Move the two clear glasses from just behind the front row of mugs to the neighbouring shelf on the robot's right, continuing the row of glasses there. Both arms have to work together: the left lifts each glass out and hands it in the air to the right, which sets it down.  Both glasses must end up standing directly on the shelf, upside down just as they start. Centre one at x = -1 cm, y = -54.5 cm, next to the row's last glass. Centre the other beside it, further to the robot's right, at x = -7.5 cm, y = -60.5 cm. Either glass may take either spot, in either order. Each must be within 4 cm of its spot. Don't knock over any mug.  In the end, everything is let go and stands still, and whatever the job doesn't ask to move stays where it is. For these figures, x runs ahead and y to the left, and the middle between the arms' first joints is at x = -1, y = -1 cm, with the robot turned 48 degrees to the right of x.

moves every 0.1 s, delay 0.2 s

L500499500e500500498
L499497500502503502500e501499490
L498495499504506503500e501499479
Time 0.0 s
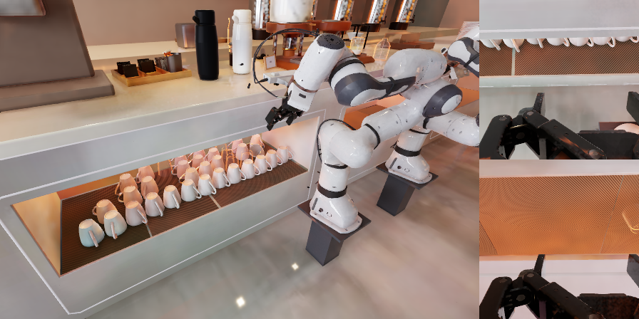C532 R755592599474586543415501448087e754587463 L537591462474587541585501553088e667558468

L496493498507509505500e501498466
L494493497508511505500e499497456
L492494496510512506500e496497450
L490497494511514506500e492498444
L487501492512514507500e487499440
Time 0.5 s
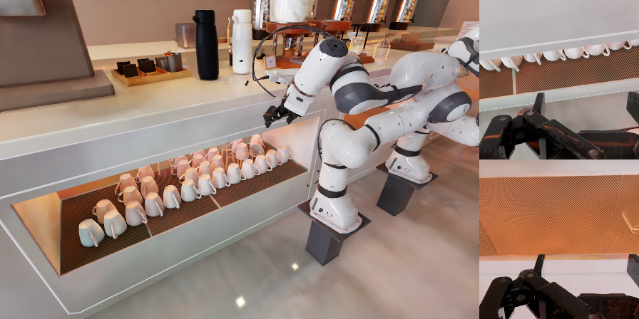C532 R755592599474586543415501448087e754587463 L536588461474580554591503541088e667558455

L484506492512515506500e481500437
L481513493513515505500e475502436
L479520494513514503500e469502437
L477528495513513503500e464505441
L478535498512512502500e461507446
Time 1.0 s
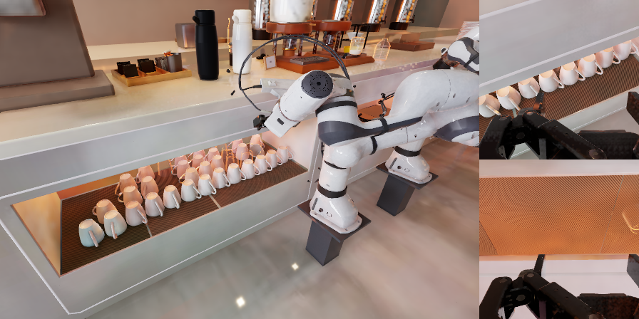C532 R755592599474586543415501448087e754587463 L529592458483563576598507517088e659558426

L480543501511512500500e457507451
L482548504509511499500e454507457
L484552506508510498500e452506463
L488554507507509498500e454507470
L493554508505508497500e456506475
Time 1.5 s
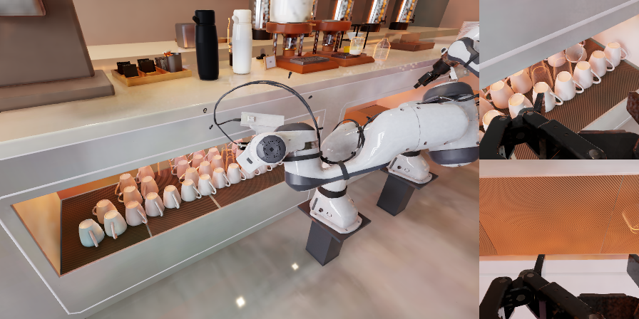C532 R755592599474586543415501448087e754587463 L519612460500546589600506497088e638561401

L497552508503507497500e459506481
L500548508502507497500e464505486
L503542506502506498500e469504490
L503534504501504498500e475503493
L503525502500503498500e483501496
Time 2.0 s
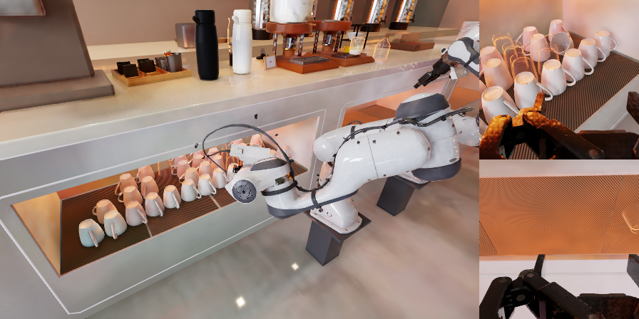C532 R755592599474586543415501448087e754587463 L518638464515538591599502483088e618565390

L503515500e490500499
L501506500e496499500
hold
hold
hold
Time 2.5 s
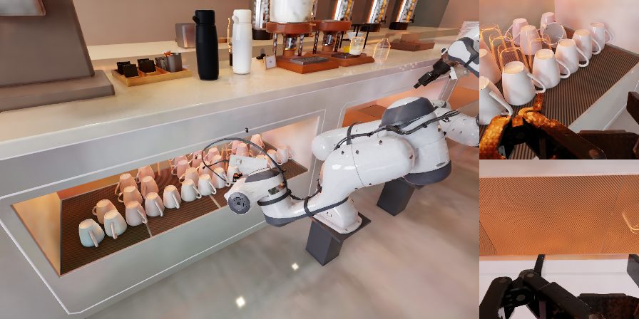C532 R755592599474586543415501448087e754587463 L519647466519537591598500479088e610566387

hold
L495502510
L490504521501501500500
L486506529
L484507528502502499500
L485506525
L486505524502501499500
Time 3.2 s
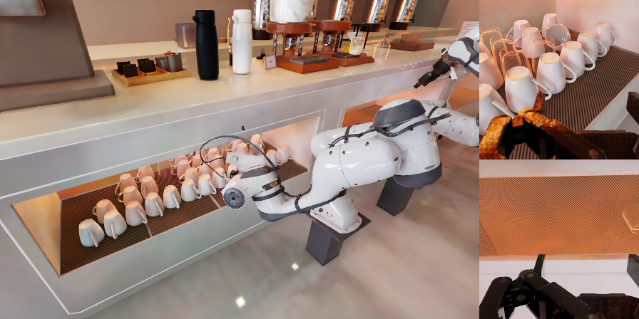C532 R755592599474586543415501448087e754587463 L515649474521536591598500478088e604567386

L485506526501501500500
L485506526501502500500
L484506526501501499495
L485506525501501499495
L485506525
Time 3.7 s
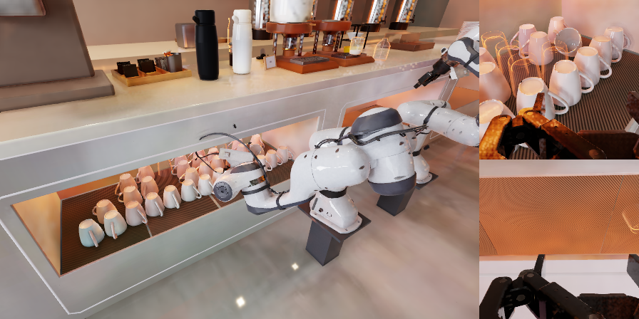C532 R755592599474586543415501448087e754587463 L508652487523535591597500475087e590572385

L485506525
L484506526500501499500
L484507525
L483506525
L484506525
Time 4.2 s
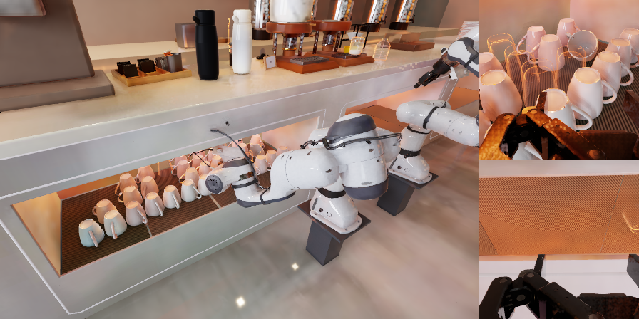C532 R755592599474586543415501448087e754587463 L501655500525534591596500474083e576576386

L491504515
L491504512500501500500
L491503511
L490504515
L493504512
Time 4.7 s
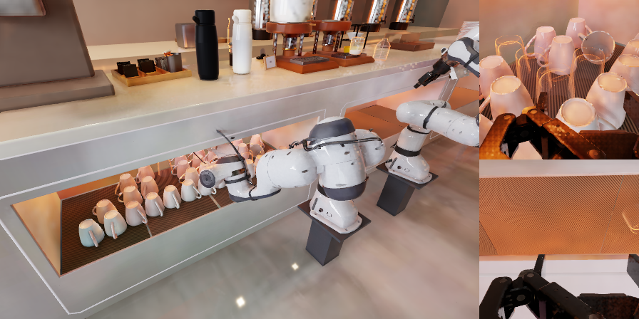C532 R755592599474586543415501448087e754587463 L495657510525534590596500473083e566580389

L494503507499500500495
L495501505499499500495
L495502508
L496502509
L495502507
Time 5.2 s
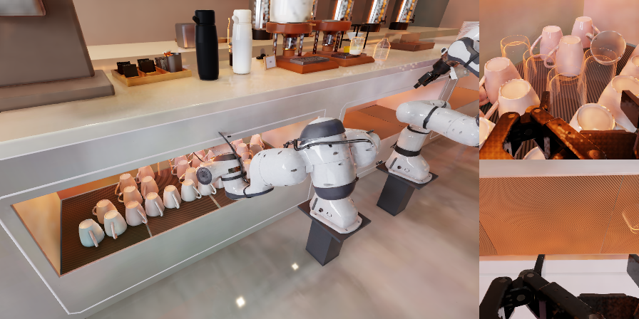C532 R755592599474586543415501448087e754587463 L492658514525535590596500473078e561581391

L495502505
L496502506
L497502504
L498501502
hold
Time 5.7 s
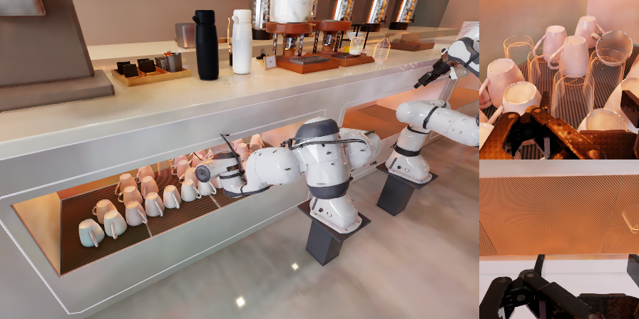C532 R755592599474586543415501448087e754587463 L490659518525536590596500473078e558582393

hold
hold
L502505509498501500500
L503509517496501501500
L503513523494500502500
L503514523494499502500
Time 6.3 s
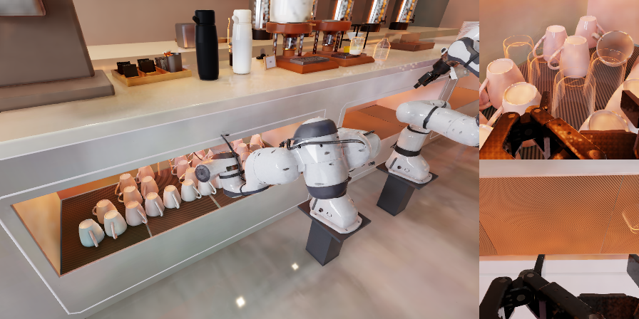C532 R755592599474586543415501448087e754587463 L490660519526537589596500472078e557582394

L505514519494500501500
L505513519494500501500
L504513519494500502500
L504512518494500502500
L504510512495500501500
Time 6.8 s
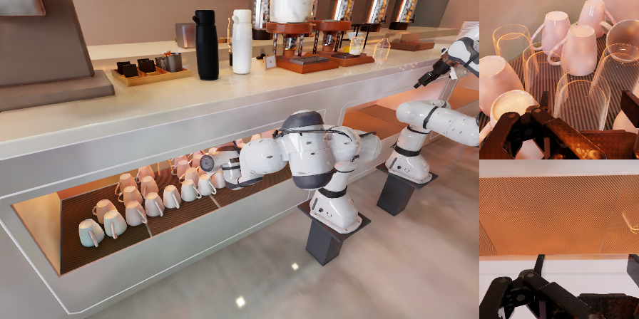C532 R755592599474586543415501448087e754587463 L492666531525546585596500472078e549579401

L502507508496500501500
L501504502498500501460
L501502500499500500460
L500501499500500500460
L500500499500500500460
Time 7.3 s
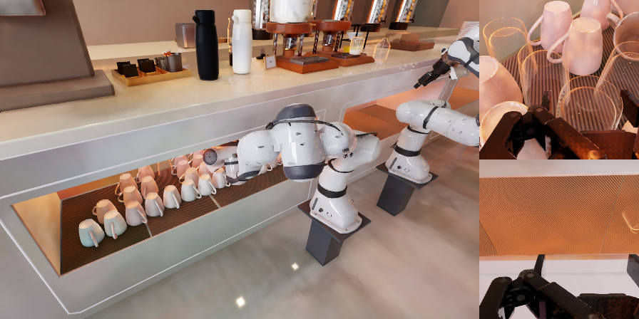C532 R755592599474586543415501448087e754587463 L494669536524551582596500472070e545577406

L500500500500500500460
L500500500500500500460
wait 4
L500494498502500500490
L499489497505500499490
L499477493510500498490
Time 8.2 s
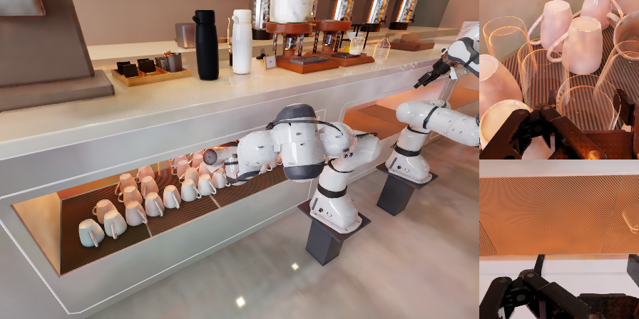C532 R755592599474586543415501448087e754587463 L494669536524551583596499472065e545578405

L498469491513500497490
L497463490515500496490
L497461490516500495490
L497462491516500496490
L497464491515500496490
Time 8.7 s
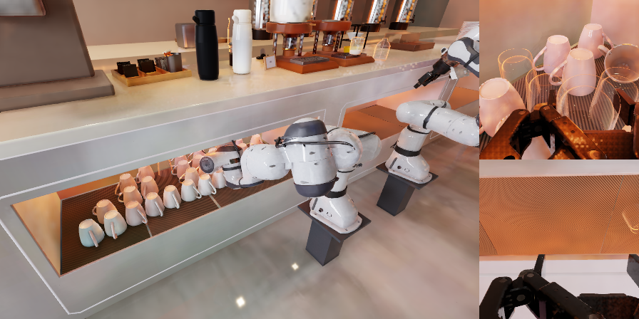C532 R755592599474586543415501448087e754587463 L493656532526533591596499473065e552585396

L498471493512500497490
L498477495510501498490
L499488499505500499490
L499494500
L500498501
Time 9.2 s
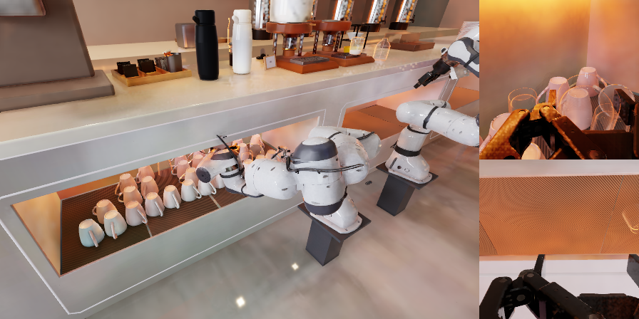C532 R755592599474586543415501448087e754587463 L492643528527511596596500472065e557594390

L501498501
hold
hold
hold
hold
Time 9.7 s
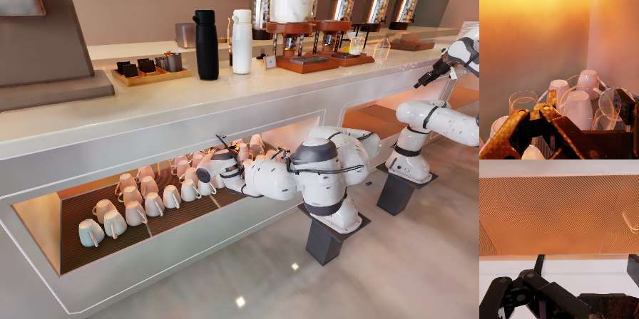C532 R755592599474586543415501448087e754587464 L491642528527510596596500473065e558595389

hold
R496495499496499503500 L508500492
R492489498493498507500 L516500484
R490484499490497508500e507462514 L523500477
R491484500490497508500e506463515 L523500476
R491486498490498508500 L522501480501501500490
R491485496491498508500 L521502482
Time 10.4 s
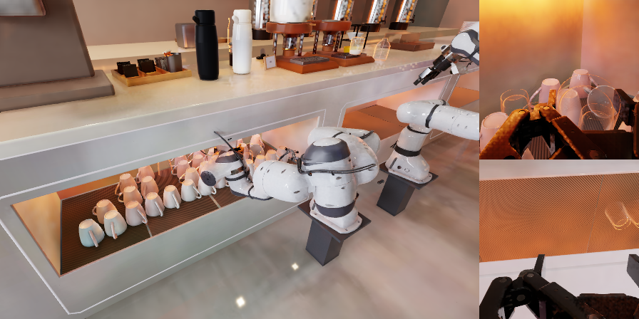C532 R751588598465587534417487446087e757579467 L498641521527510596596500473065e565593386

R489485496491498508500 L521503481501500499490
R490486498491498508500 L522502479
R490486498490498508500 L523502479501500500490
R490485497490498508500 L522503479502500500490
R489484497490498508500 L521504481
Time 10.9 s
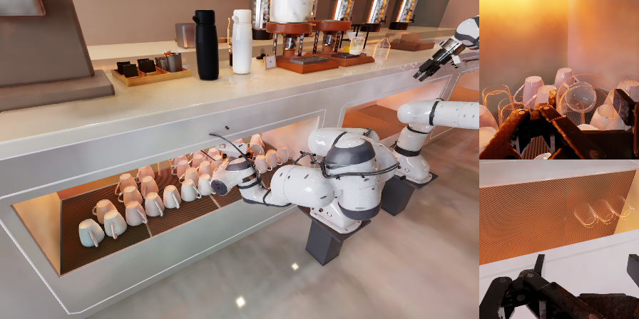C532 R746582597452586518422467447087e761566475 L508642511527508596596499473065e579590381

R489485497490498507500 L522504481502499500490
R489485496490498507500 L523504480503499499490
R489485496490498507500 L523504480504499499490
R488485496490498508500 L522503480503500500490
R488485496490499508500 L522502482501501500490
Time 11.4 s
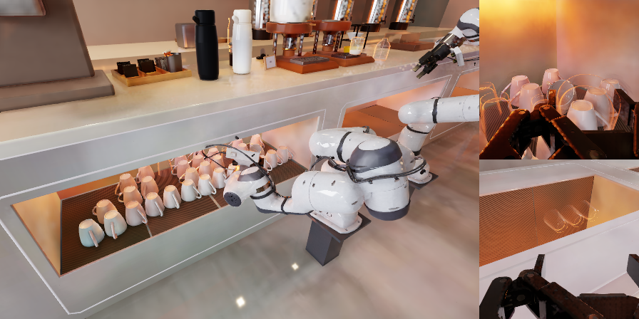C532 R740574594440580501429447453087e765557483 L519643501525503597597500475065e594588379

R488485496490499507500 L523498483
R488485495490499506500 L524495483498502500490
R487485495489499506500 L523489484496503501490
R487485495489499507500 L523486485494504501490
R487486495490499506500 L521483487493505502490
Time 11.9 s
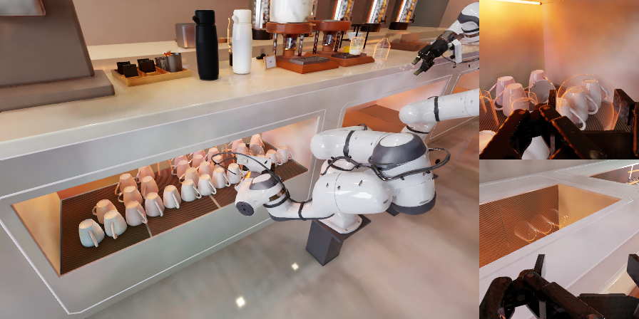C532 R733567592430570486438431463087e767551490 L531643492526503596596500474065e608584380

R487486494490499506500 L521483488493505502490
R486486493490499505500 L519481489492505502490
R487487494490499505500 L519481489492505503490
R487487494490500504500 L519479490491506503490
R486487494490500505500 L518478490491506503490
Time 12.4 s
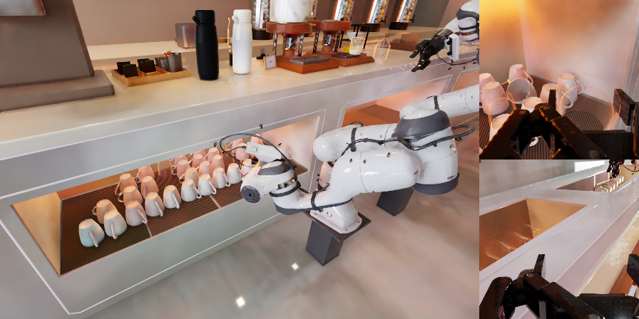C532 R726560588424559472446419476087e767547495 L541634486534516593594500466065e621572387

R486487493491500504500 L517478491490505504490
R486488492491500504500 L516478492490505504490
R485489492491500503500 L517476493490506504490
R485490492490500503500 L516475493491506504490
R485490492491500502500 L515475493491506504490
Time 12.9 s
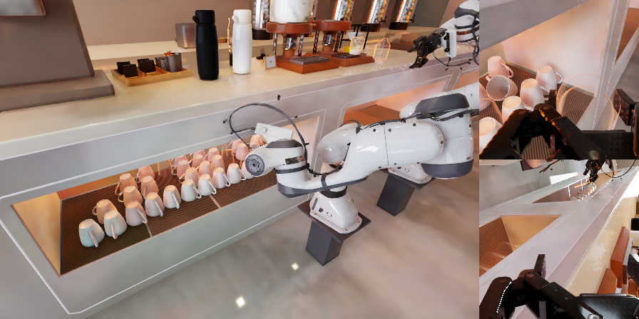C532 R719554584420547463453412490087e766545497 L550623482542534585590500456065e633566395

R485490492491500502500 L515476493492505504490
R485490491491501501500 L516475494493506504490
R484491491491501502500 L516475495493506505490
R484491490492500501500 L517475496493506504490
R484492490492500501500 L517475497494505504490
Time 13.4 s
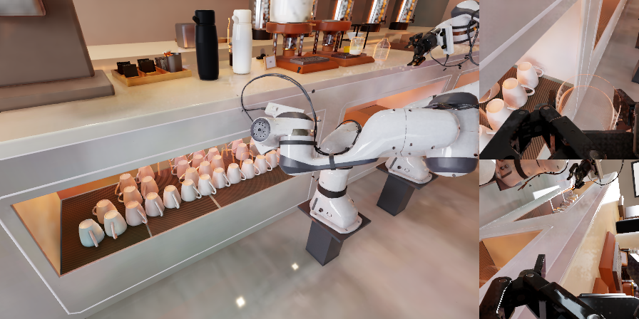C532 R711549580419537456456411506087e764544497 L559611479547549573584500446065e641567399

R485492490492501500500 L518476498495506503490
R485492489491501500500 L518476498495506503490
R485492488492501500500 L518476499496506503490
R484493489492501500500 L518476500497506503490
R484494489493501499500 L519477501497506502490
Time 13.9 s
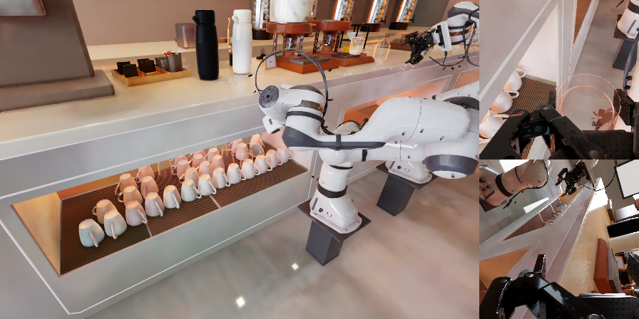C532 R703544575418530451456412520087e761544495 L568600478551559562577499437065e645570400

R484494488493501499500 L519478502497506502490
R484494488493501498500 L519478503498506502490
R484495489492501498500 L520478504499505501490
R484495489493500498500 L520478505500505500490
R484495488493500498500 L520479506500506500490
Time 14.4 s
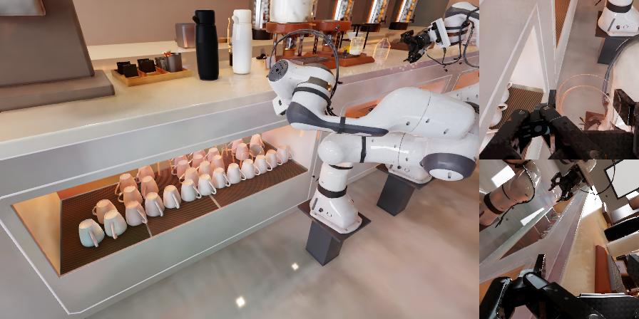C532 R696541569418525448454417532087e758545491 L579589480556564553570499428065e645571399

R485495487493501497500 L520480506501506500490
R485496487493501497500 L520480507501506499490
R485496487494501497500 L521480508501505498490
R484497488493501497500 L521481509501506498490
R484497488493501496500 L520481509502506498490
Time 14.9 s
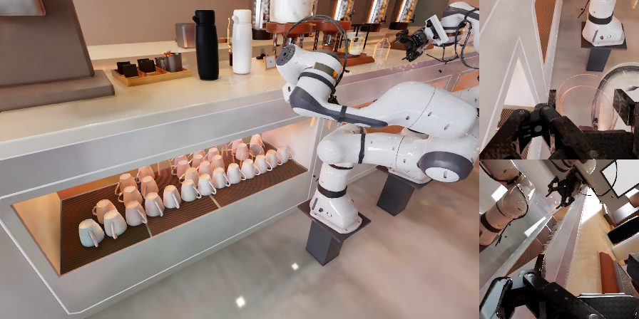C532 R688539563419522445450424542087e755547488 L590579484562562548561500421065e644572397

R484498487494501496500 L520481508502506498490e497496500
R484498487494500496500 L520481509501505498490e497495501
R485498487494501496500 L521481510501505498490
R485498488494501495500 L521481510501505497490
R485498487494501495500 L520480509501505497490
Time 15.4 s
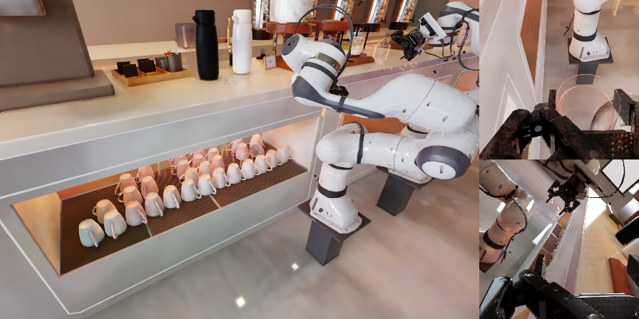C532 R680537556421521442445434551087e752549484 L601571489569558542552500415065e642571397

R484498487494500495500 L519480509501505498490
R485500487494500495500 L520480510501504498490
R485500487494501495500 L520481511501504498490
R485499487494501495500 L520481511501504498490
R485500486495501494500 L519481512501502498490
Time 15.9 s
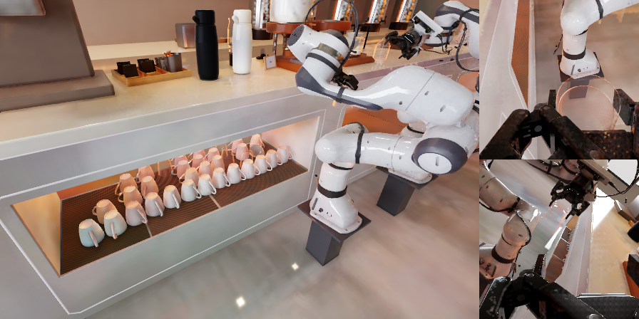C532 R673537549423523440439446558087e750551481 L612562495576554537544500410065e639568397

R485500487495500494500 L518480512
R485500487494500494500 L518481512501499499490
R485500487494500494500 L519480513501498499490
R485501486495500494500 L518481514500496499490
R485501486495500494500 L518481514500495500490
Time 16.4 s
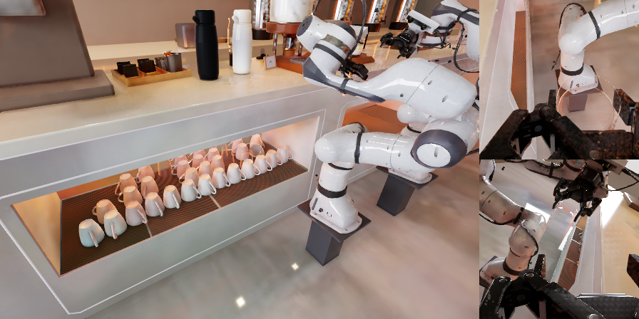C532 R666537542426525437434459563087e749554478 L622553501578551536541500409065e639566398

R486501486494500493500 L519481513501494501490
R486502486494500493500 L519481513501494501490
R486501486494500494500 L519481513500494500490
R485501485494500494500 L518480513500495500490
R485502486494500493500 L518480513500496500490
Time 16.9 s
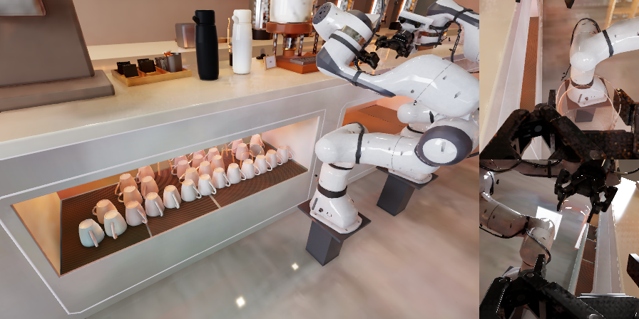C532 R659538535430527434429475566087e748555477 L632544509575551543549500413065e644568400

R486503486495500493500 L519481512500496500490
R492501492497500496500 L511487507
R493500493497500497500 L509489506
R493501493496500496500 L509488506500499500490
R491502491497499496500 L512487508
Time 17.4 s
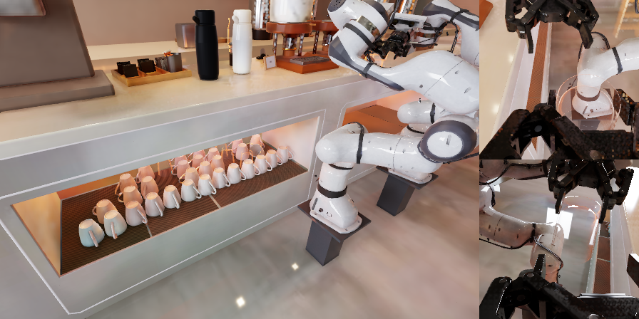C532 R653539528433529432427488567087e747557476 L640537515572551547554500416065e648567403

R493501495498500498500 L508490505e497498499
R495499496498500498500 L505492502
R496500496498500498500 L505492502
R496501496499500498500 L506492503
R496500497499500498500 L505493503500499500490
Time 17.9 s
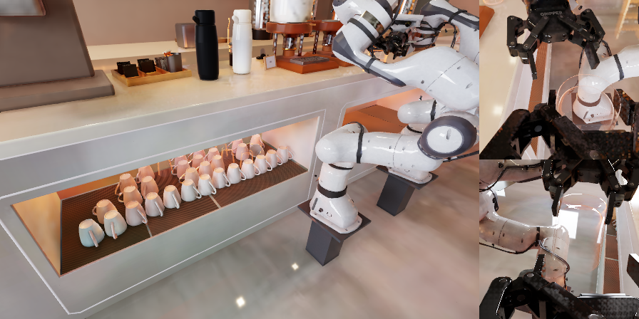C532 R650539525435529430426495567087e747557476 L644533518572551547555500416065e647566404

R496500497499500498500 L505493502
R495500496498500498500 L505493502
R496500497 L504493502
R498500499 L502495501
L501496499
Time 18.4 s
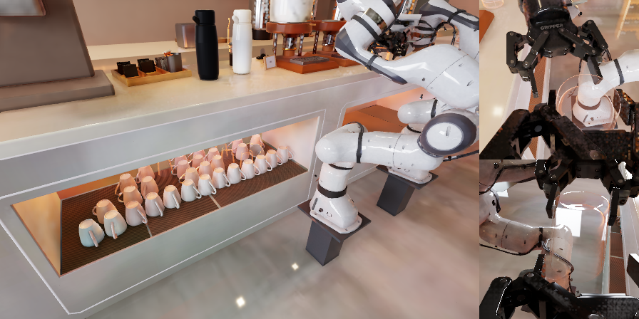C532 R649540523436530429426499567087e747557476 L647531520572551547555499417065e647565404

L500497499
L500497498
L500497498
L500497498
L500497498
L500497498
L500498499
hold
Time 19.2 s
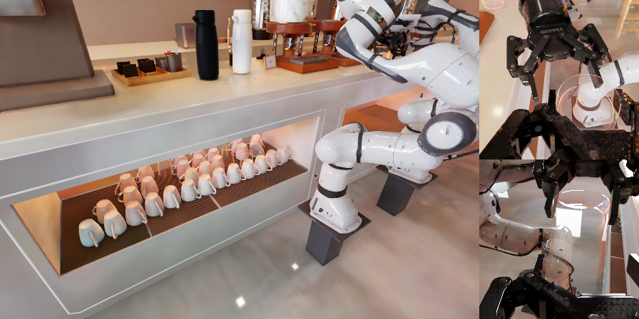C532 R648540523436529429426500567087e747557476 L647531520572551548555500417065e647565405

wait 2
R493500492
R487501486
R487502487
R491502490
R493500492
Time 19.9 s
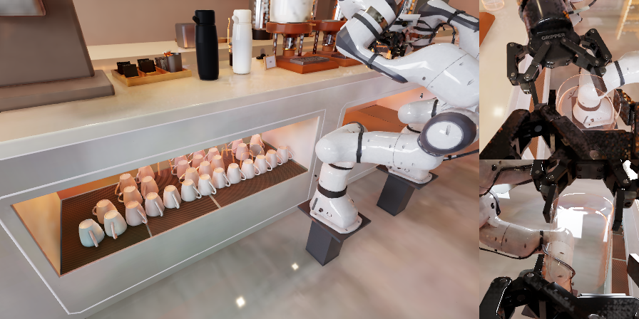C532 R645540520436529429425500567087e748558475 L647530520572551548556500417065e647565405

R491501491
R492502492
R494501494
R495501494
R495501494
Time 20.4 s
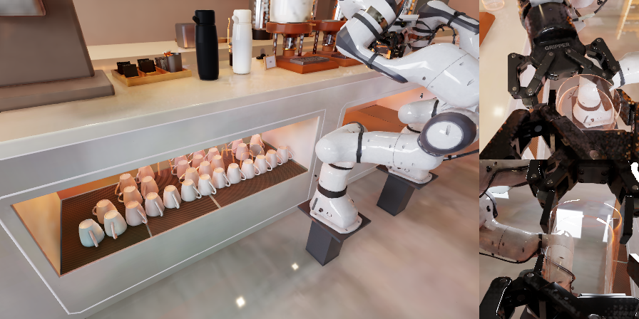C532 R642540516436529429425500567087e748560474 L647530520572551548556500417065e647565405

R494501494
R495501495
R497501497500500499460
R500501499500500499460
R500501500500500500460
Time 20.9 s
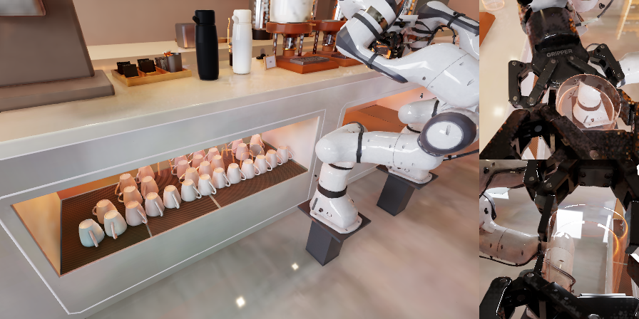C532 R640540514436529429425500567086e749561473 L647530520572551548556500417065e647565405

R499501501501501500460 L502500499
R498501502501501500460 L503500499
R498501502501501500460 L503500499
R498501502501501500460 L503500499
R498501502 L503500499
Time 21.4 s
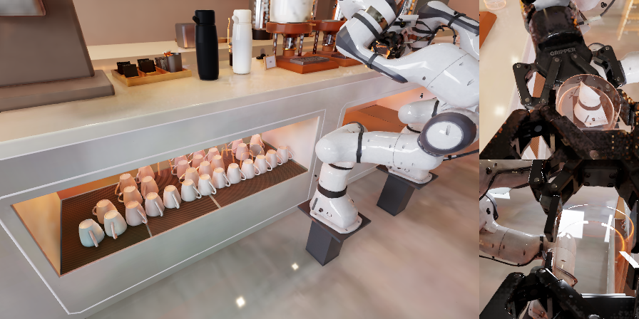C532 R640540513437529428425501566071e749561473 L646530520571551548556500417065e647565405

R497501501 L503500499
R497501501 L502500499
R497501501 L502500499
R497501501 L502500499
R497501501 L502500499
R497501501 L502500499
R497501501 L502500499
R497501501 L502500499
R497501501 L502500499
R497501501 L502500499
R497501501 L502500499
R497501501 L502500499
R497501501 L502500499
R497501501 L502500499
R497501501 L502500499
R497501501 L502500499
R497501501 L502500499500500500524
R497501501 L502500499500500500524
R497501501 L502500499500500500524
R498501501 L499501501500499501516
L496502502500499501506
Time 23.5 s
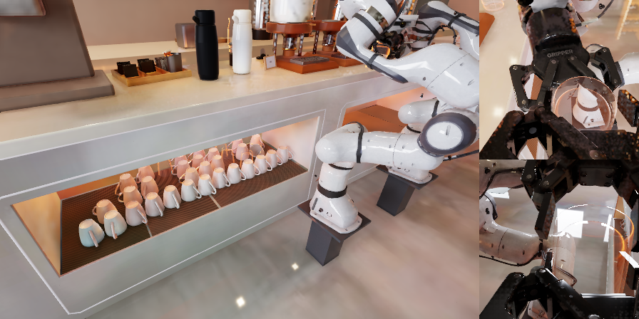C532 R640540513436530429425500567071e749561473 L647530519572551548555500417077e647565405

L497501502
L497501502
L497501502
L497501502
L497501502
L498501501
hold
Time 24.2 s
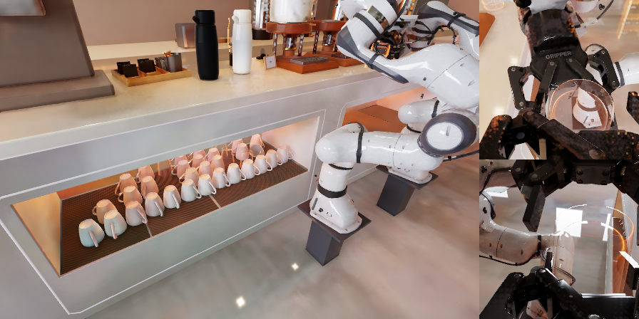C532 R639540514436530429426500567071e748561473 L647530520571551548556500417088e647565404

R509501508 L491503494
R517502516500501499490 L482506488
R525502521500503498490 L478510483500502500500
R525502519500504498490 L480513484500503500500
R526502516500505497490 L482516486500504500500
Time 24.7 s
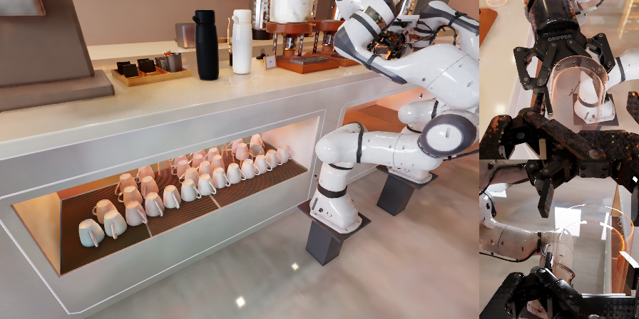C532 R644541518435530430427501568071e748561473 L642531517571551548556500417088e647565404

R527503514500506496490 L482517486500504499500
R527502513500506495490 L483519486500504499500
R528502513500507495490 L484519486501504500500
R528502513500507495490 L485520486500505500500
R529502512501507495490 L485520486500505500500
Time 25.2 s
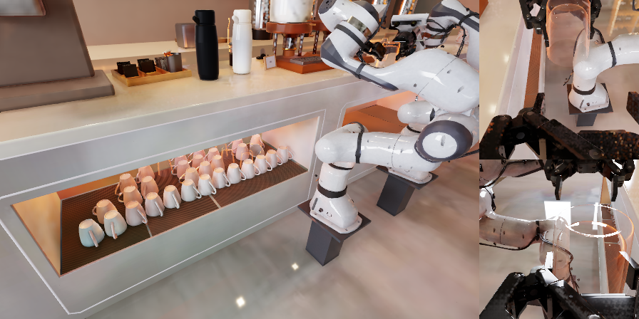C532 R657541526430535437434505575071e749564472 L633540510574551543550500414088e643566401

R528504511501507495490 L484519487500504500500
R528505512501507496490 L483519487500504500500
R527508512501506497490 L484519486500504500500
R526510512501505496490 L484519487500503500500
R525512513501504496490 L483517486500502501500
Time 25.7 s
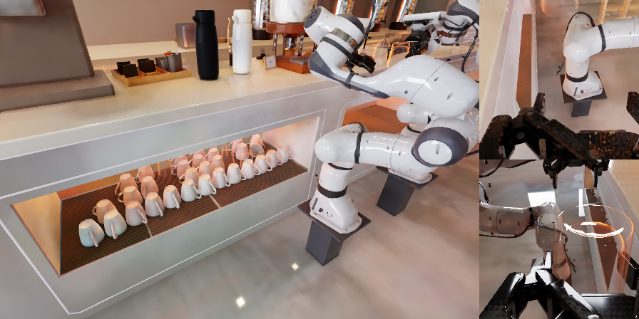C532 R672543532426541447445509583071e749568469 L624549503577551538544500410088e640566398

R525512513502504497490 L483517486e491504492
R525514513502504498490 L482517486499500501500e494506493
R525516513502503498490 L481518487499498502500
R523517512503502498490 L481517488499497502500
R522518513503502498490 L481517488499496502500
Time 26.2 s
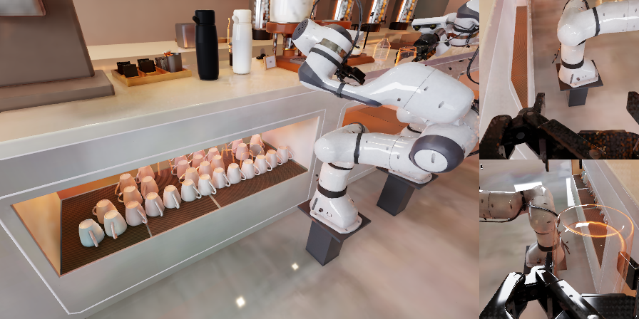C532 R685549539424546454453509588071e750569469 L615558497577553536543500410088e637568396

R522518513503502498490 L481518488499496502500
R522519513503502498490 L480517489499496502500
R521520512502502498490 L481516489499495502500
R520520513502502498490 L481517489499495502500
R520520514502502499490 L481517489499495503500
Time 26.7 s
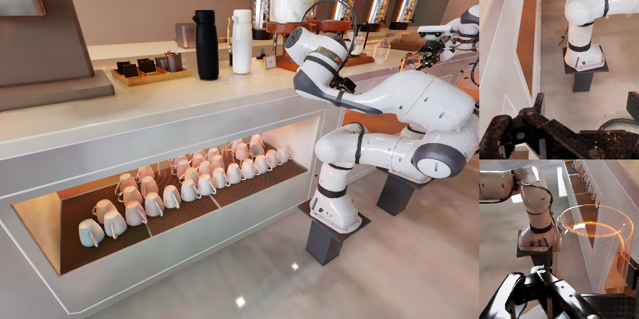C532 R696558545424551460457506590071e751570469 L604566491571557541550500413088e639570395

R520520514503502500490 L481517490499495502500
R520520515502503500490 L480517490498495502500
R519520515501503500490 L480518490499494502500
R518520516501504500490 L480517490499494503500
R519520517501504501490 L480517491499494502500
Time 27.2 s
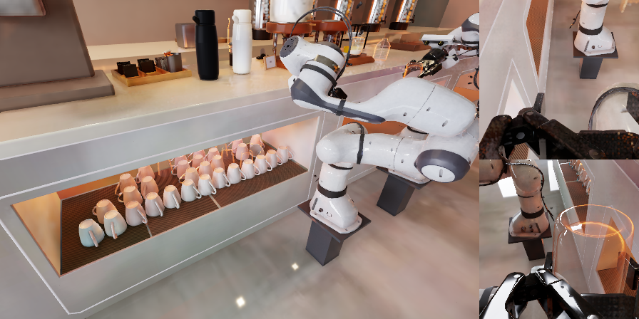C532 R707568552422553466461503592071e753571469 L594575486565561546558500419088e642572396

R519519517501505501490 L481518492499495501500
R518519516501505502490 L480519493499495501500
R517519517501506502490 L480519493500495501500e506496506
R517520518500506502490 L480519493500494500500e507496507
R517520519499507503490 L481520494501494499500
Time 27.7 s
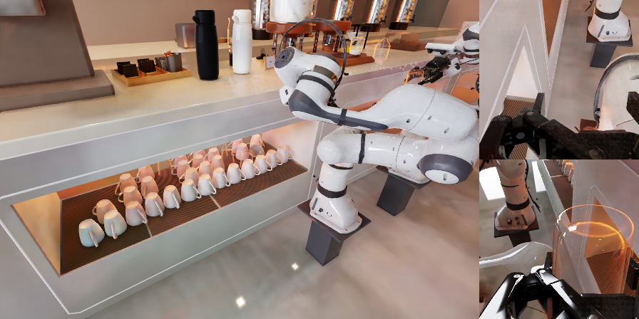C532 R716577560418551474470501595071e752571469 L583583481557564551566500425088e644573397

R516520519499507504490 L481520496501494499500
R516520519500507505490 L481520497502494498500
R515520519500508505490 L481521497502495498500
R514520520499508505490 L482522498503495498500
R513521520500507505490 L482521499503494498500
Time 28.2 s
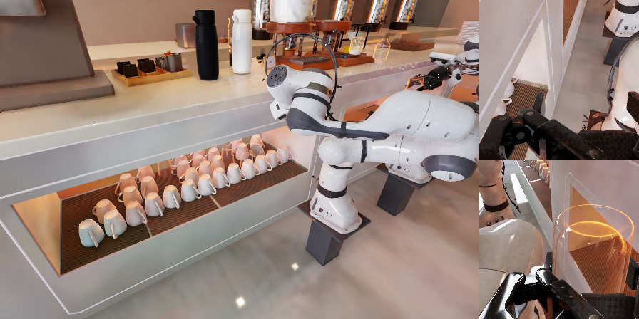C532 R725587569412545485484500599071e751569469 L573593478552562558575500433088e646571399

R512522519500505506490 L482521500504494497500
R511522519500505507490 L483522500504494497500
R508524519500503508490 L483523502505495497500
R507524519500503507490e518485516 L483523503506495497500
R505526519499501508490e523484520 L483523503506494496500
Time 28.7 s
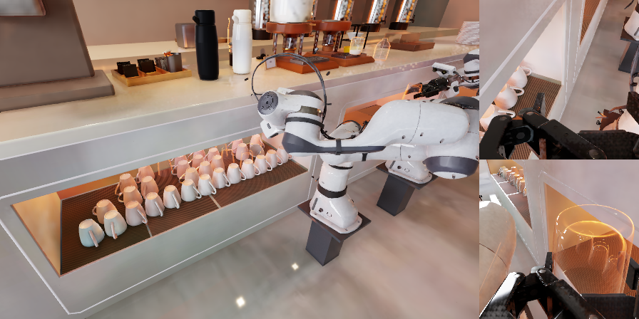C532 R731597579406534496496500600071e754565473 L564604478548556568581500442088e645569400

R504526518500500508490 L483523504507494496500
R502526517500498509490 L484522505507495496500
R501526517500497509490 L485523506508495495500
R500527516500496510490 L485523507508495495500
R498528516500495510490 L485523507509495496500
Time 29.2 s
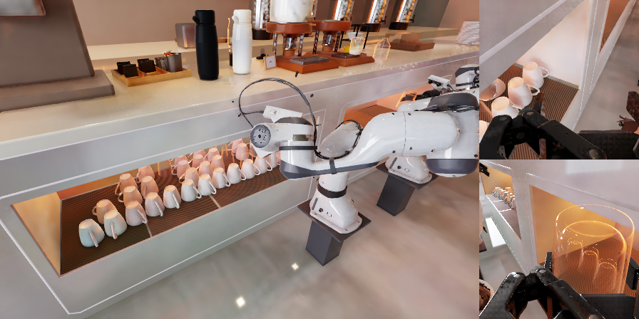C532 R733610588402518498498500600071e766560482 L555615479544544579587500451088e640567398

R496528515500495509490 L485523508509495496500
R494527515500495508490 L485523508509495496500
R493527514499496506490 L485523508509496496500
R492526514499497505490 L485522508508496497500
R490526514500498504490 L484521508508495497500
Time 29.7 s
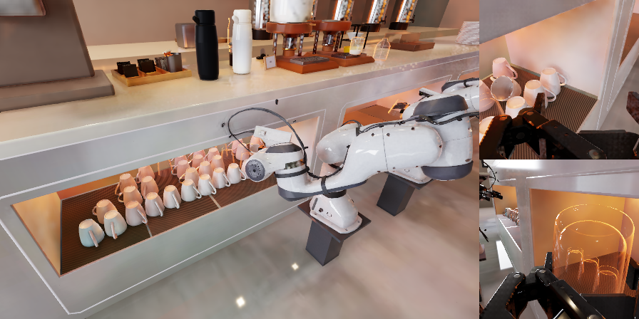C532 R731623595400501491491500600071e787563499 L547626482538527588592500460088e630567393

R488525513501499503490 L484521509508495497500
R487525513 L484521509508495498500
R486524514e514510522 L483520511507496498500
R485524514500501498490e511507521 L483519512505496498500
R483524514500502497490 L483519512505497499500
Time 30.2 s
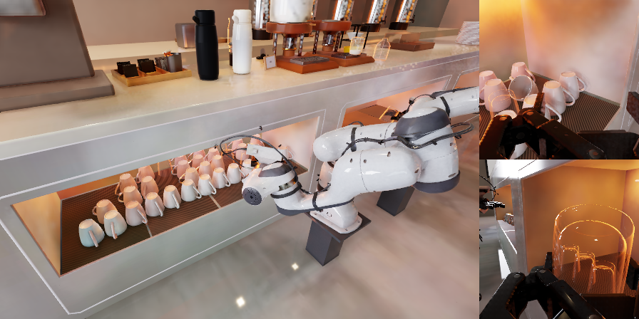C532 R725636602401495489489500599071e798571511 L539637486531513594595500469088e618573386

R482522513501503496490 L482518512503497499500
R481522512501503495490 L482517513502497499500
R480522513501504494490 L482515516499498500500
R479521513501504493490 L482514517497499501500
R479521512501504493490 L482511519493501502500
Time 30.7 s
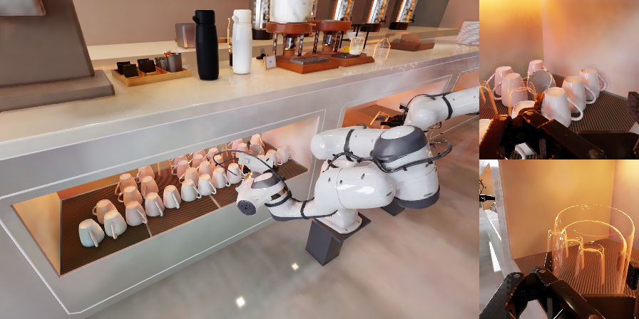C532 R717648610400502495495501600071e803575518 L530647492525508596597500475088e606581381

R479520512501504492490 L482509520491502502500
R478520513501504493490 L483506523491501502490
R477519513501504493490 L485507523492501502490
R477519513500503494490 L487506524494501501493
R477518513500503494490 L488506524494501501500
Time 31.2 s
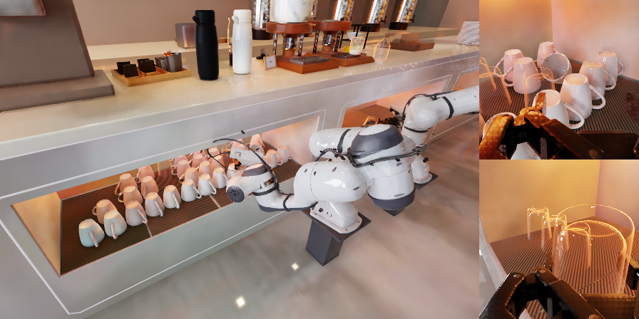C532 R707658616401514503503500600071e805576525 L520652502525522594597501474082e591580381

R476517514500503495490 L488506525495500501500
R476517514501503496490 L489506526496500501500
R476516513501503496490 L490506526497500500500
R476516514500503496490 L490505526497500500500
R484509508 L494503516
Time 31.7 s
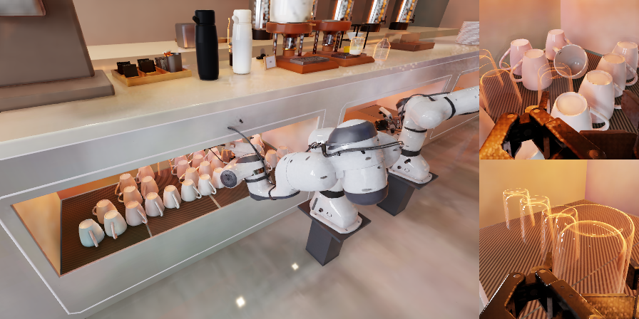C532 R696668623403523509510501600071e808581536 L514655514525531592596501473079e577579385

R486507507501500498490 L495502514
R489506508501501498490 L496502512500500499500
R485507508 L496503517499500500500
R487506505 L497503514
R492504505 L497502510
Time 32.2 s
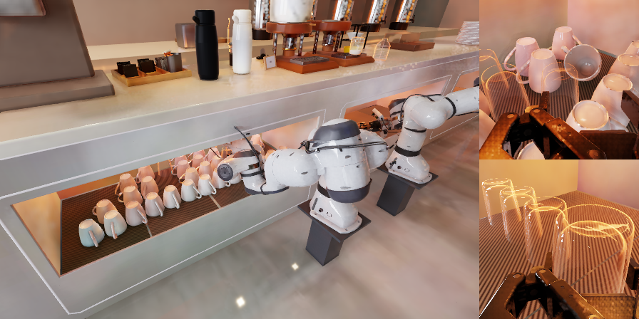C532 R689673628405527512513501599071e809586546 L511657522525534591596501473079e569580388

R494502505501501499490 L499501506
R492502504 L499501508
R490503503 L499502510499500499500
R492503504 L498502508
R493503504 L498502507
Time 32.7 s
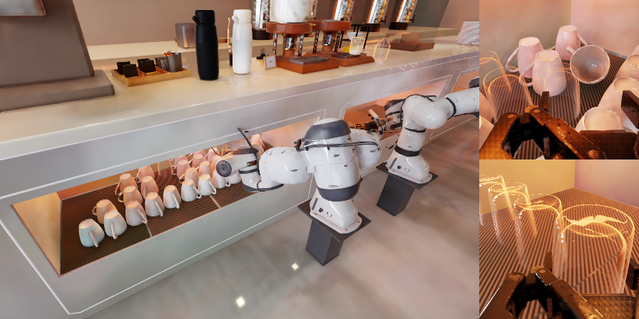C532 R684675630405528513514501599071e809590551 L509658527525535590596501473079e563581390

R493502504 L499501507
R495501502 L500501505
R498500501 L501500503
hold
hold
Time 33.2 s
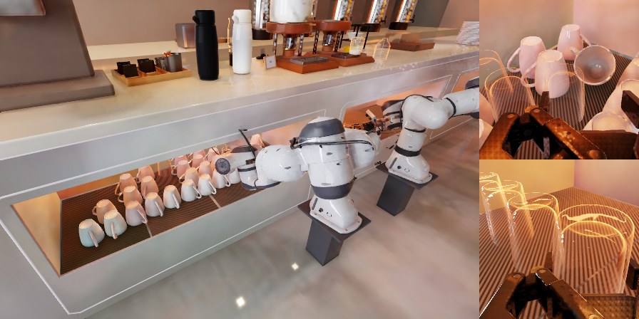C532 R682676631405528513514501599071e809592555 L508658529525536590596500473079e560581391

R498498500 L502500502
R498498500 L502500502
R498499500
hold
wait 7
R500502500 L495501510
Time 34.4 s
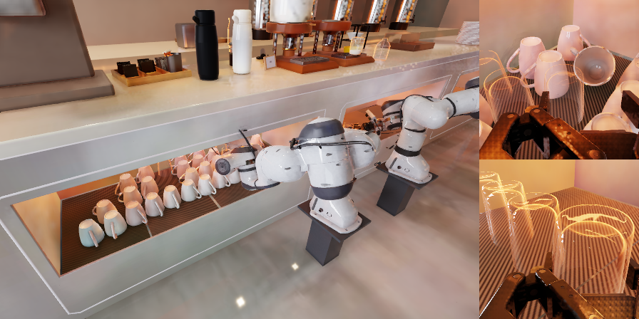C532 R682676631405528513514500599071e809592555 L508658529525535590596500473079e559581392

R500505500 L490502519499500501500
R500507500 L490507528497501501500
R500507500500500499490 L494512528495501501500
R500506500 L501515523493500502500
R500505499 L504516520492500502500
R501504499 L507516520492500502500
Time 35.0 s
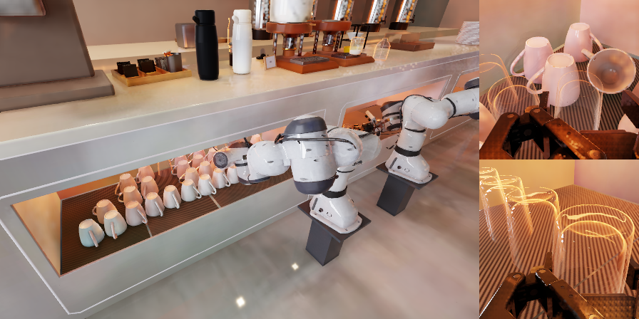C532 R682678631405529513514500599071e809593556 L506661540525540588596500472079e550582399

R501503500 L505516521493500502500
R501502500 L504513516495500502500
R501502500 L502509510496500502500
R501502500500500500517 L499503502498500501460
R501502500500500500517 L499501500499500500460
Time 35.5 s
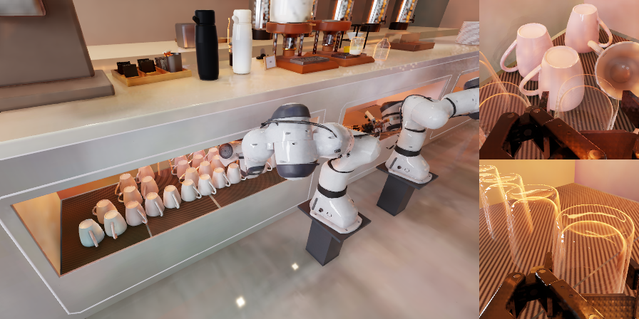C532 R681679631405529513514500599071e809594556 L509669551524550583596500473079e541578410

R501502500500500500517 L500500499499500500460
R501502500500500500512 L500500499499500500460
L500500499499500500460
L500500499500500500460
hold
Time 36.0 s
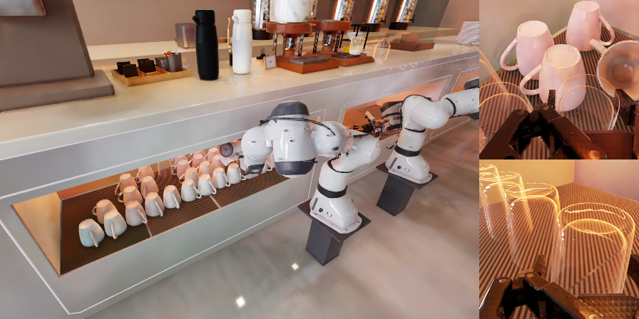C532 R682679631405529513514500599088e809594556 L509669551523551583596500473065e540577411

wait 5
R507496499 L499494498502501500490
R513492498 L499488496504501499490
R520487496500499501500 L498476494509500497490
R522484495 L497469492513500497490
R521485495500499502500 L498464491515500496490
R518487495 L498466491514500496490
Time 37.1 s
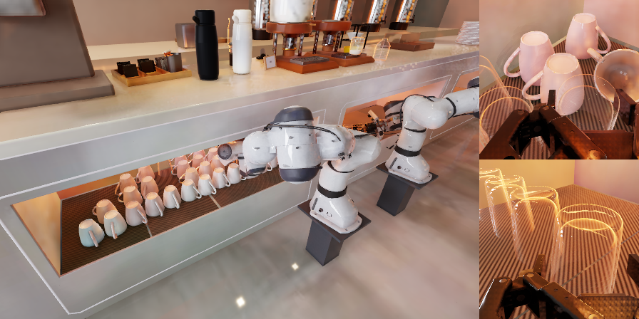C532 R687676631405528513513500599088e809590551 L508663549525544586596500473065e543580406

R511491496500499502500 L499474495510500497490
R509493497 L499479497508500498490
R508494498500499502500 L499481498508501498490
R510493498 L498481496508500498490
R509494498 L498485496507500498490
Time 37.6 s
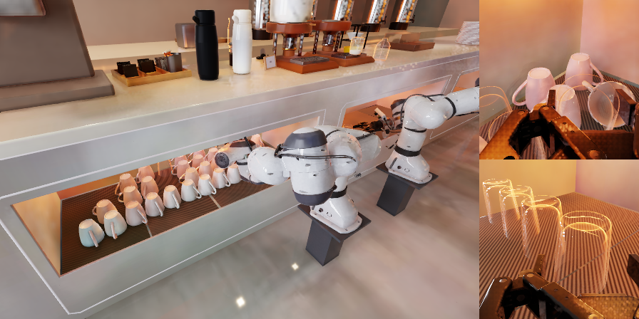C532 R694671629404525512512500599088e809585543 L507650545526525593596500473065e551590395

R506495498500500501500 L500488498505500499490
R504496498 L500489500504501499490
R505496499500499501500 L498490499503500499490
R506495499 L498490498504500499490
R506495498500499501500 L499490498504500499490
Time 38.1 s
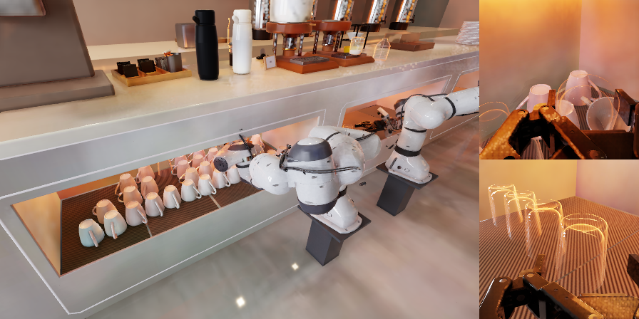C532 R698669628403523511511500599088e809584539 L507645544527515595596500473065e555596392

R506496498 L500490498504500499490e502501498
R504497499 L499493500e500497500
R501499499 L500496501
L500498501
hold
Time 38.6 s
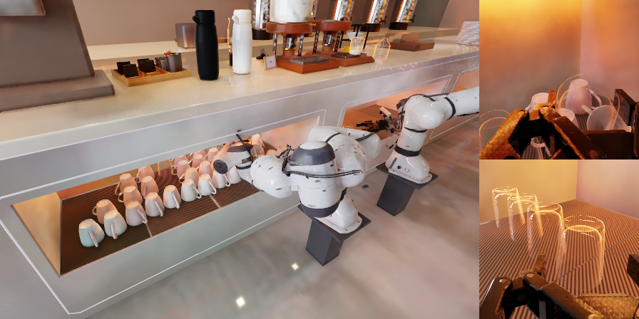C532 R700668628403521511511500599088e809583537 L506642543527510596596501473065e556597391

hold
hold
hold
hold
hold
hold
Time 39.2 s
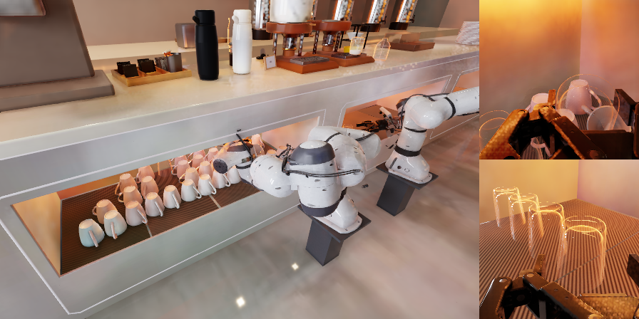C532 R700668628403522510510500599088e808583537 L506641543527510596596501473065e557597390

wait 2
R507492494500498503500 L505500490
R513485489501496505500 L511500480
R519480485501496506500 L515501471
R518481485500496505500 L517501470501500499490
R514482485500495505500 L515502474
R515483486500495505500 L514502475
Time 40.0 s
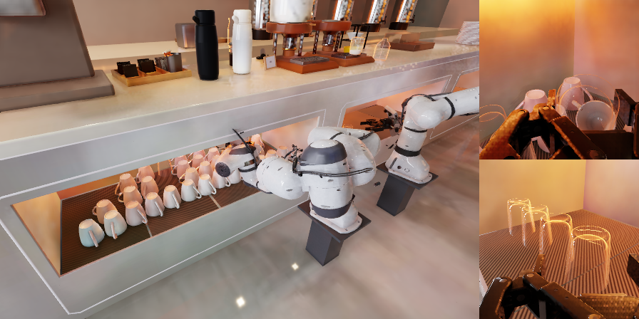C532 R705662623401515506506500600088e807580531 L510641535527510596596500473065e564594387

R516483486500496505500 L514502474501500500490
R516482485500497504500 L516502473
R516481485501496504500 L515503473502499500490
R515481485500496503500 L515503474
R515481486500496503500 L515503474502499499490
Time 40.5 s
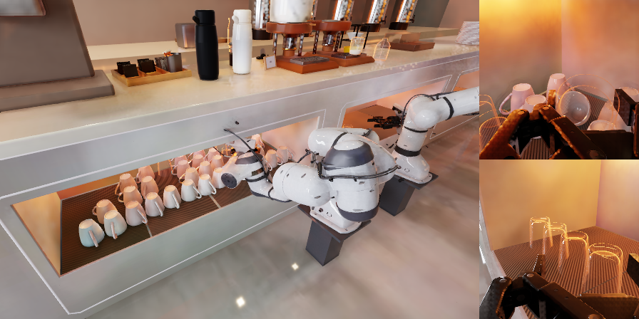C532 R712652616400507499499500600088e805577523 L517642521527508596596500473065e578592381

R515481486500497503500 L515503474
R515480486500497503500 L514504474503499500490
R515481486500497503500 L514504475503500500490
R514480486500498502500 L515504475503500499490
R514480486500498502500 L516503475502500499490
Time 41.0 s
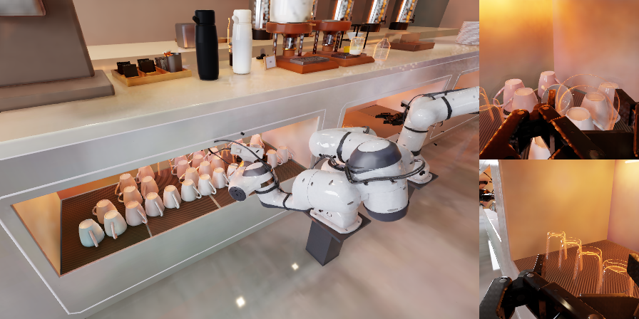C532 R720642608400501493493500600088e801573515 L524643508525504597597500475065e594589379

R514479485 L517499475
R513479485500498500500 L518496476499501501490
R513479486 L519491479497503501490
R511479486 L519488481495504501490
R510479486500500498500 L519485484494504502490
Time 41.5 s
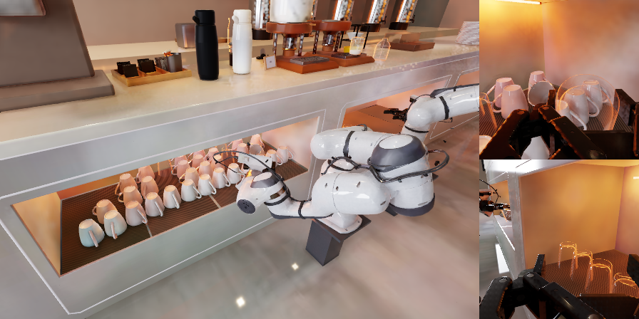C532 R727632601400499490490499600088e795567507 L531643495526502596597500474065e607585380

R510478485500501497500 L519484485493504502490
R509477486500502495500 L520481486492504502490
R508477486500502495500 L519480487492505502490
R505477486501503493500 L518479490491505503490
R504476487501504491500 L517479491491505503490
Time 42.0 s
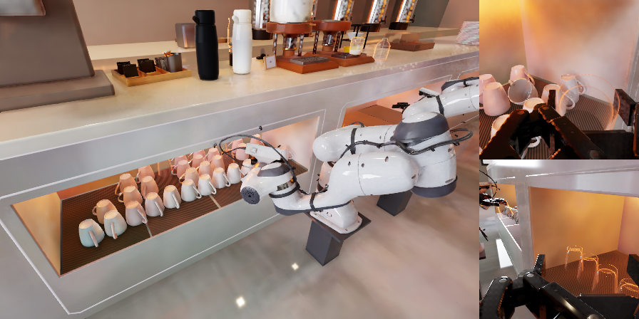C532 R732621594400504492492500600088e783561497 L541635486534514593594500466065e620574386

R503476486500504490500 L517479491490505504490
R501475485500503491500 L518478491490505504490
R499476485501501492500 L517478492490505504490
R498476485501501492500 L517477494491506504490
R497477484500500492500 L516477494491506504490
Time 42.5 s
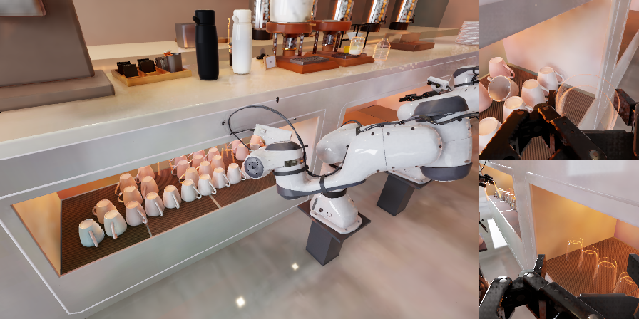C532 R734609588402520497497500600088e765557484 L549623482541532585590500457065e632567393

R496477484500499492500 L515476494491505505490
R494478484500497492500 L516476494492505505490
R493478484501496493500e482506490 L518476496493505504490e516503508
R492479483501496493500e484505491 L517477497493505504490e512503506
R492480482500496493500 L516477498494505504490
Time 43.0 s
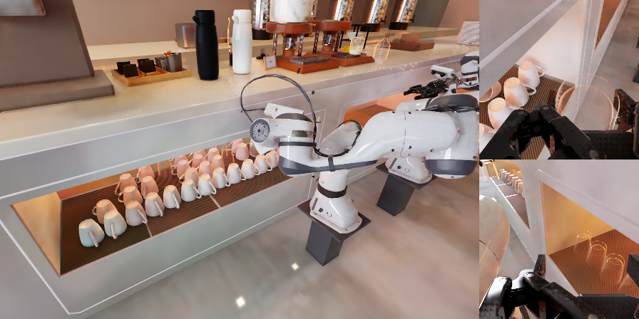C532 R731598580406534495495500600088e752561475 L558611479547548574585500447065e641568398

R490480482501494494500 L518477498495506503490
R489480482501493495500 L519477499495506503490
R488482483501493495500 L518477500495506503490
R487482483501492495500 L518477501496505503490
R487482482501493496500 L518479502498505502490
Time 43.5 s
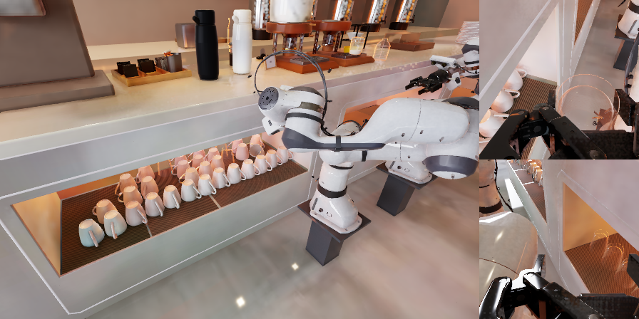C532 R726588571411544486484500599088e747563471 L568600478551559563578500437065e645570400

R487482483500493496500 L519479503498505502490
R486482484501493496500 L519479504498506502490
R486482484501493497500 L519479504498506502490
R486482485500495498500 L519479505499505500490
R486482484500495498500 L520480506500505500490
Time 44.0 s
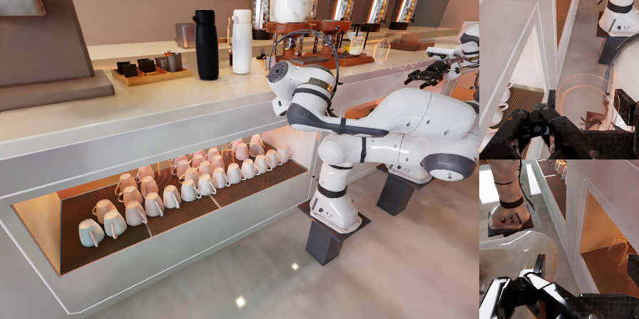C532 R718580562418551474471501596088e747566470 L578589480555564554570500428065e646572399

R485482484500495498500 L520481508501505500490
R484482485500495498500 L521482509501505499490
R484482486500496499500 L520482509501505498490
R484482486500497499500e494501498 L520483509501506498490
R484481486499497500500e493500498 L520482510501505498490
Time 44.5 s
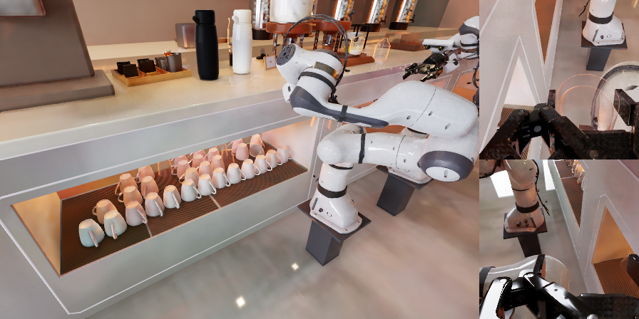C532 R710571555422553467462503593088e747567469 L589579483562562548561500421065e644572398

R483482486499497500500 L520482511501505497490
R483482487499498500500 L520482511502505498490
R483482487499498500500 L520483510502505498490
R483481486498498501500 L519483511501504497490
R483482487498498501500 L520483511501504497490
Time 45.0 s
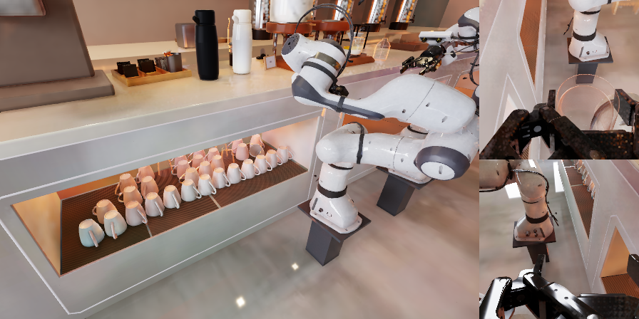C532 R700562548424552461458505590088e744566469 L601570489569559542552501414065e641571396

R482482488498499501500 L519482512501504498490
R482482488498499501500 L519482511501504498490
R481483487498498502500 L519482511501503497490
R481484487498498502500 L519483512501503497490
R480485488498497502500 L519482513
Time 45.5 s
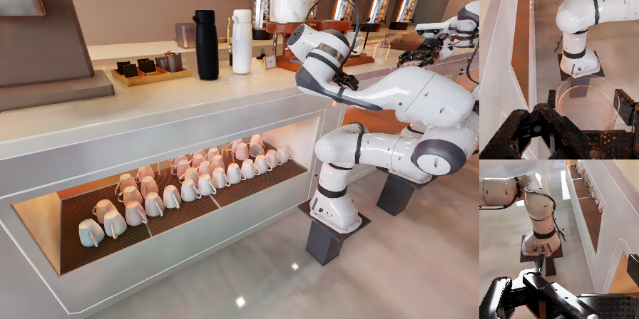C532 R691553543424548457455508589088e742566469 L612562494575554537544500410065e639569396

R479486488499497502500 L518482514500501498490
R478487488499496502500 L517481515500499498490
R478487489499496503500 L516482516500497499490
R477489489499495503500 L517482516501495500490
R476491490499494504500 L518482515501494500490
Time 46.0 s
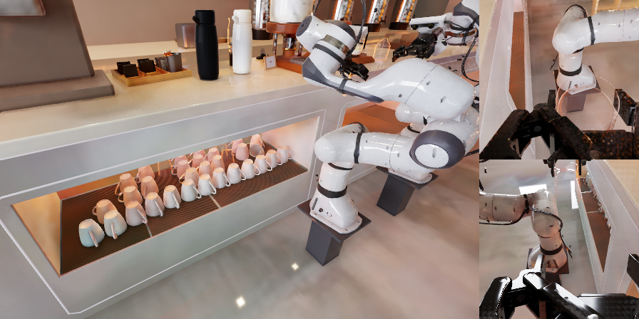C532 R680546537425544450449509586088e740565469 L622553501579551535541500409065e638566397

R475495491499492504500 L517483515500494499490
R474497493499492505500 L517483515500494500490
R474500493500491506500 L517482515500494500490
R474502493501491506500 L516482515500493500490
R475501491501491505500 L517482515500494500490
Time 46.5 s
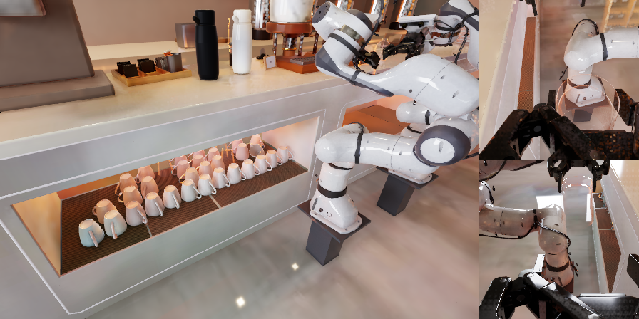C532 R667544532429536440438507578088e741562471 L632544508575551541548500412065e643567399

R475498491500492505500 L517482515500495500490
R485497494500495503500 L509489509500497500490
R489496493501497502500 L506490508500497500490
R490493491501498502500 L506490508
R487494489501497502500 L510487510
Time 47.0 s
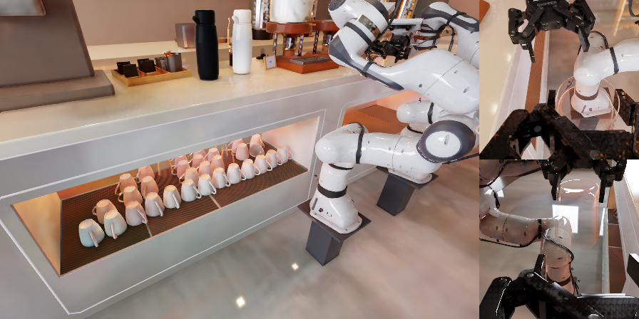C532 R655544529434531431428502570088e742558474 L640537514572552546554500416065e646567402

R491496494 L506492507
R495495495 L502493505501498499490
R496494495 L502494504
R495495493 L504494505
R496496494 L503494505
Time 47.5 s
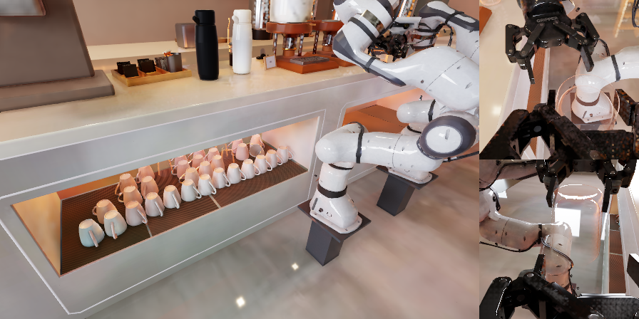C532 R651542526435529430426500568088e742557474 L644533517572551547554500416065e647566403

R496496494500499501500 L502494505
R496495493 L502494505
R497496494 L502495504
R499497496 L500496503
R500498498 L497497502
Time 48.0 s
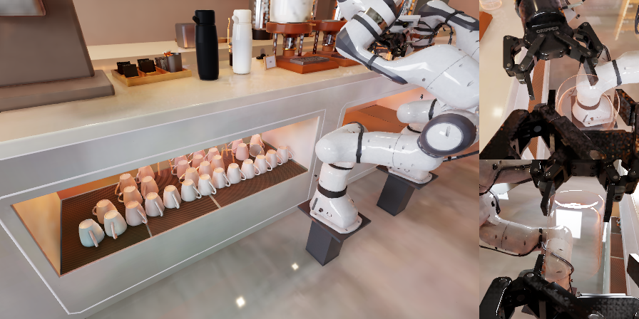C532 R648540524436529429426500567088e742557474 L647531519572551547555500416065e647565404

R501499498 L497498502
R501499498 L497498501
R501499498 L497498501
R501499498 L497498501
R501499498 L497498501
R501499498 L497498501
L497498501
L498499500
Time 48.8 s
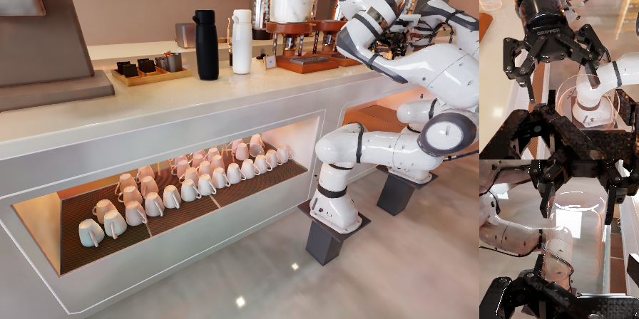C532 R648540523436529429426500567088e743557474 L648531520572551547555500416065e647565404

hold
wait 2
R493501492
R487501486
R487501487
R490501491
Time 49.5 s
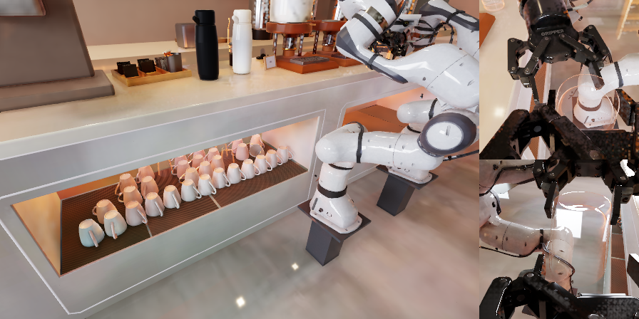C532 R647540521436529429425500567088e743558474 L647530520572551548556500417065e647565404

R492500493
R490501492
R492501493
R494501495
R494501495
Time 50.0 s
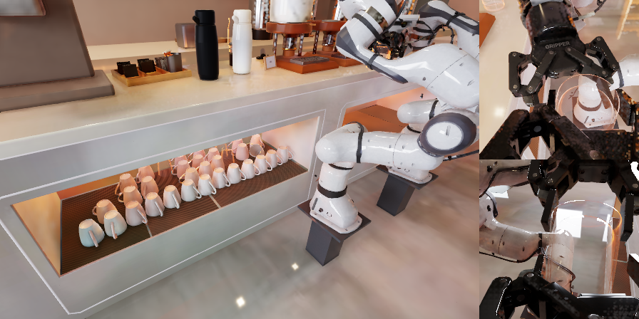C532 R642540516436529429426500567088e743561472 L647530520572551548556500417065e647565404

R494501494
R494500494
R495501496
R497501499500500500460
R498500500500500500460
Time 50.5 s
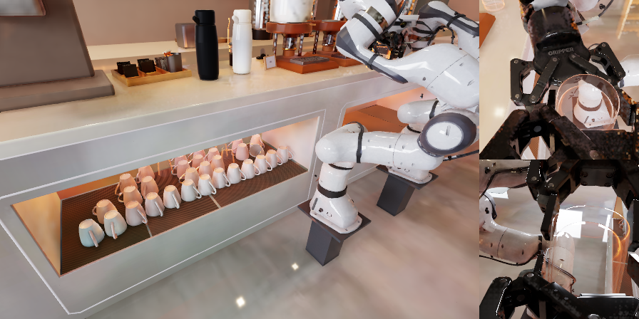C532 R640540514436529429426500567088e744563471 L647530520572551548556500417065e647565404

R499500500500500500460
R498500501500500500460
R498500502500500500460 L503500499
R498500502500500500460 L503500499
R498500502500500500460 L503500499
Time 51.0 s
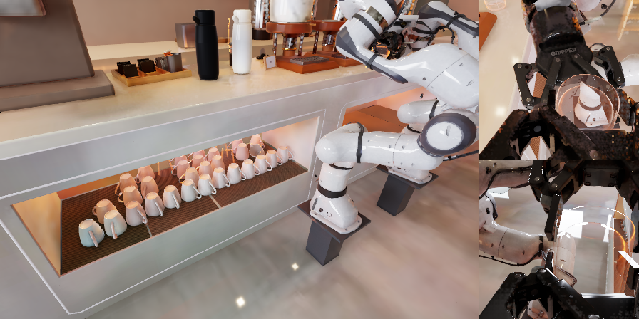C532 R640540513436529429425500567070e744563471 L646530520571551549556501417066e647565404

R497500502 L502500499
R497500502 L502500499
R497500502 L502500499
R497501501 L502500499
R497501501 L502500499
R498501501 L503500499
R498501501 L503500499
R498501501 L503500499
R498501501 L503500499
R498501501 L503500499
R498501501 L502500499
R498501501 L503500499
R498501501 L503500499
R498501501 L503500499
R498501501 L503500499
R498501501 L502500499
R498500501 L502500499
R498500501 L502500499500500500523
R498501501 L502500499500500500523
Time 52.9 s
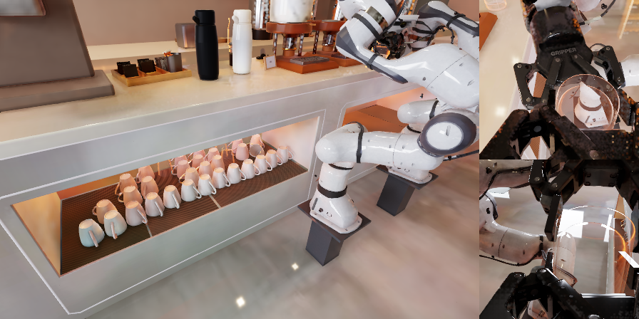C532 R640540513437530428425500566070e744563471 L646530520571551549556500417065e647565404

R497501501 L502500499500500500523
R498500501 L499501501500500501515
L497502502499499501506
R501498500 L497502502
R501498500 L497501501
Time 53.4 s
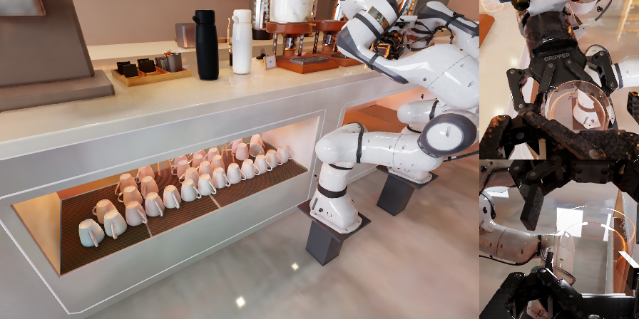C532 R639541514436530429425500567070e743562471 L648530520572551548556500417088e647565404

R501498500 L497501501
R501498500 L497501501
R501498499 L497501501
R501498499 L497501501
L498501501
R511500508500501499490 L494498498
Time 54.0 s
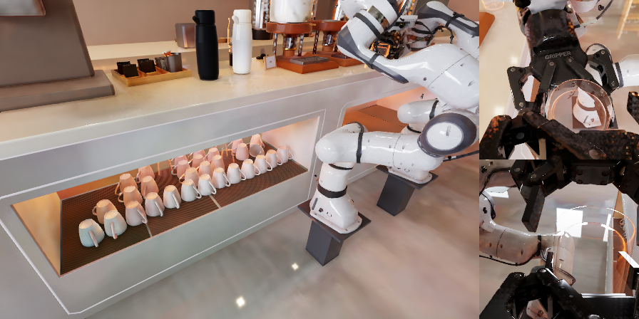C532 R639541514436530429425500567070e743562471 L647530520571551548556500417088e647565404

R520502517 L491495495
R528505522499503498490 L487491492
R528507520498504497490 L486490491
R528507516499506495490 L484489490
R530507513499506494490 L483488488
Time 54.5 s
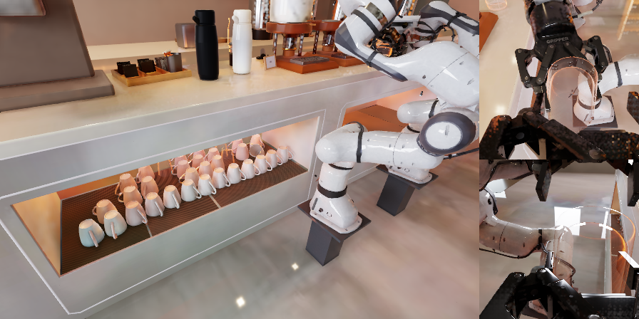C532 R647542521435531431428502569070e743562471 L643527518571551549557500417088e646563405

R531507513499507494490 L484488488
R531508513498508495490 L485488489
R531509512498508495490 L487490491
R530510510499508494490 L488490492
R530511511499507495490 L490492494
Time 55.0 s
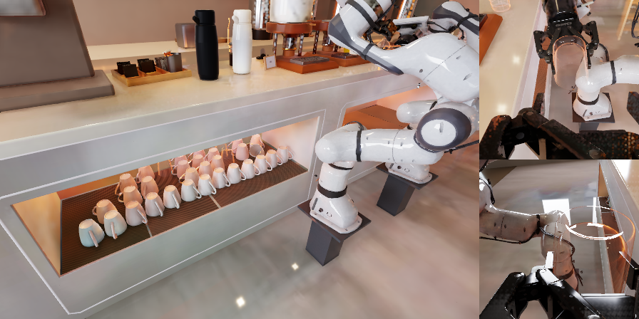C532 R662545529429536439438511578070e743565469 L635521512571551549556500417088e642559405

R530510512500506495490 L491493494
R530512512501506496490 L495496497
R528513512502506496490 L499499498
R528514511502505497490
R528515511503504497490
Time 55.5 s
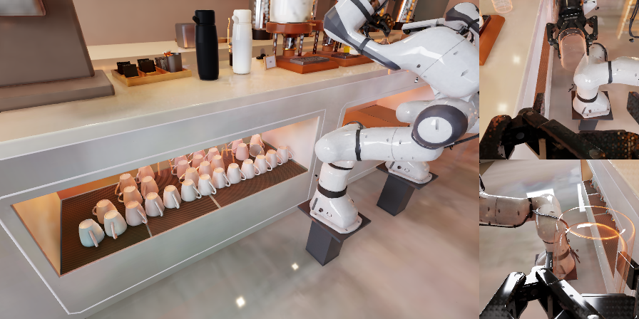C532 R677551536426542448450516585070e743568468 L631518509571551548556500417088e639557405

R528515512503504498490
R527516512503504498490
R526517512504504498490
R526518513505503498490
R526517513505503498490
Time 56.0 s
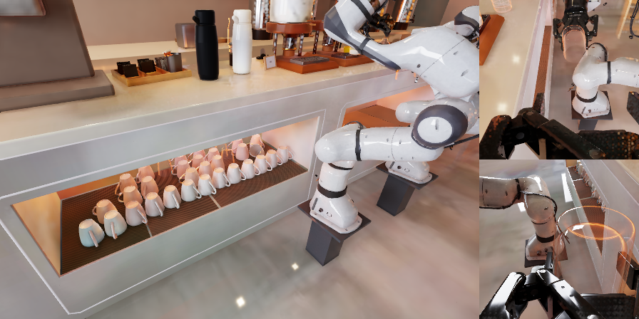C532 R690559542423548457458514590070e743570467 L631518509571551548556500417088e639557405

R525517513504503498490
R524518514504503499490
R524518515504503500490
R523519516503504500490
R522519516502505500490
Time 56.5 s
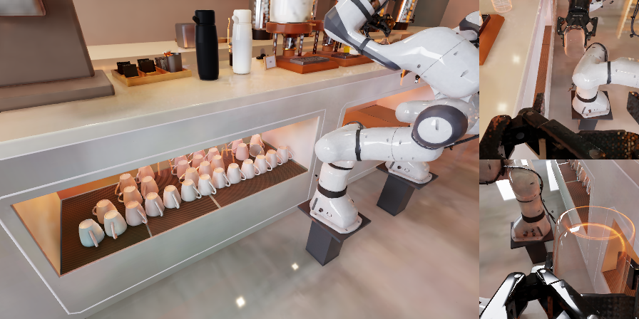C532 R703568550423553466464508593070e745571467 L631518509571551548556500417088e639557405

R521519517502506501490
R521519517502506502490
R519520517502506503490
R518520518501506503490
R518521520501507504490e493493502
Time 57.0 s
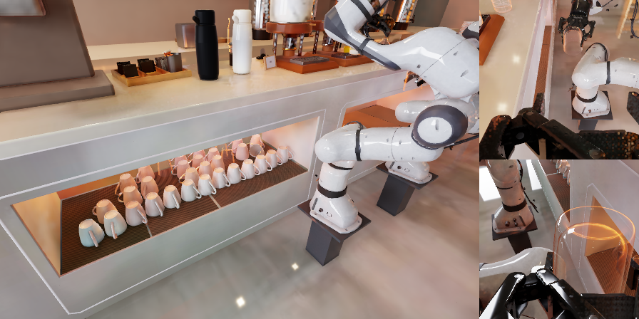C532 R714577559419553477474504597070e745571467 L631518509571551548556500417088e639557405

R517520520501508505490e492491503
R516521520500509506490
R514521519500509506490
R513522520501507507490
R512522521501506507490
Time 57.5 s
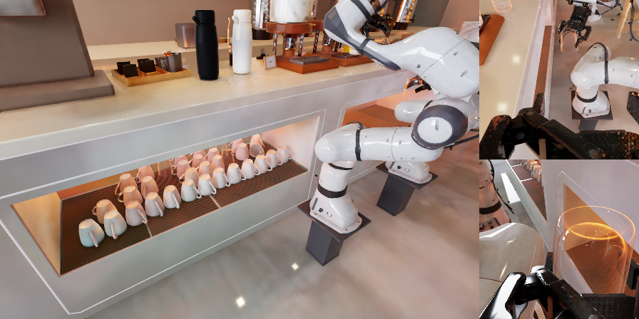C532 R723587570412546490490501599070e743567468 L631518509571551548556500417088e639557405

R510524520501505508490
R509524520501504508490
R507525519501503510490
R506526519501502510490
R504527518501500511490e530482523
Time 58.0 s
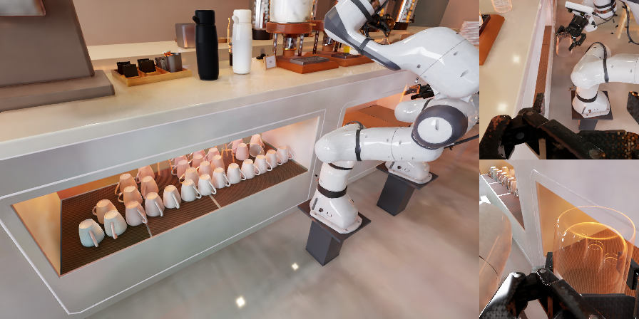C532 R729599580406533501501499600070e748563472 L631518509571551548556500417088e639557405

R502527518501499511490e535483528
R500527517501498512490
R499526517501497513490
R498526516501496514490
R498528516501495513490
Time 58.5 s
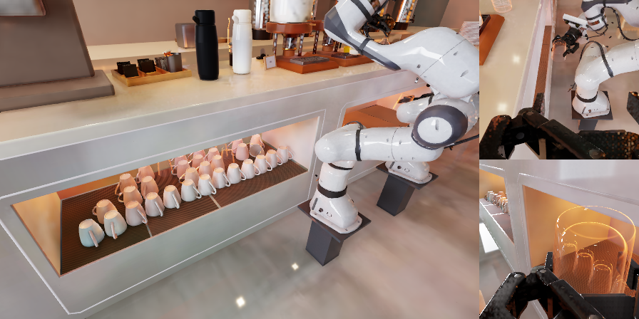C532 R731613589401514502502499600070e765556485 L631518509571551548556500417088e639557405

R496528516500495511490
R495528516500496510490
R494526516501497507490
R494526516500498506490
R492525517500499503490
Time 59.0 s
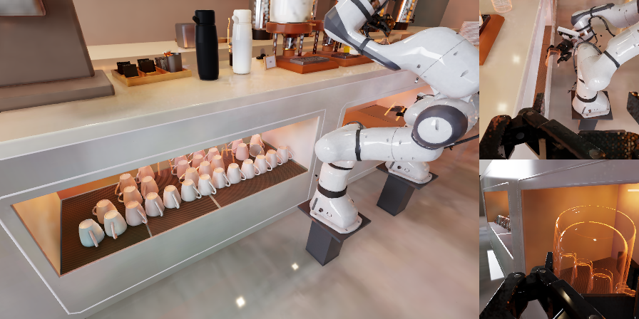C532 R729628598400494495495498600070e789561504 L631518509571551548556500417088e639557405

R491525518
R490524519
R490524518500500499490
R489524519500502496490e510510519
R487522519501503494490
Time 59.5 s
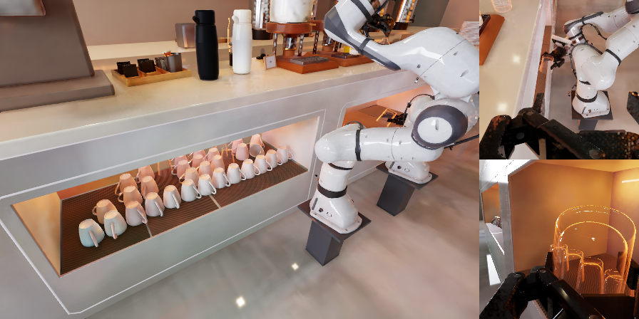C532 R725641607400492495495499600070e801572516 L631518509571551548556500417088e639557405

R486521519501503492490
R485522519500503492490
R484521520499504491490
R484520520499504492490
R483519520500504492490
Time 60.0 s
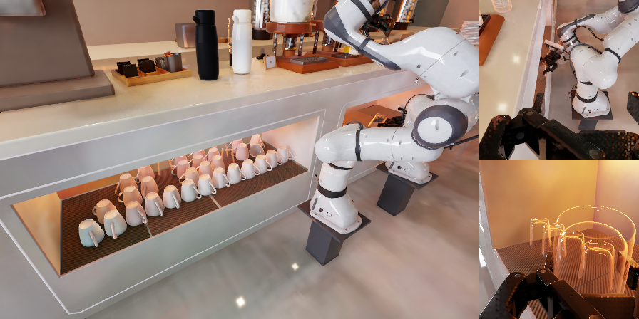C532 R720654618400506501501499600070e804575525 L631518509571551548556500417088e639557405

R483519521500503493490
R482519522499503494490
R481518522499503495490
R481517522500503495490
R481516522500503495490
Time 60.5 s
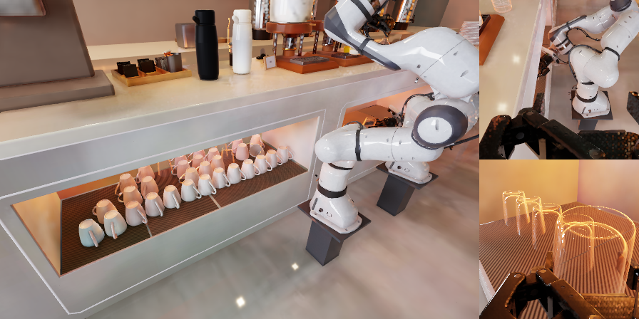C532 R712665629402520508508500600070e806576536 L631518509571551548556500417088e639557405

R481515520499502497490
R482513518499501498490
R486509514
R488506511500501499490
R490504507
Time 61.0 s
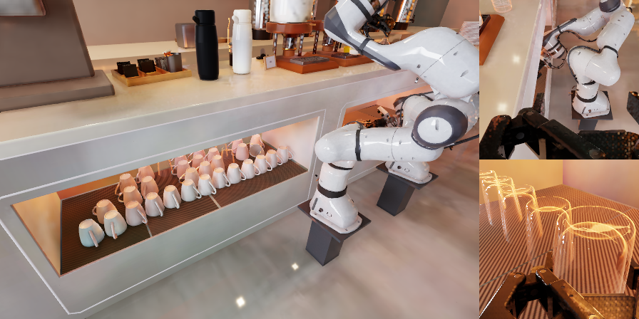C532 R704673640405528512513500599070e807581549 L631518509571551548556500417088e639557405

R490504506
R491502505
R495503503
R497504500
R497505499
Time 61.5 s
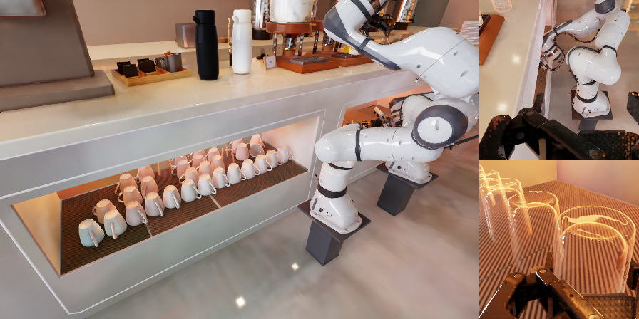C532 R701676644405530513514500599070e808584554 L631518509571551548556500417088e639557405

R496504499
R496503499
R497503499
R497502499
R497503499
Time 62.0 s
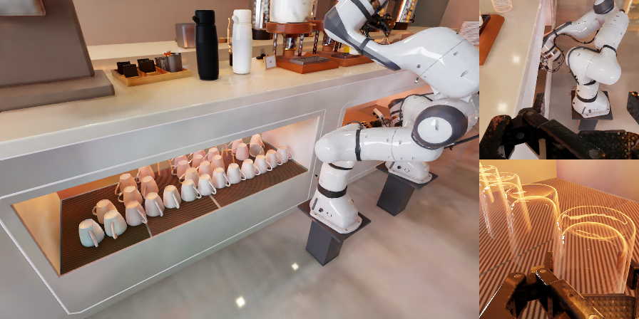C532 R701679644405529513514500599070e808586555 L631518509571551548556500417088e639557405

R497503499
R498503499
R498503499
R498503499
R498503499
R498503499
R498503499
R498503499
R498503499
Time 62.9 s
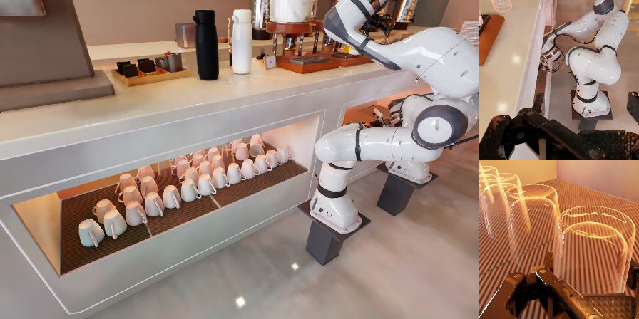C532 R701679644405529513514500599070e808587555 L631518509571551548556500417088e639557405

R498503499
R498503499
R498503499
R498503499
R498503499500500499518
R498503499500500499518
R498503499500500499518
R497500498500500500512
R498498498
R499498499
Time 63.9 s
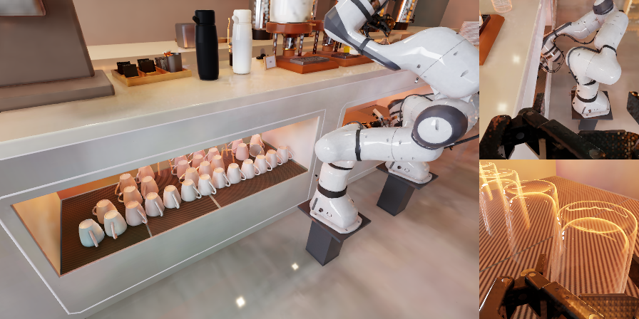C532 R701680644405530513514500599086e808587556 L631518509571551548556500417088e639557405

R499498499
R498498499
R499498500
hold
hold
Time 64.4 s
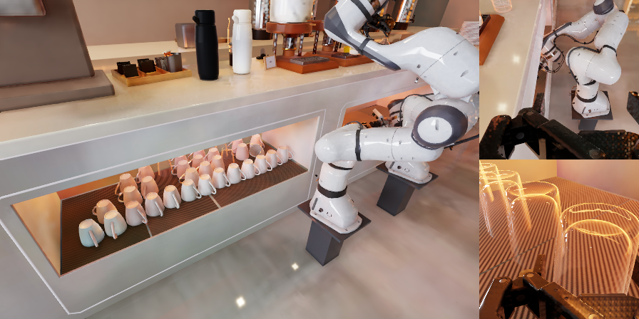C532 R700679644405529513514500599088e808586555 L631518509571551548556500417088e639557405

hold
R505497499
R511494497
R519489495500499501500
R522486494
R521485495500498502500
R520487495500498503500
R519488495500498504500
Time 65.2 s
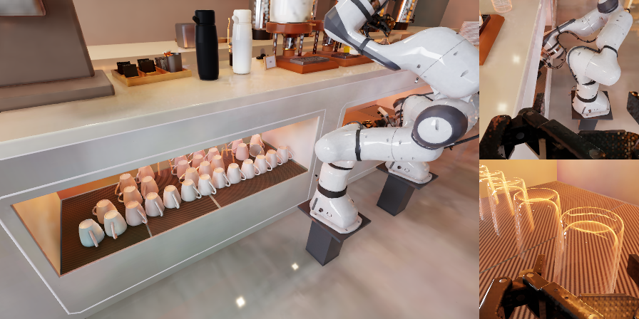C532 R708675642405528513514500599088e808583550 L631518509571551548556500417088e639557405

R520489495500498503500
R517490495501498503500
R514491496501498503500
R507495498
R502499499
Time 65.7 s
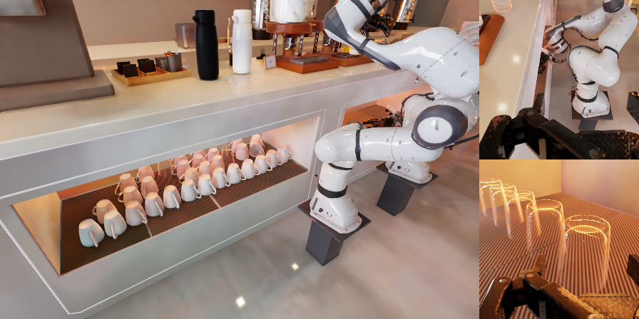C532 R717669640403522511511500599088e808580543 L631518509571551548556500417088e639557405

hold
hold
hold
hold
hold
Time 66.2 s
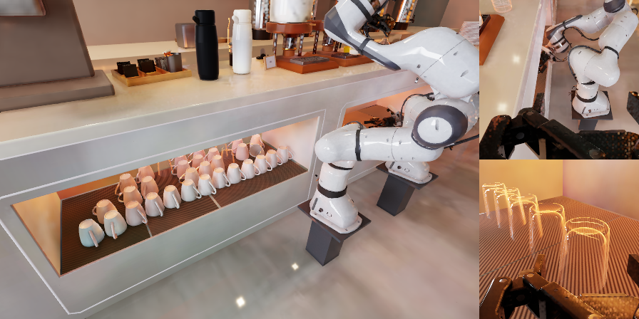C532 R718668640403520510510500599088e808580542 L631518509571551548556500417088e639557405

hold
hold
hold
hold
hold
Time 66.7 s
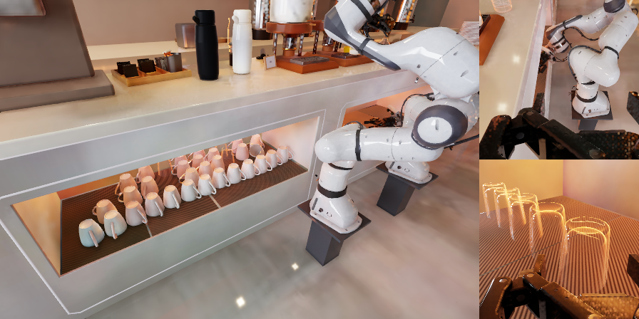C532 R718668640403521510510499599088e808581542 L631518509571551548556500417088e639557405

hold
hold
hold
hold
hold
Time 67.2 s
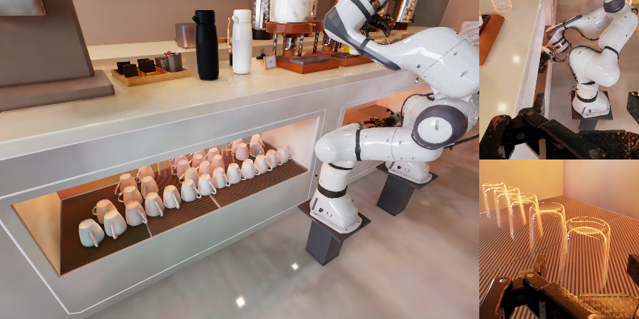C532 R718668640403521510510499599088e808581542 L631518509571551548556500417088e639557405

done
